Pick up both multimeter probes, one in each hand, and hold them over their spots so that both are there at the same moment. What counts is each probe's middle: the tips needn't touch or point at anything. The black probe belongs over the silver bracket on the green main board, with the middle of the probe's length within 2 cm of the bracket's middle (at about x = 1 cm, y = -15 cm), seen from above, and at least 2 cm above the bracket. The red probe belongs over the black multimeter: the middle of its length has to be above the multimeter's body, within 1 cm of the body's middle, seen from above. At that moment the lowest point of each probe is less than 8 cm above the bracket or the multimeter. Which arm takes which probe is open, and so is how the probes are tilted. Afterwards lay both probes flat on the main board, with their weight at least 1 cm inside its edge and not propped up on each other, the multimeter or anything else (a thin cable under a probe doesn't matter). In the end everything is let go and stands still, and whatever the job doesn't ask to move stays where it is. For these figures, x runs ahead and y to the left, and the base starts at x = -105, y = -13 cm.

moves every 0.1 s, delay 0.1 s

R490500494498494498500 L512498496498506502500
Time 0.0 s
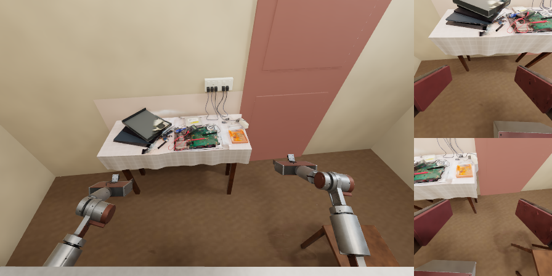C545 R601687390497564577600503502084e609653251 L395702373500566575600499501084e389656234 E500545

R480500487496487495500 L525492494496512503500
R471500481494480493500 L537490490494519505500
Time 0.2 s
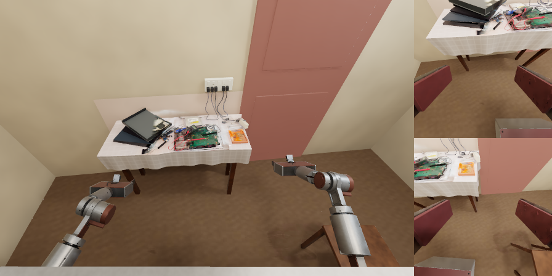C545 R598687388494566575600501507084e610653251 L398702372503568573600502494084e386655235 E500545

R465500478493476491500 L545488487493523507500
R463499477492475491500 L547487487493524508500
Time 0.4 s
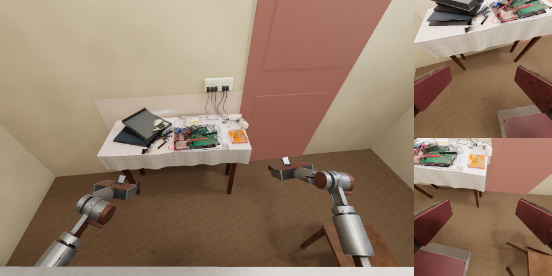C545 R592688383486570570597496523084e614652251 L406701368510573568597506478084e380654237 E500545

R463499476492475491500 L547487487493524507500
R463498476492475491500 L548487487493524507500
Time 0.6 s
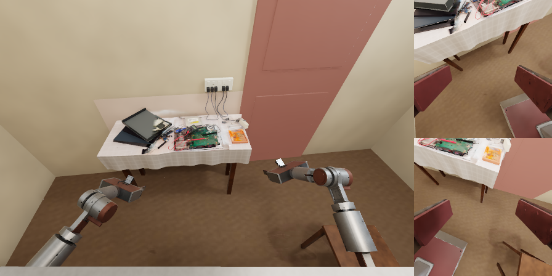C545 R583688378478575562591492541084e617651254 L416699365517577561591510460084e374652243 E500545

R463499476492475490500 L548487487493525507500
R463499476492475490500 L548486487492525507500
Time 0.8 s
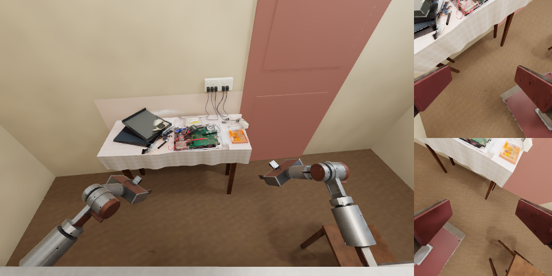C545 R575688374473581553581489558084e619650258 L426697361523582552582513444084e371650250 E500545

R463499476492474491500 L548486487492524507500
R463499476492474491500 L549485488493524507500
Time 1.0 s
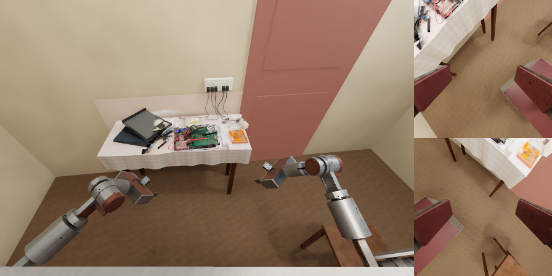C545 R568687369470585543567487573084e619648264 L436695357527587542569513428084e370648260 E500545

R463499476493475491500 L549485488493524507500
R463499476493475491500 L549485488493524507500
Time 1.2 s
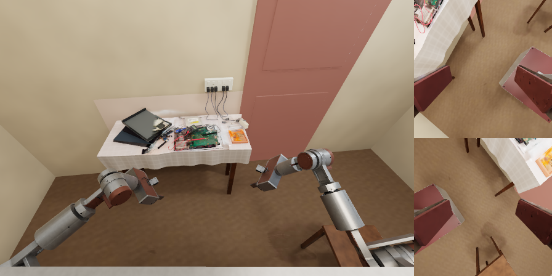C545 R560687364468589532551488585084e617646270 L445693354528591531554512416084e373645270 E500545

R463499476492475491500 L550485487493524507500
R463498476492475491500 L550485487492525507500
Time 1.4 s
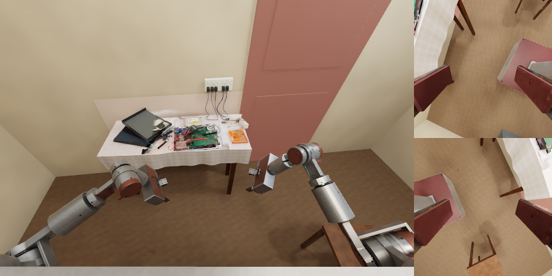C545 R552687359469593521534490594084e613644277 L455692350528594521537510408084e378642280 E500545

R463498475492475491500 L550485487492525507500
R469499479494479492500 L543486490494520506500
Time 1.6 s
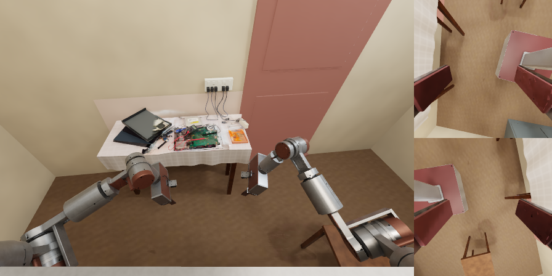C545 R544687354473596509515495599084e608641283 L465690347524596509518505402084e385638289 E500545

R476499484495483493500 L535488492496516504500
R488500491497491496500 L520492496498508502500e525496507
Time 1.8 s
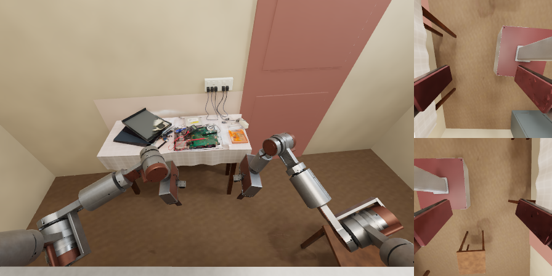C545 R537686350477597502501498600084e603638288 L472688344521598502504501400084e393634295 E500545

R497500498 L509494500e514502499
L504496501
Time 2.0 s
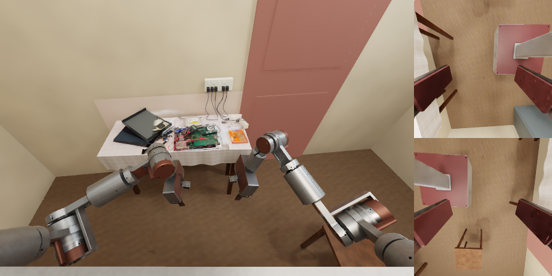C545 R535686349478598499495500600084e600637290 L476687343519598500499500400084e397633297 E500545

R502501499 L503496501
R502501498 L503496501
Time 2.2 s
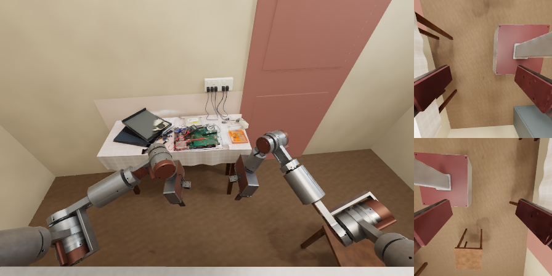C545 R535686349478598499496500600084e600637290 L476687343519598500499500400084e398634297 E500545

R501501498 L502498501
hold
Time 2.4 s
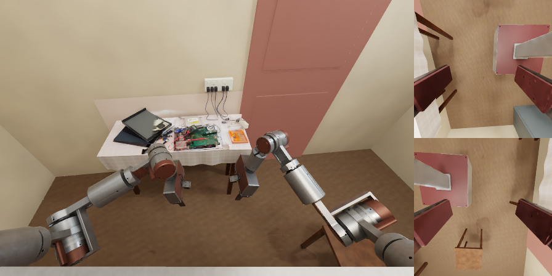C545 R535686349479598499496500600084e600637290 L476687343519598500499500400084e398634297 E500545

hold
B505499501
B510498502
B515498502
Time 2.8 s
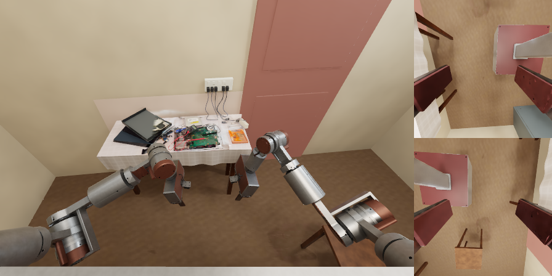C545 R535686349479598499495500600084e600637290 L476687343520598500499500400084e398634297 E500545

B518497502
B519496503
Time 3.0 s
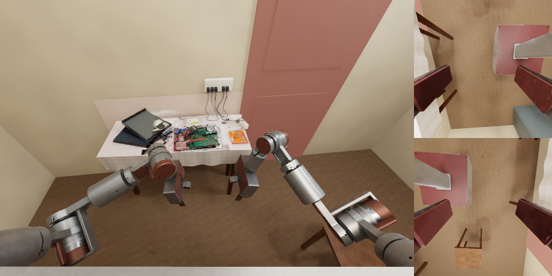C545 R535686349479598499495500600084e600637290 L476687343520598500499500400084e398634297 E500545

B519496503
B520495503
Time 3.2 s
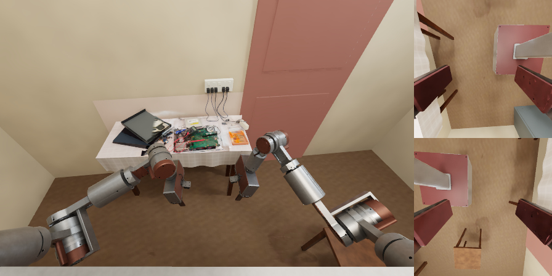C545 R535686349479598499495500600084e600637290 L476687343520598500500500400084e398634297 E500545

B520495503
B520495503
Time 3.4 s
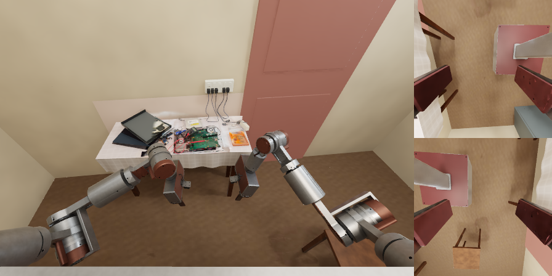C545 R535686349479598499495500600084e600637290 L476687343520598500500500400084e398634297 E500545

B520495503
B519496504
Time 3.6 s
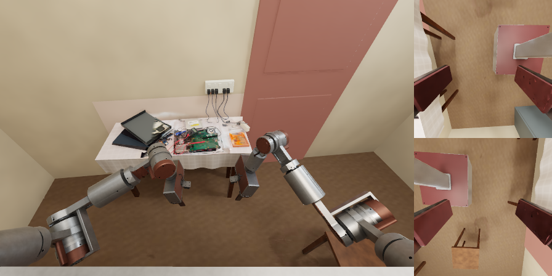C545 R535686349479598499495500600084e600637290 L476687343520598500500500400084e398634297 E500545

B519496504
B519496503
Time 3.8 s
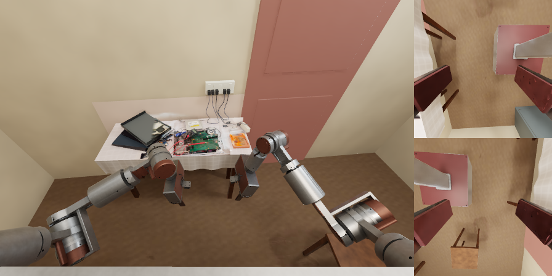C545 R535686349479598499495500600084e600637290 L476687343520598500500500400084e398634297 E500545

B519495503
B520495503
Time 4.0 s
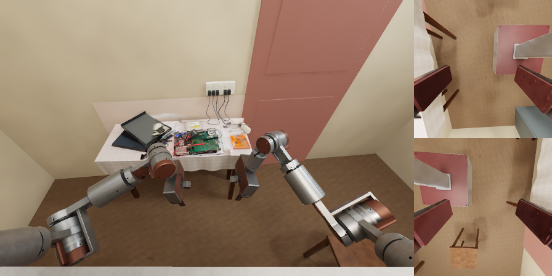C545 R535686349479598499495500600084e600637290 L476687343520598500500500400084e398634297 E500545

B520495503
B520495504
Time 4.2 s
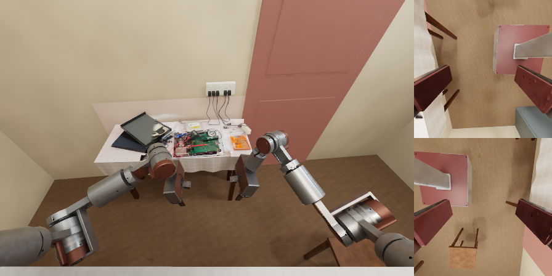C545 R535686349479598499495500600084e600637290 L476687343520598500500500400084e398634297 E500545

B520495504
B519495503
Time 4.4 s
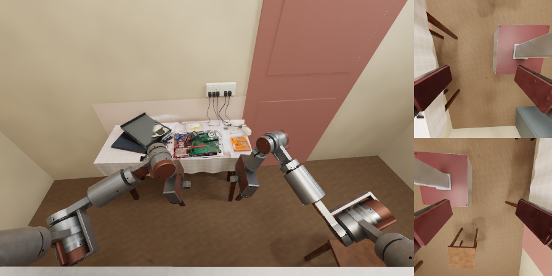C545 R535686349479598499495500600084e600637290 L476687343520598500500500400084e398634297 E500545

B519496503
B519496503
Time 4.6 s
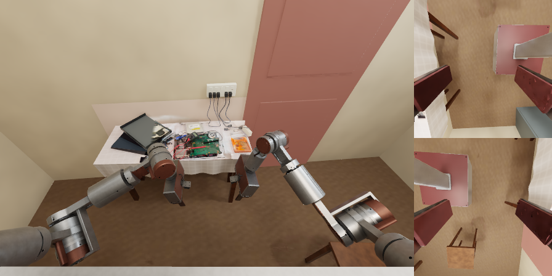C545 R535686349479598499495500600084e600637290 L476687343520598500500500400084e398634297 E500545

B519496503
B520495504
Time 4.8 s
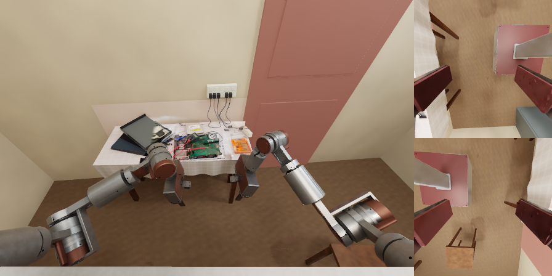C545 R535686349479598499495500600084e600637290 L476687343520598500500500400084e398634297 E500545

B520495504
B520495503
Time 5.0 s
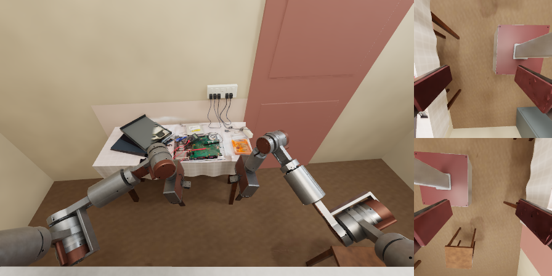C545 R535686349479598499495500600084e600637290 L476687343520598500500500400084e398634297 E500545

B520495503
B519495503
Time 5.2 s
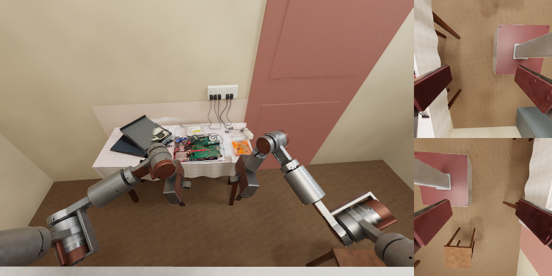C545 R535686349479598499495500600084e600637290 L476687343520598500500500400084e398634297 E500545

B519495504
B519496504
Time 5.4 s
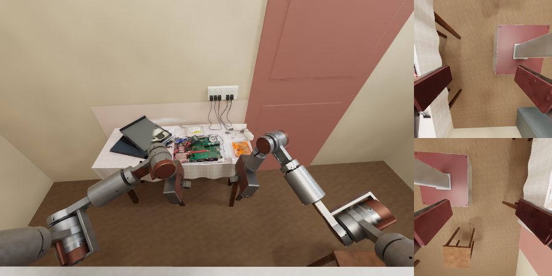C545 R535686349479598499495500600084e600637290 L476687343520598500500500400084e398634297 E500545

B519496504
B520496503
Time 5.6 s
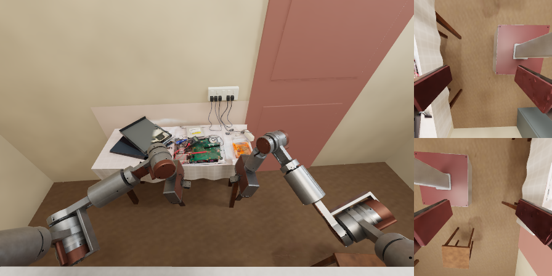C545 R535686349479598499495500600084e600637290 L476687343520598500500500400084e398634297 E500545

B520495503
B520495503
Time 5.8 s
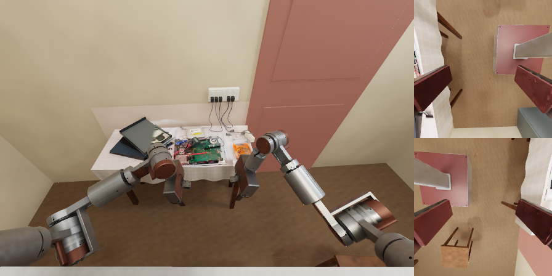C545 R535686349479598499495500600084e600637290 L476687343520598500500500400084e398634297 E500545

B520495504
B519495504
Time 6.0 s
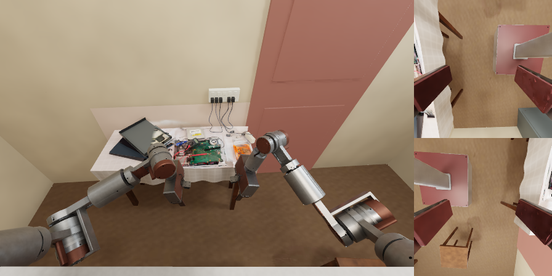C545 R535686349479598499495500600084e600637290 L476687343520598500500500400084e398634297 E500545

B519495503
B519495503
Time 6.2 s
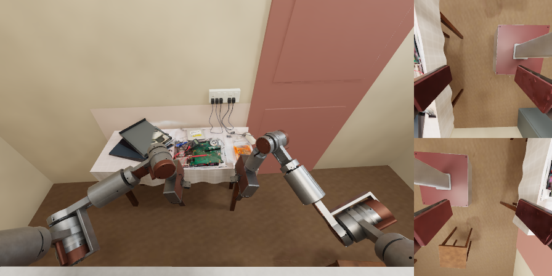C545 R535686349479598499495500600084e600637290 L476687343520598500500500400084e398634297 E500545

B519495503
B520496503
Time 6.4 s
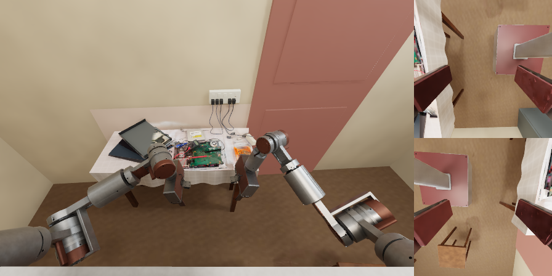C545 R535686349479598499495500600084e600637290 L476687343520598500500500400084e398634297 E500545

B520496504
B520496504
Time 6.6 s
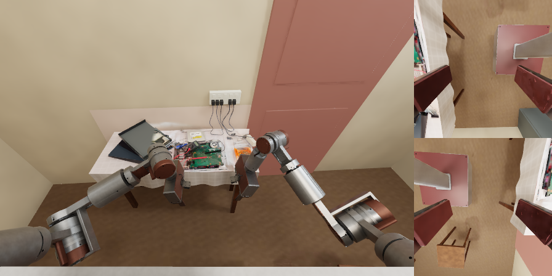C545 R535686349479598499495500600084e600637290 L476687343520598500500500400084e398634297 E500545

B519495504
B519495503
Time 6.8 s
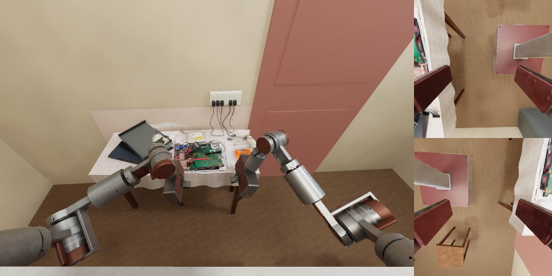C545 R535686349479598499495500600084e600637290 L476687343520598500500500400084e398634297 E500545

B519495503
B519495503
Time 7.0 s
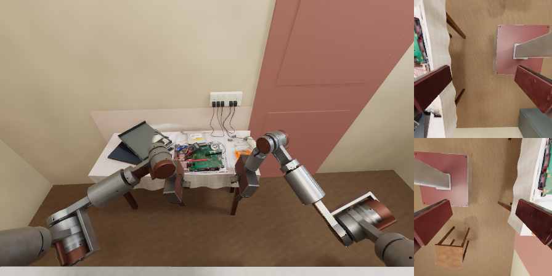C545 R535686349479598499495500600084e600637290 L476687343520598500500500400084e398634297 E500545

B520495504
B520495504
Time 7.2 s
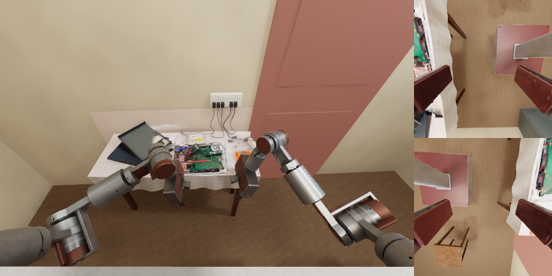C545 R535686349479598499495500600084e600637290 L476687343520598500500500400084e398634297 E500545

B520496503
B520496503
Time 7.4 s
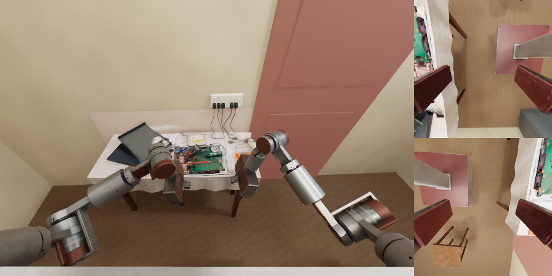C545 R535686349479598499495500600084e600637290 L476687343520598500500500400084e398634297 E500545

B519496503
B519495503
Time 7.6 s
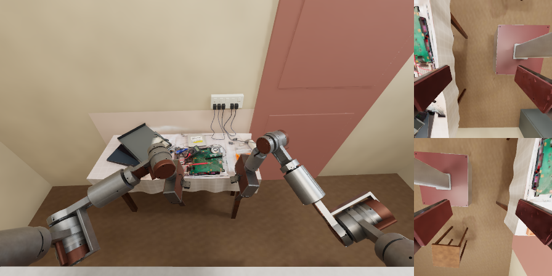C545 R535686349479598499495500600084e600637290 L476687343520598500500500400084e398634297 E500545

B519495504
B519495504
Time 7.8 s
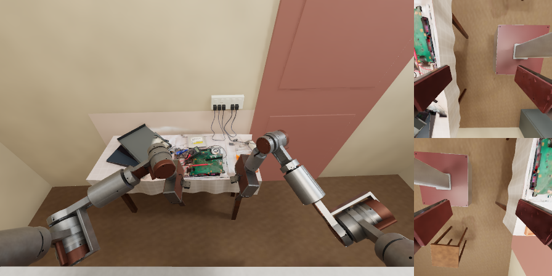C545 R535686349479598499495500600084e600637290 L476687343520598500500500400084e398634297 E500545

B519495504
B519495504
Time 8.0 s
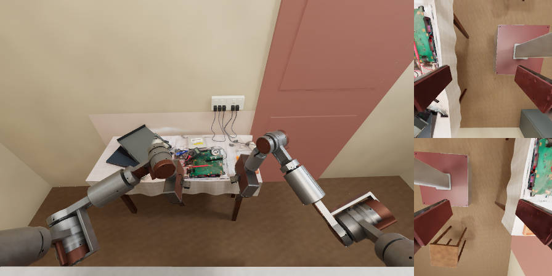C545 R535686349479598499495500600084e600637290 L476687343520598500500500400084e398634297 E500545

B520495503
B520495503
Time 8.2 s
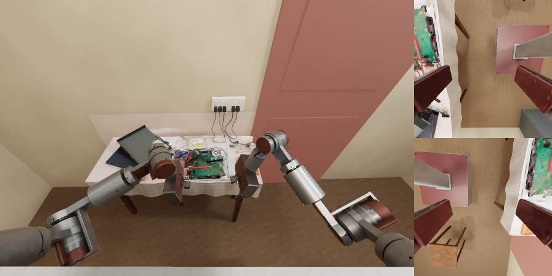C545 R535686349479598499495500600084e600637290 L476687343520598500500500400084e398634297 E500545

B520496503
B520496503
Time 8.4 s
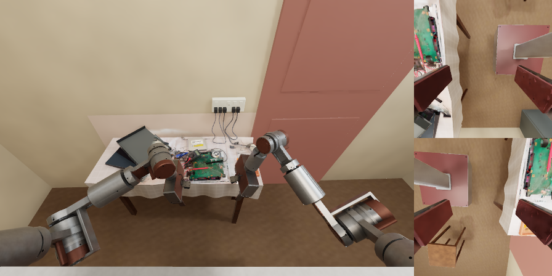C545 R535686349479598499495500600084e600637290 L476687343520598500500500400084e398634297 E500545

B519496504
B519495504
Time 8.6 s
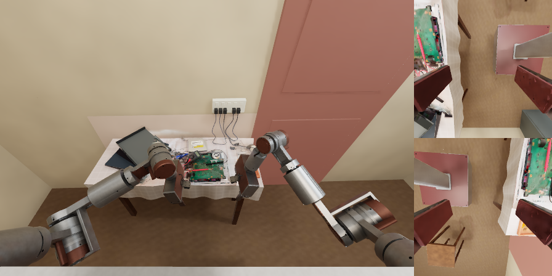C545 R535686349479598499495500600084e600637290 L476687343520598500500500400084e398634297 E500545

B519495503
B519495503
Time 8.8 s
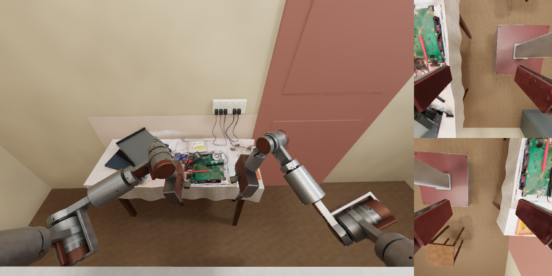C545 R535686349479598499495500600084e600637290 L476687343520598500500500400084e398634297 E500545

B519495503
B519495504
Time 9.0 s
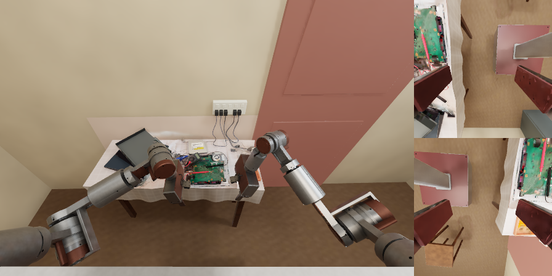C545 R535686349479598499495500600084e600637290 L476687343520598500500500400084e398634297 E500545

B520495504
B520495503
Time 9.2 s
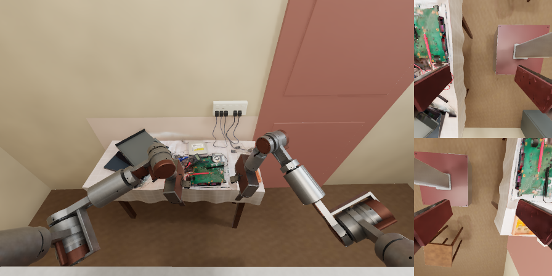C545 R535686349479598499495500600084e600637290 L476687343520598500500500400084e398634297 E500545

B520496503
B520496503
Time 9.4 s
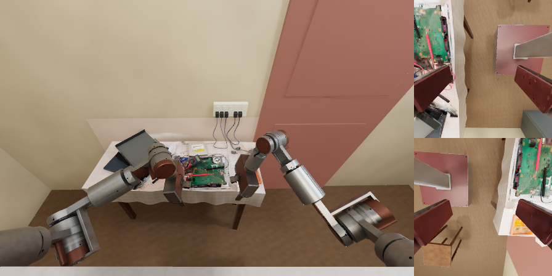C545 R535686349479598499495500600084e600637290 L476687343520598500500500400084e398634297 E500545

B519496503
B519495504
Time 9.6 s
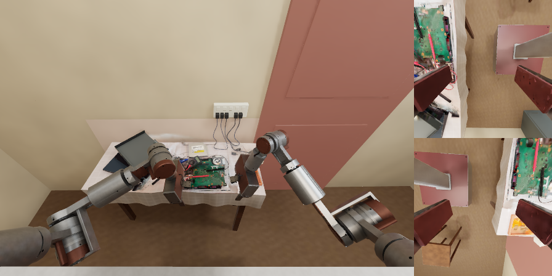C545 R535686349479598499495500600084e600637290 L476687343520598500500500400084e398634297 E500545

B519495504
B519495503
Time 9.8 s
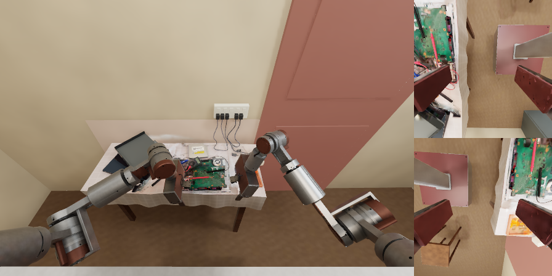C545 R535686349479598499495500600084e600637290 L476687343520598500500500400084e398634297 E500545

B519495503
B519495503
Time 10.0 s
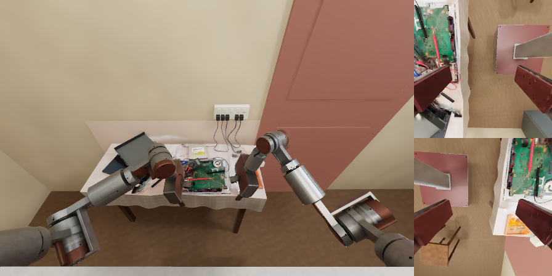C545 R535686349479598499495500600084e600637290 L476687343520598500500500400084e398634297 E500545

B519495504
B520495504
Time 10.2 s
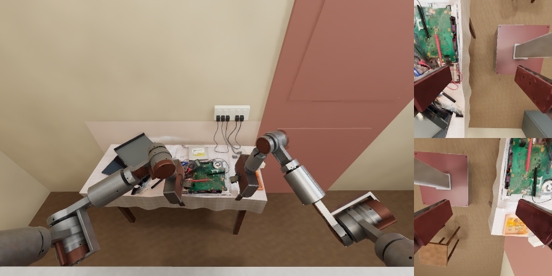C545 R535686349479598499495500600084e600637290 L476687343520598500500500400084e398634297 E500545

B520496504
B520496503
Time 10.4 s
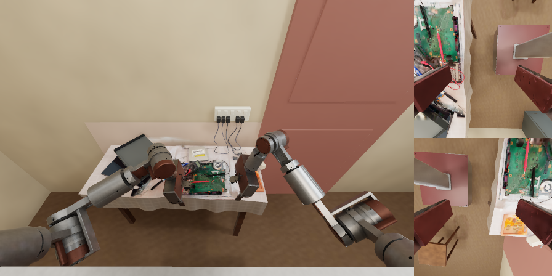C545 R535686349479598499495500600084e600637290 L476687343520598500500500400084e398634297 E500545

B519496503
B519495503
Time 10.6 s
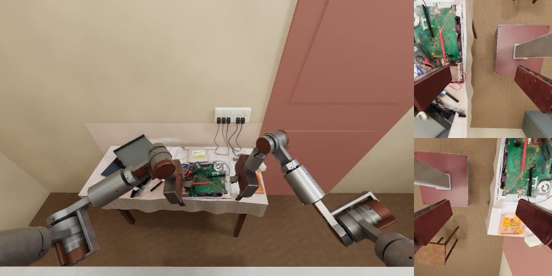C545 R535686349479598499495500600084e600637290 L476687343520598500500500400084e398634297 E500545

B519495503
B519495504
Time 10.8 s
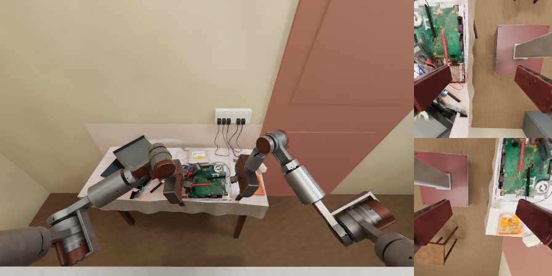C545 R535686349479598499495500600084e600637290 L476687343520598500500500400084e398634297 E500545

B520495503
B520495503
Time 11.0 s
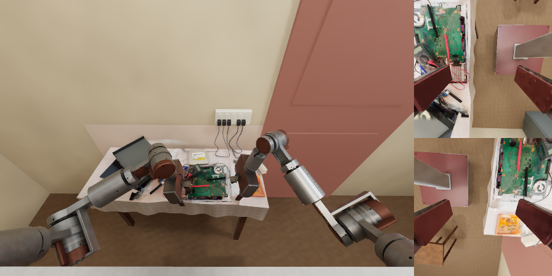C545 R535686349479598499495500600084e600637290 L476687343520598500500500400084e398634297 E500545

B520495504
B519495504
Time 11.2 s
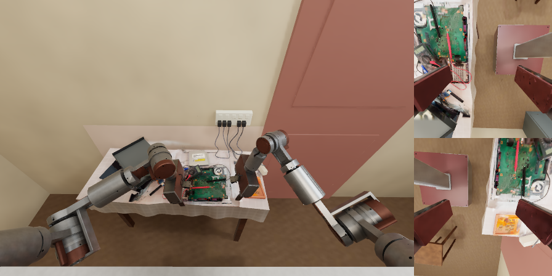C545 R535686349479598499495500600084e600637290 L476687343520598500500500400084e398634297 E500545

B519495504
B519496503
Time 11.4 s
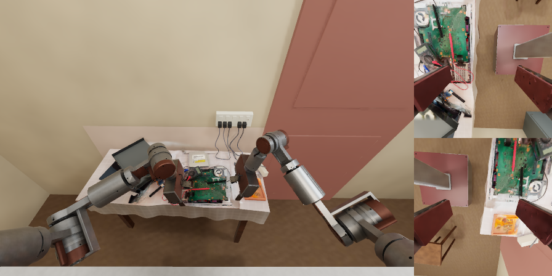C545 R535686349479598499495500600084e600637290 L476687343520598500500500400084e398634297 E500545

B519496503
B519496503
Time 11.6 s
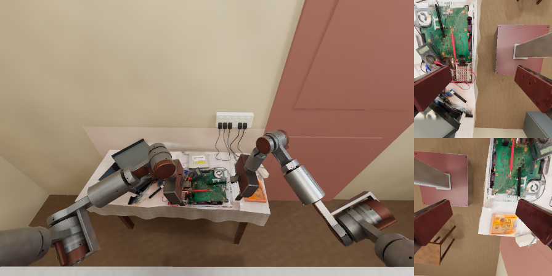C545 R535686349479598499495500600084e600637290 L476687343520598500500500400084e398634297 E500545

B519495503
B519495504
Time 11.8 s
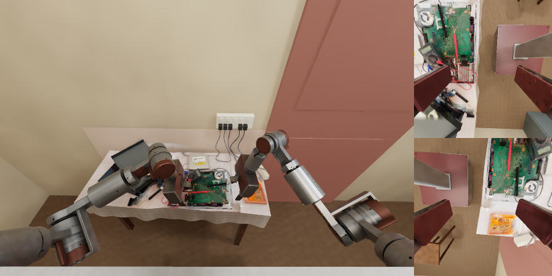C545 R535686349479598499495500600084e600637290 L476687343520598500500500400084e398634297 E500545

B519495504
B520495504
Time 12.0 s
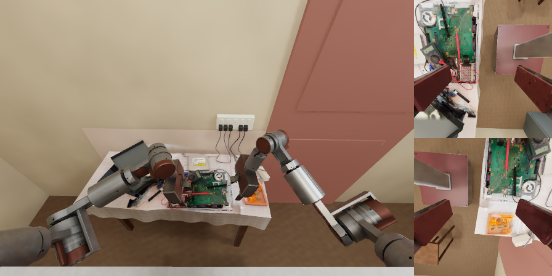C545 R535686349479598499495500600084e600637290 L476687343520598500500500400084e398634297 E500545

B520495503
B520495503
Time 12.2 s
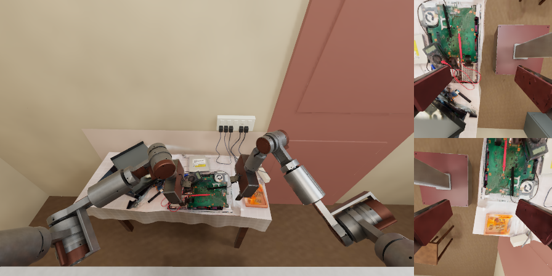C545 R535686349479598499495500600084e600637290 L476687343520598500500500400084e398634297 E500545

B520495503
B519496503
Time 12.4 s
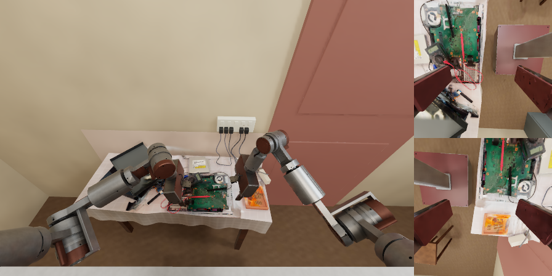C545 R535686349479598499495500600084e600637290 L476687343520598500500500400084e398634297 E500545

B519496503
B519496503
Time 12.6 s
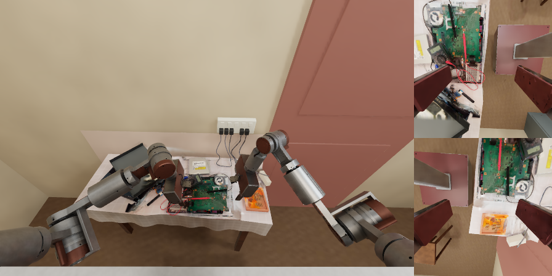C545 R535686349479598499495500600084e600637290 L476687343520598500500500400084e398634297 E500545

B519495504
B519495504
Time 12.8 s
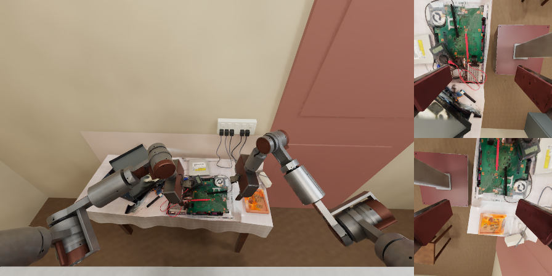C545 R535686349479598499495500600084e600637290 L476687343520598500500500400084e398634297 E500545

B519495504
B519495503
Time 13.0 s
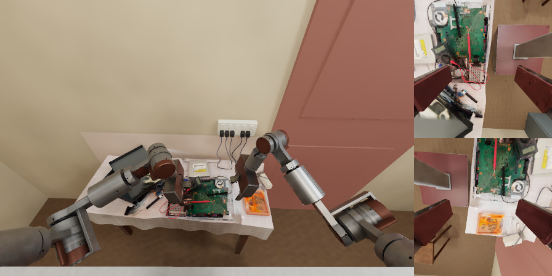C545 R535686349479598499495500600084e600637290 L476687343520598500500500400084e398634297 E500545

B519496503
B520496503
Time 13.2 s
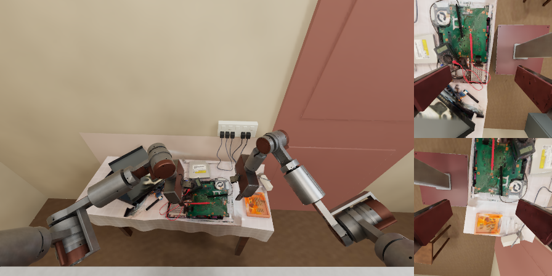C545 R535686349479598499495500600084e600637290 L476687343520598500500500400084e398634297 E500545

B520496504
B520495504
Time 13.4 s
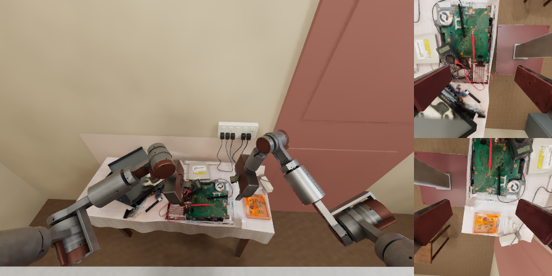C545 R535686349479598499495500600084e600637290 L476687343520598500500500400084e398634297 E500545

B519495503
B519495503
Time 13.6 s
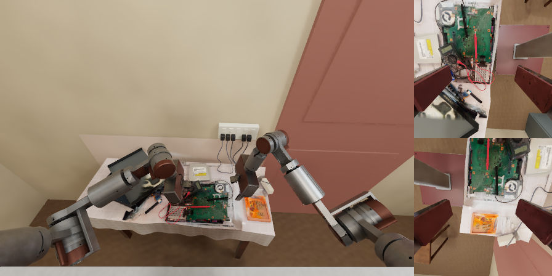C545 R535686349479598499495500600084e600637290 L476687343520598500500500400084e398634297 E500545

B519496503
B519496503
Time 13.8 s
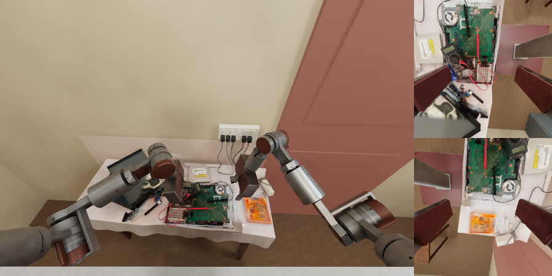C545 R535686349479598499495500600084e600637290 L476687343520598500500500400084e398634297 E500545

B519496504
B519496504
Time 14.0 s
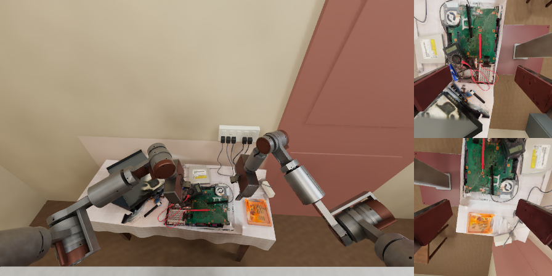C545 R535686349479598499495500600084e600637290 L476687343520598500500500400084e398634297 E500545

B520496504
B520496503
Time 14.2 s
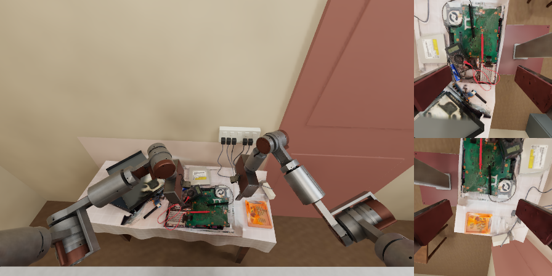C545 R535686349479598499495500600084e600637290 L476687343520598500500500400084e398634297 E500545

B520496503
B520496503
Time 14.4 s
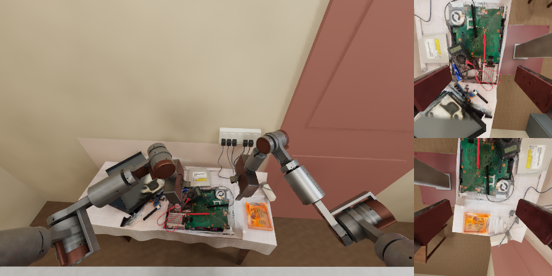C545 R535686349479598499495500600084e600637290 L476687343520598500500500400084e398634297 E500545

B514496503
B509497502
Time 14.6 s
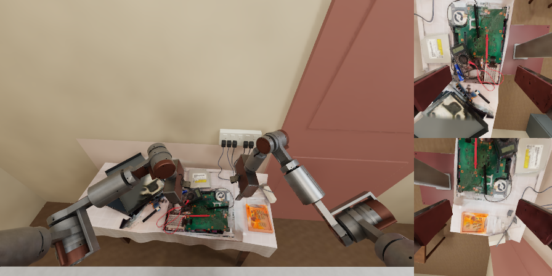C545 R535686349479598499495500600084e600637290 L476687343520598500500500400084e398634296 E500545

B505498501
hold
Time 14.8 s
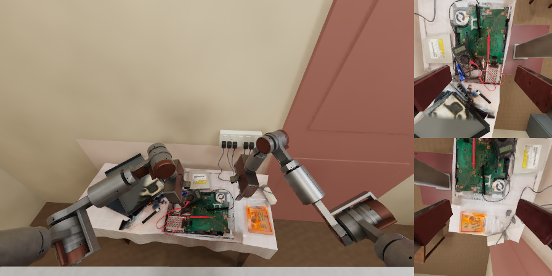C545 R535686349479598499495500600084e600637290 L476687343520598500500500400084e398634297 E500545

hold
hold
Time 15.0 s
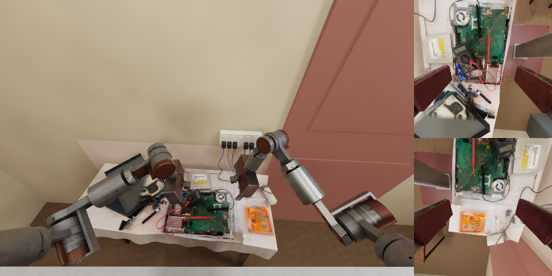C545 R535686349479598499495500600084e600637290 L476687343520598500500500400084e398634297 E500545

hold
R492513500500499499460 L508513497500500501460
R484526501500498498460 L516526494499500502460
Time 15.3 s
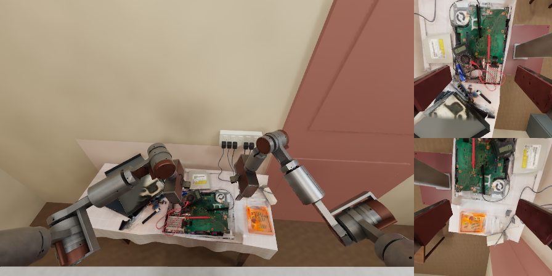C545 R535687349479598499495500600076e600637290 L476687344519598500500500400076e399634296 E500545

R476541500500497496468 L523540492499500504464
R472551499500496495485 L528549491500499504481e538512483
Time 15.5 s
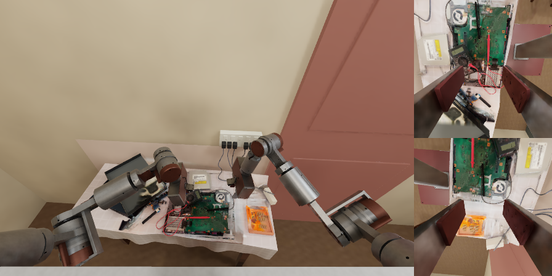C545 R531693349482598499494500600045e596637290 L480694342517599500500500400045e403635295 E500545

R474555499500496495493 L526554491500499504491e540512480
R478556499500496494500 L522556491499499505500
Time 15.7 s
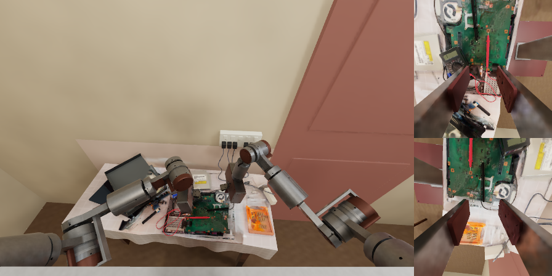C545 R526705349485599498491501600037e590637289 L485705340514599500500500400034e410637292 E500545

R486548499500498496500 L514547494499500503500
R492539499 L508538497
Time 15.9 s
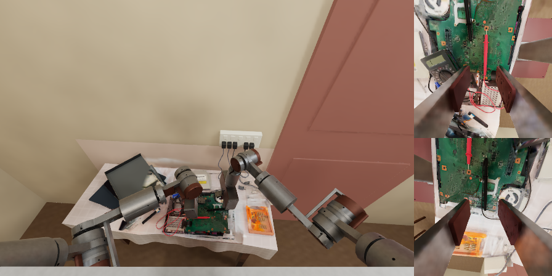C545 R522717348489599497488502599036e583636289 L489716339511599499501499400033e416638289 E500545

R497521499 L503520499
R500505499 L501505499e506502495
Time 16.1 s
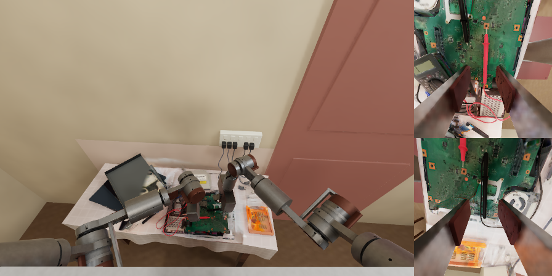C545 R521724348490599497489502599036e580636288 L490723338510599499501499400032e419638289 E500545

Le504502495
hold
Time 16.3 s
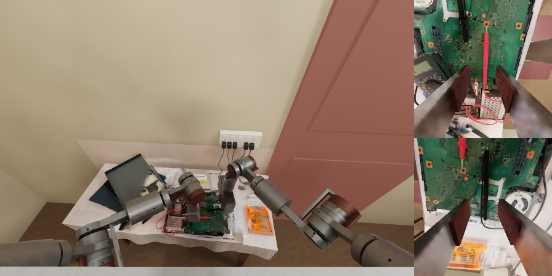C545 R521725348490599497489502599035e580636288 L490724339510599499501499400032e420638288 E500545

hold
hold
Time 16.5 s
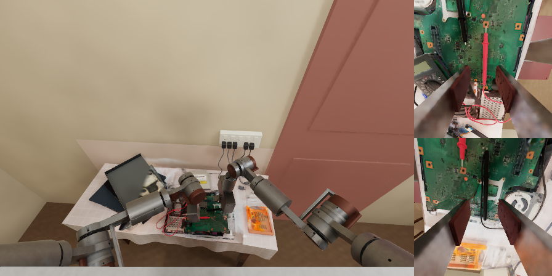C545 R521725348490599497489502599035e580636288 L490724338511599499501499400032e420639287 E500545

R499507501500499500500 L500507499
R498513503 L501514497
R498516502 L501518497500499501500
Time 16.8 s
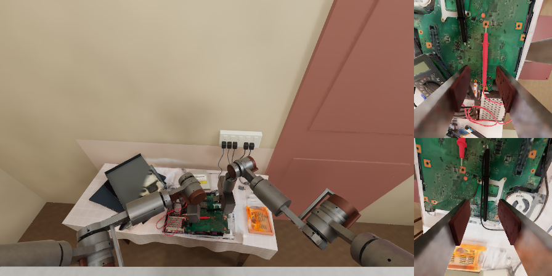C545 R521727348490599497488502599035e579636288 L490725338511599499501499400032e420639287 E500545

R499517501500499500500 L501519499
R500515500 L501516500
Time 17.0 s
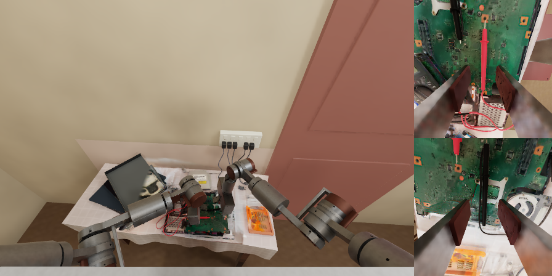C545 R520730348490599497487502599035e577635288 L490729338510600499501499400032e421639287 E500545

R499512499 L500514500
R499509500 L500510499
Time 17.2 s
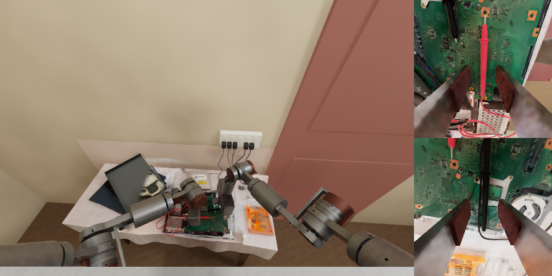C545 R520733348490599497487502599035e576635288 L491733338510600499502499400032e422639287 E500545

R500506500 L500506500
R500502500 L500503500
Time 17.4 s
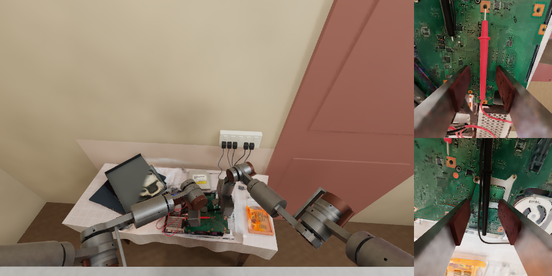C545 R520735348490599497487502599035e575634288 L491734338510600499502499400032e423638287 E500545

hold
hold
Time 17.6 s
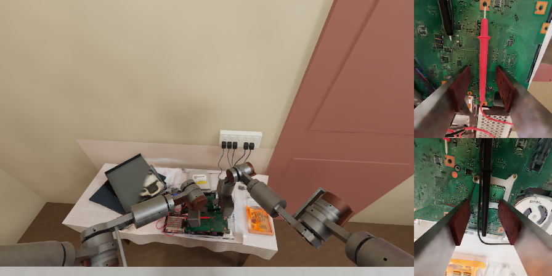C545 R520735348490599497487502599035e575634288 L490735338510600499502499400032e423638287 E500545

hold
R500500500500499500465 L500500500500500500468
R500500500500499500465 L500500500500500500468
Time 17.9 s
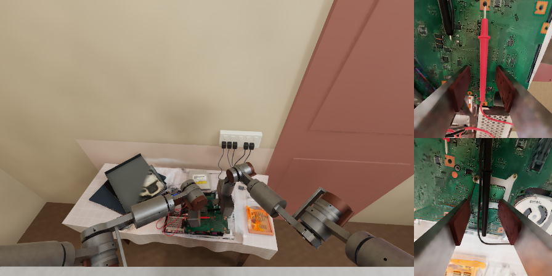C545 R520735348490599497486502599026e575634288 L490735338510600499502499400023e423638287 E500545

R500500500500500500484 L500500500500500500486
R500500500500500500493 L500500500500500500494
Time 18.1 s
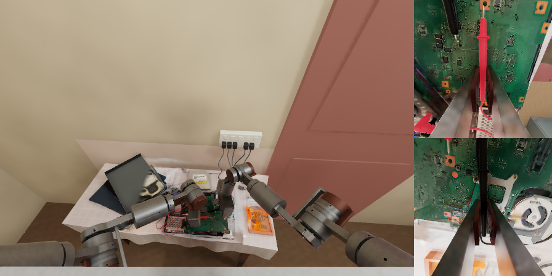C545 R520735348490599497486502599008e575634288 L490735338510600499502499400007e423638287 E500545

R500501500500500500493 L500500500500500500494
R500500500500500500493 L500500500500500500494
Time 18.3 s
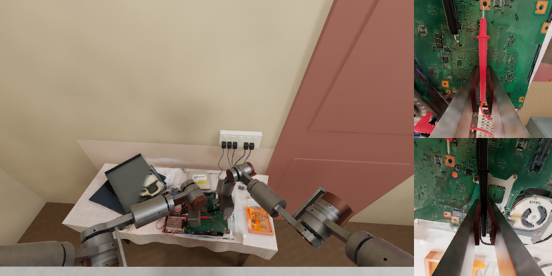C545 R520735348490599497486502599008e575634289 L490735338510600499502499400007e423638287 E500545

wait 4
R500498500 L500494500
R500496500 L500488500
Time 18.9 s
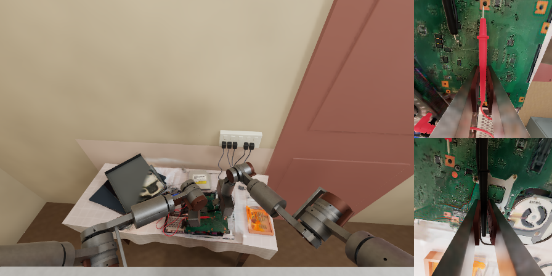C545 R520735348490599497486502599008e575634289 L491734337510600499501499400007e423638287 E500545

R500493500 L499478503
R500491500 L497470505
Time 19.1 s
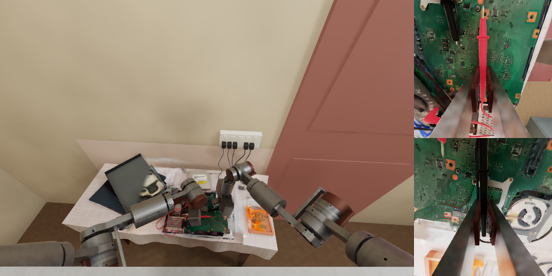C545 R520733349490599497486501599008e575634289 L491731338510600499501499400007e422639287 E500545

R500489500501500500493 L490475516
R501487500 L483481528
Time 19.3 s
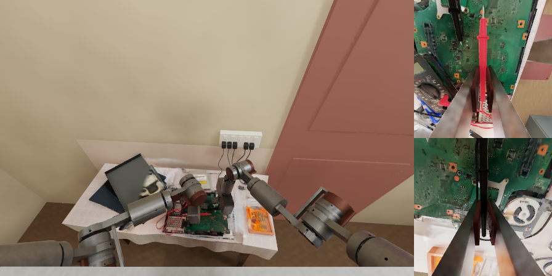C545 R520731350490599498485501599008e576635289 L490725339510599499501499400007e421638288 E500545

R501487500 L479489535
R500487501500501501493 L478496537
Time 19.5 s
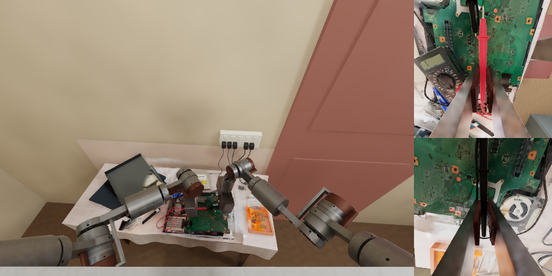C545 R520728350490599499485500599008e578635288 L486722346510599499501499400004e419636292 E500545

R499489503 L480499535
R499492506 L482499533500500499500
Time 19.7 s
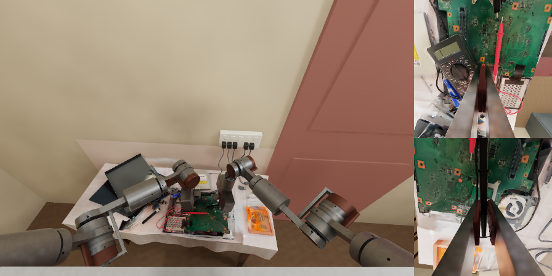C545 R520725350489599499486500599008e579635289 L482721353510600499501499400000e418632296 E500545

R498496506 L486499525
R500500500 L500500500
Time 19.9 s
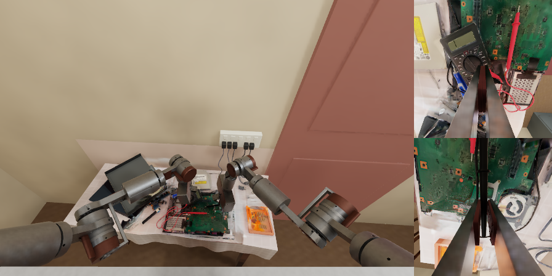C545 R520725350489599498487500599008e579635289 L478721359510599499501499400000e418630299 E500545

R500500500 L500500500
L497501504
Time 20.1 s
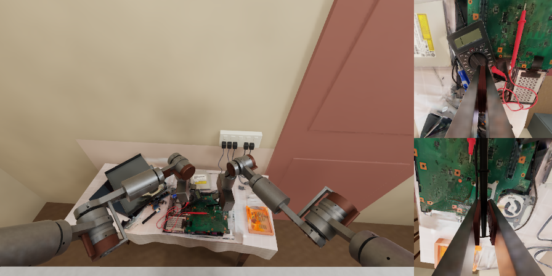C545 R519724351489599498487500599008e578635289 L478721360511599499501499400000e418629300 E500545

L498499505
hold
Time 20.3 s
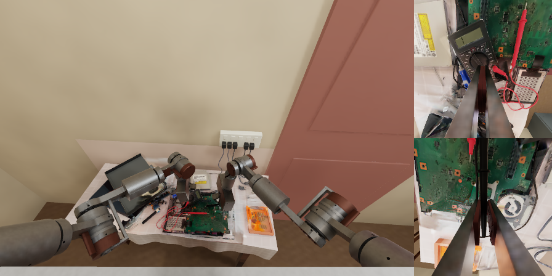C545 R520725351489599498487500599008e578635289 L477721361510599499501499400000e418628300 E500545

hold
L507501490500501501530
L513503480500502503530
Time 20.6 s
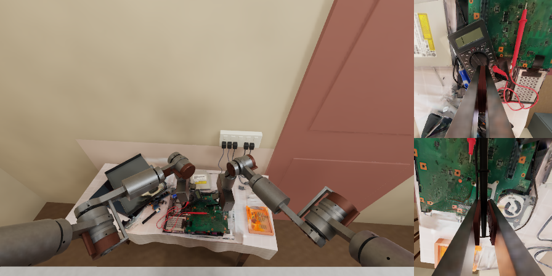C545 R520725351489599498487500599008e578635289 L477721360510599499501499400006e418629300 E500545

L519506471499502504517
L523508465499502505500
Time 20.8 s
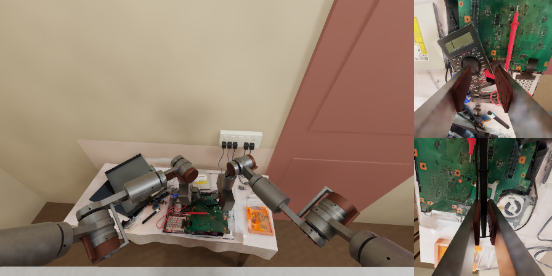C545 R520725351489599498487500599008e578635289 L480722356508600499500499400030e420630298 E500545

L520509469500502503500
L516510476
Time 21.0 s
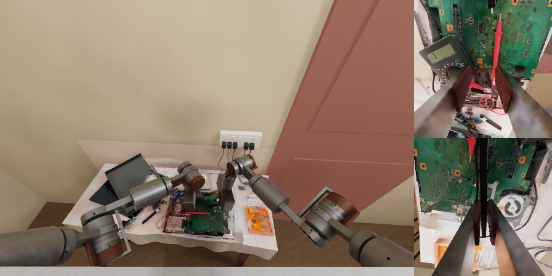C545 R520725351489599498487500599008e578635289 L485724348505600498498498400030e423632295 E500545

L507506487
L501502496
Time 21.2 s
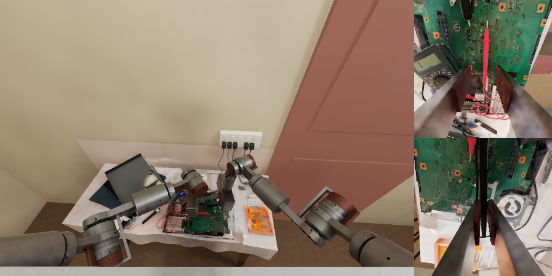C545 R520725351489599498487500599008e578635289 L487726344504600498498498400030e424634293 E500545

hold
hold
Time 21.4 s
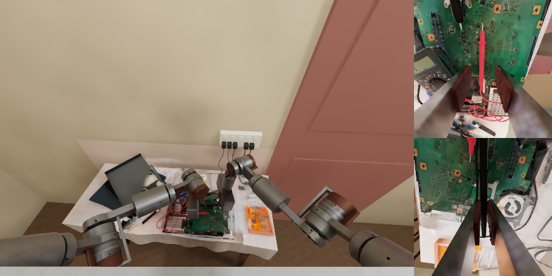C545 R520725351489599498487500599008e578635289 L488726343504600498498498400030e424634292 E500545

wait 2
L500506501500500501500
L500512502
L500515502
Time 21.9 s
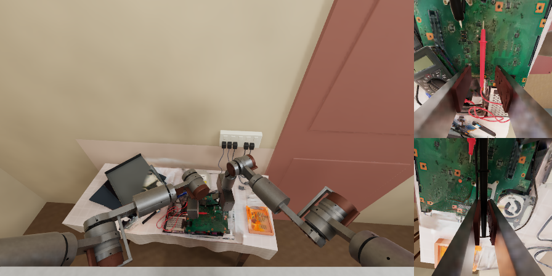C545 R520725351489599498487500599008e578635289 L488728343504600498498498400030e425634292 E500545

L500516501
L500514500500501501500
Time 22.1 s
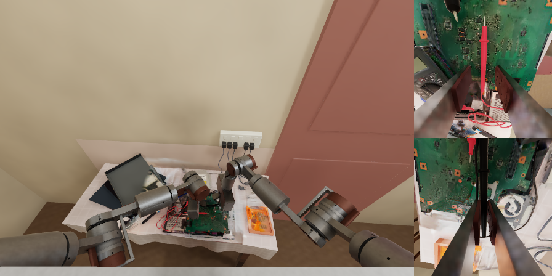C545 R520725351489599498487500599008e578635289 L488731344503600498498498400030e427633293 E500545

L501511500
L501507500
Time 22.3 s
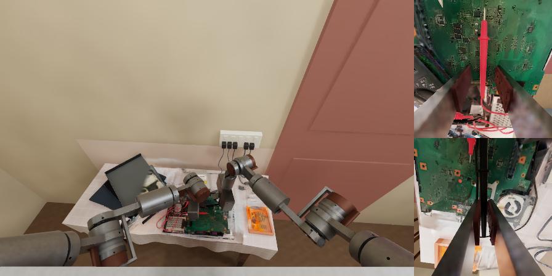C545 R520725351489599498487500599008e578635289 L488734344503600498497498400030e428632293 E500545

L500505500
L500502500
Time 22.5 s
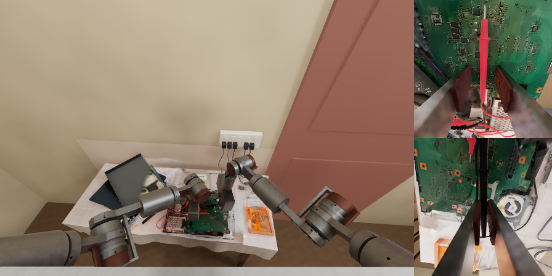C545 R520725351489599498487500599008e578635289 L488735344502600498497498400030e429632293 E500545

hold
hold
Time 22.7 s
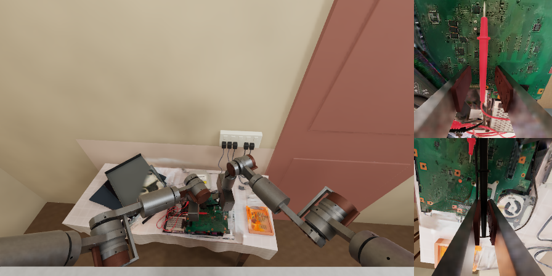C545 R520725351489599498487500599008e578635289 L488736344502600498497498400030e429632293 E500545

hold
L500500500500500500470
L500500500500500500470
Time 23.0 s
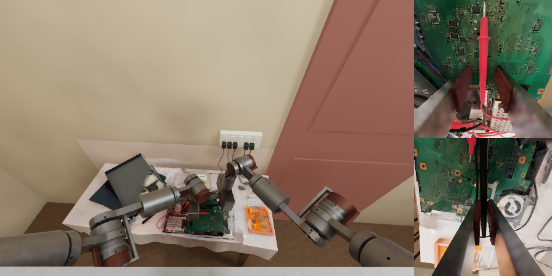C545 R520725351489599498487500599008e578635289 L488736344502600498497498400022e429632293 E500545

L500501500500500500488
L500500500500500500494
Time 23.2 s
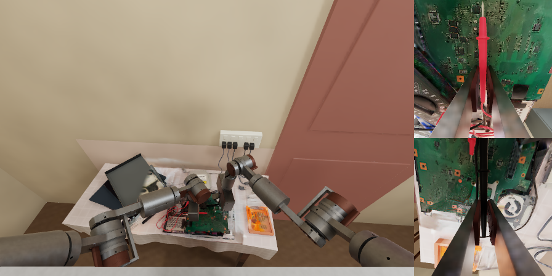C545 R520725351489599498487500599008e578635289 L488736344502600498497498400007e430632293 E500545

L500500500500500500494
L500501500500500500494
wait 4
L499496500
L499492500
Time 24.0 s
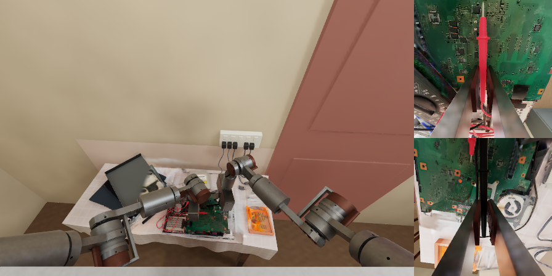C545 R520725351489599498487500599008e578635289 L488735344503600498497498400007e429632293 E500545

L497486500
L494482501
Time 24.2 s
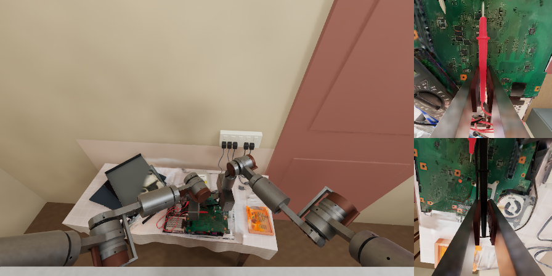C545 R520725351489599498487500599008e578635289 L488733344503600498497498400007e428632293 E500545

L489479504
L485478506500500499494
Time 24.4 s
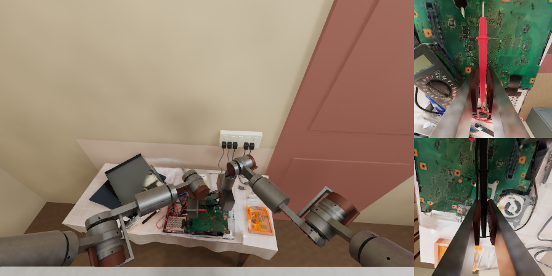C545 R520725351489599498487500599008e578635289 L486728345503600499497499400007e425633293 E500545

L482483513
L482488519
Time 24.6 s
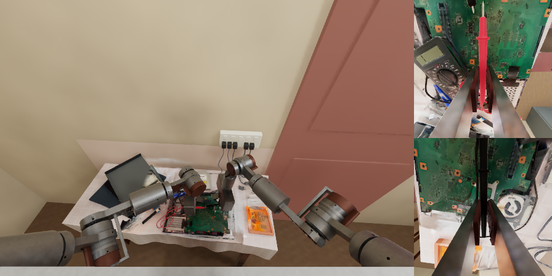C545 R520725351489599498487500599008e578635289 L483724346503600498496499400007e421633294 E500545

L486492525
L489496527
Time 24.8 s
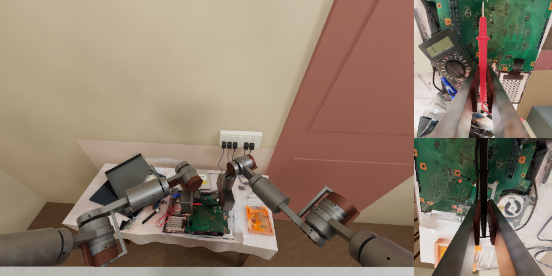C545 R520725351489599498487500599008e578635289 L480722351503600498496498400007e419632296 E500545

L493498526
L496499524
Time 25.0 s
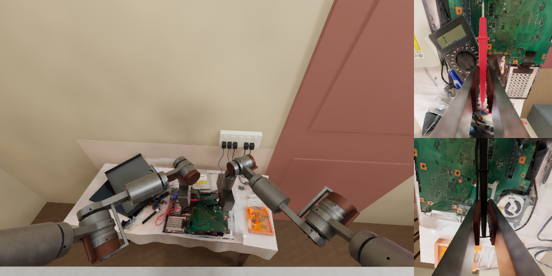C545 R520725351489599498487500599008e578635289 L477722356503600498497498400007e420629299 E500545

L498499519
L500500513
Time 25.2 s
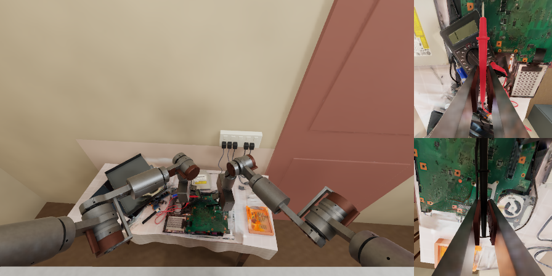C545 R520725351489599498487500599008e578635289 L476722361503600498497498400007e422625302 E500545

L501500506
L501499502
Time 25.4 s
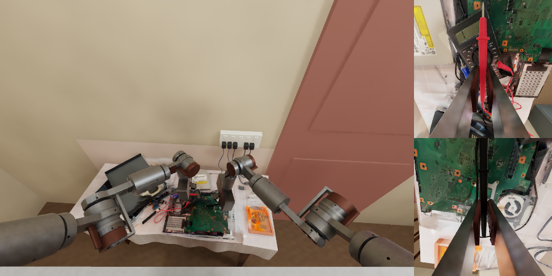C545 R520725351489599498487500599008e578635289 L476722363503600498497498400007e424623304 E500545

hold
hold
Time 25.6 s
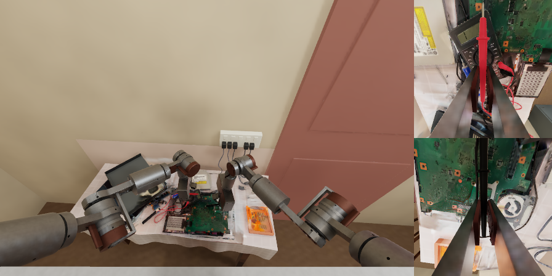C545 R520725351489599498487500599008e578635289 L476722363503600498497498400007e424623304 E500545

hold
R499500498 L504500493
R497500496 L508500487
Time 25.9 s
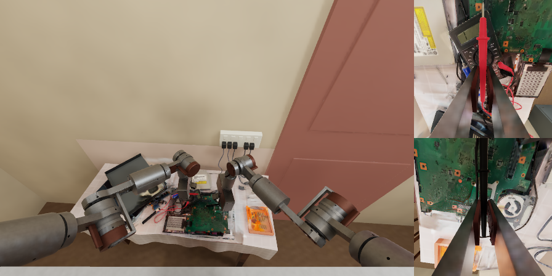C545 R520725351489599498487500599008e578635289 L477721363503600498497498400007e424623304 E500545

R496504495500502500493 L513501475499499499494
R496508494500503500493 L518500467
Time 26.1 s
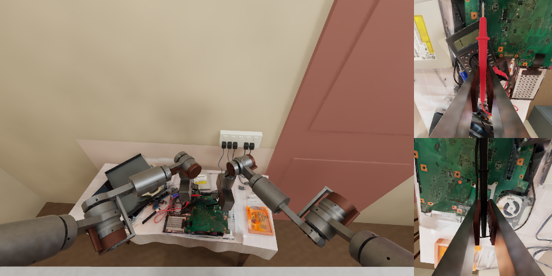C545 R519724351489599499487500599008e578635289 L479721360504600498497498400007e423626302 E500545

R497512495500502500493 L520502462
R498514498500502500493 L522503461
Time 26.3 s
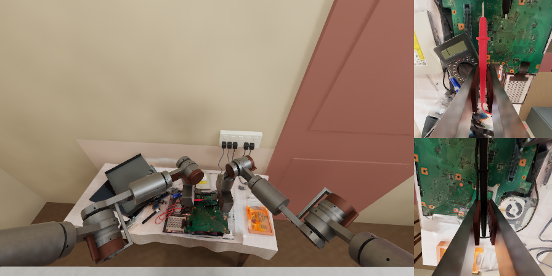C545 R518726350489599499489500599008e578635288 L483721352505600498498498400007e423630298 E500545

R499513499500503499493 L519510466
R500511500 L516517472
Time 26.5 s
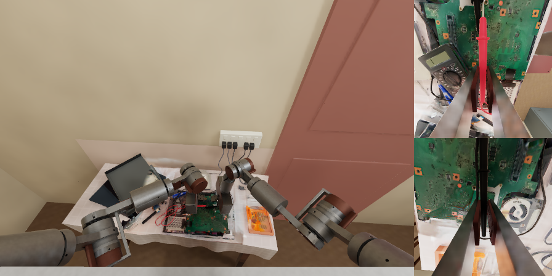C545 R518729349489599499491500600008e576635288 L487722345504600498498498400007e423633293 E500545

R500510500500501500493 L510522483501499500494
R500509500 L504525492
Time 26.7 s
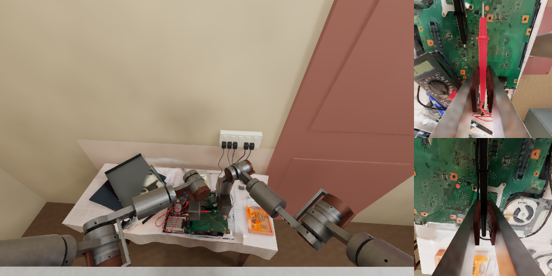C545 R518731349490599499493500600008e575635288 L490726340505600498498498400007e425635290 E500545

R499507500 L501521497
R499505500 L501515499
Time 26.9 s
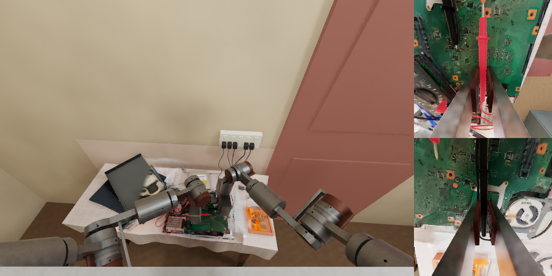C545 R518733349490599499493501600008e575635287 L491731339504600499499499400007e426636289 E500545

R500503500 L501510500
R500502500 L501506500
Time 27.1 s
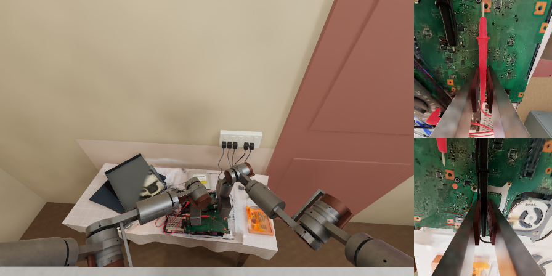C545 R518734348490599499493501600008e574635287 L491734338504600498499498400007e427636289 E500545

L500502500
hold
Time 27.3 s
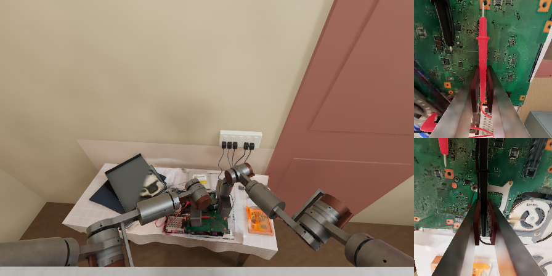C545 R518735348490599498493501600008e574635287 L491735338504600498499498400007e428636289 E500545

hold
hold
R500500500500501500520 L500500500500500500521
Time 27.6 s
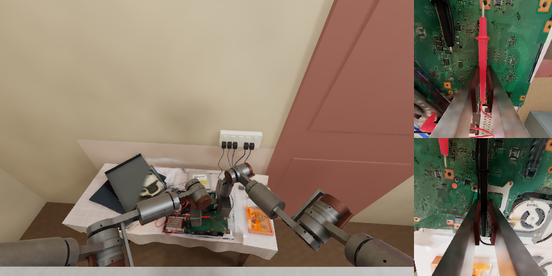C545 R518735348490599498493501600008e574635287 L491735338504600498499498400007e428636289 E500545

R500500500500501500520 L500500500500500500521
R500500499500500500510 L500500501500500500510
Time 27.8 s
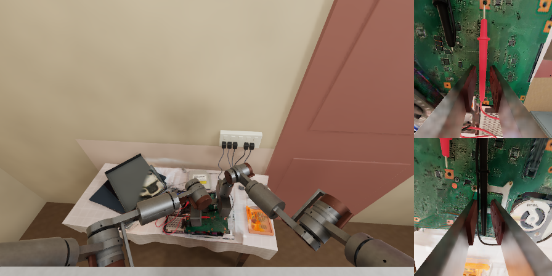C545 R518735348490599498493501600022e574635287 L491735338504600498499498400022e428636289 E500545

L500500500
hold
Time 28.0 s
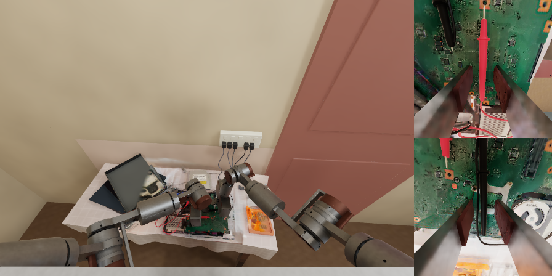C545 R518735348490599499493501600027e574635287 L491735338504600498499498400027e428636289 E500545

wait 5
R500492501 L500492500
R500483501 L500484501
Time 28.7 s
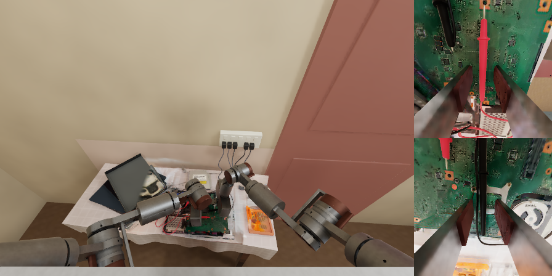C545 R517734348489599499493500600027e574635287 L491734338504600498499498400027e427636289 E500545

R503470500 L497470501
R505460500 L495460500
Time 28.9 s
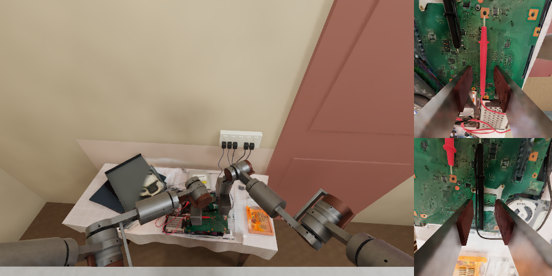C545 R517729349489599499493500600027e576635288 L491729338505600498499499400027e426636289 E500545

R510457501 L490457501
R513457501 L487457501
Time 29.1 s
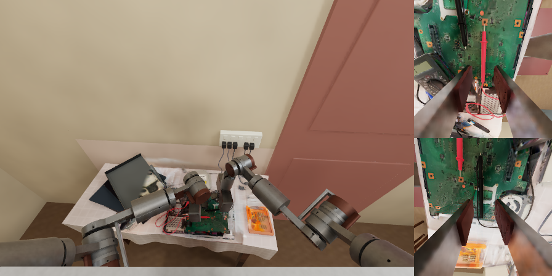C545 R519719349489599499493500600027e580636288 L490721338505600498499499400027e423637289 E500545

R514467500 L486467501e490503499
R513476500 L488476501e493503498
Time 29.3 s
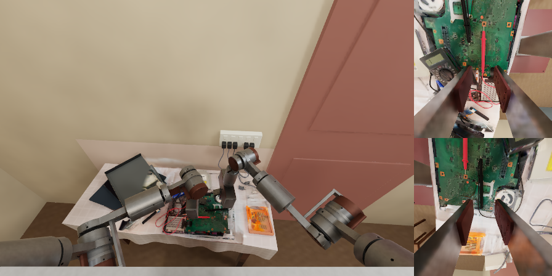C545 R521711349489599500493500600027e583636288 L487712339505600499498499400027e420637290 E500545

R507488500 L494488500
R502498501 L498498500
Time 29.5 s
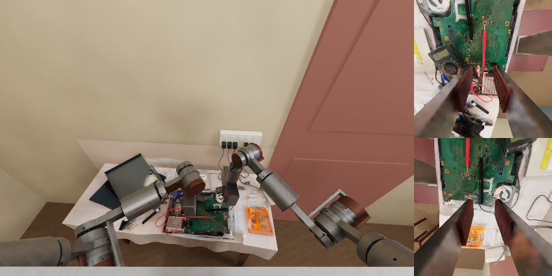C545 R524707349490599500493500600027e585637289 L485707339505600499498499400027e418638289 E500545

hold
hold
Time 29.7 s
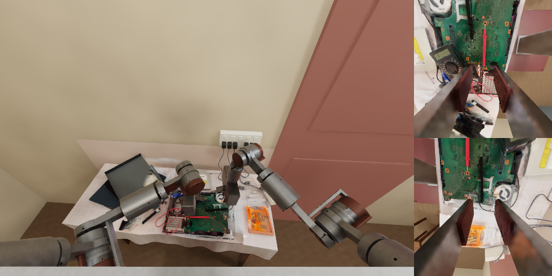C545 R524707349490599500493500600027e586637289 L485707339505600499498499400027e418638289 E500545

hold
hold
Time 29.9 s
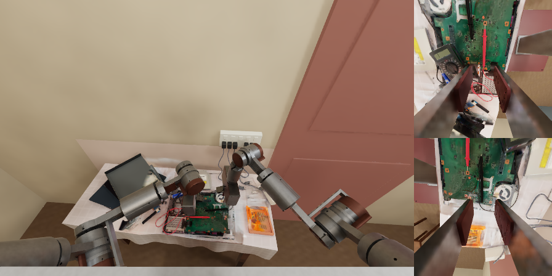C545 R524707349490599500493500600027e586637289 L485707339505600499498499400027e418638289 E500545

hold
hold
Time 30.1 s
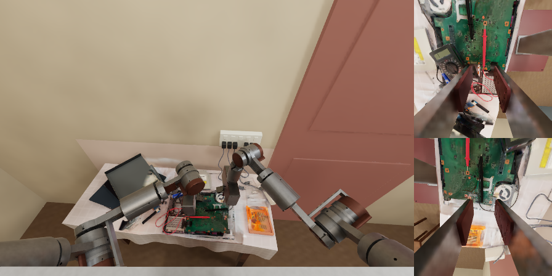C545 R524707349490599500493500600027e586637289 L485707339505600499498499400027e418638289 E500545

hold
hold
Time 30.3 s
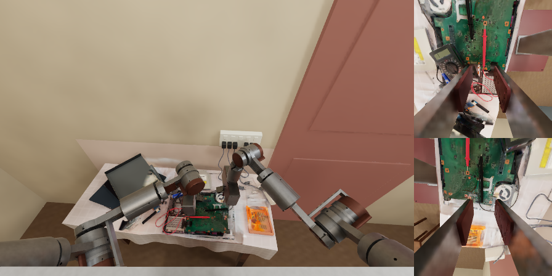C545 R524707349490599500493500600027e586637289 L485707339505600499498499400027e418638289 E500545

hold
hold
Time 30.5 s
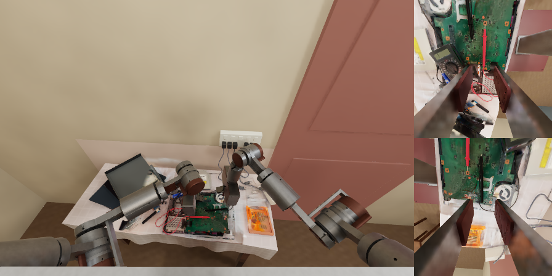C545 R524707349490599500493500600027e586637289 L485707339505600499498499400027e418638289 E500545

hold
hold
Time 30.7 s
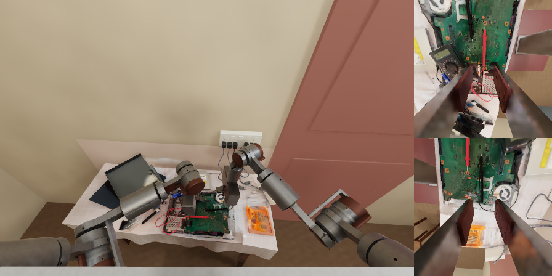C545 R524707349490599500493500600027e586637289 L485707339505600499498499400027e418638289 E500545

hold
hold
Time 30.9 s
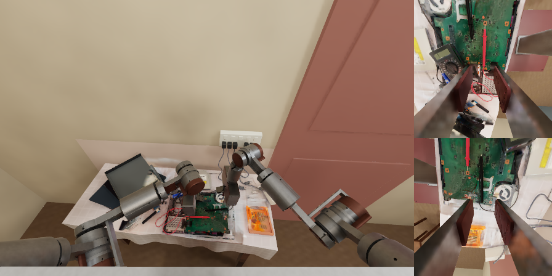C545 R524707349490599500493500600027e586637289 L485707339505600499498499400027e418638289 E500545

done
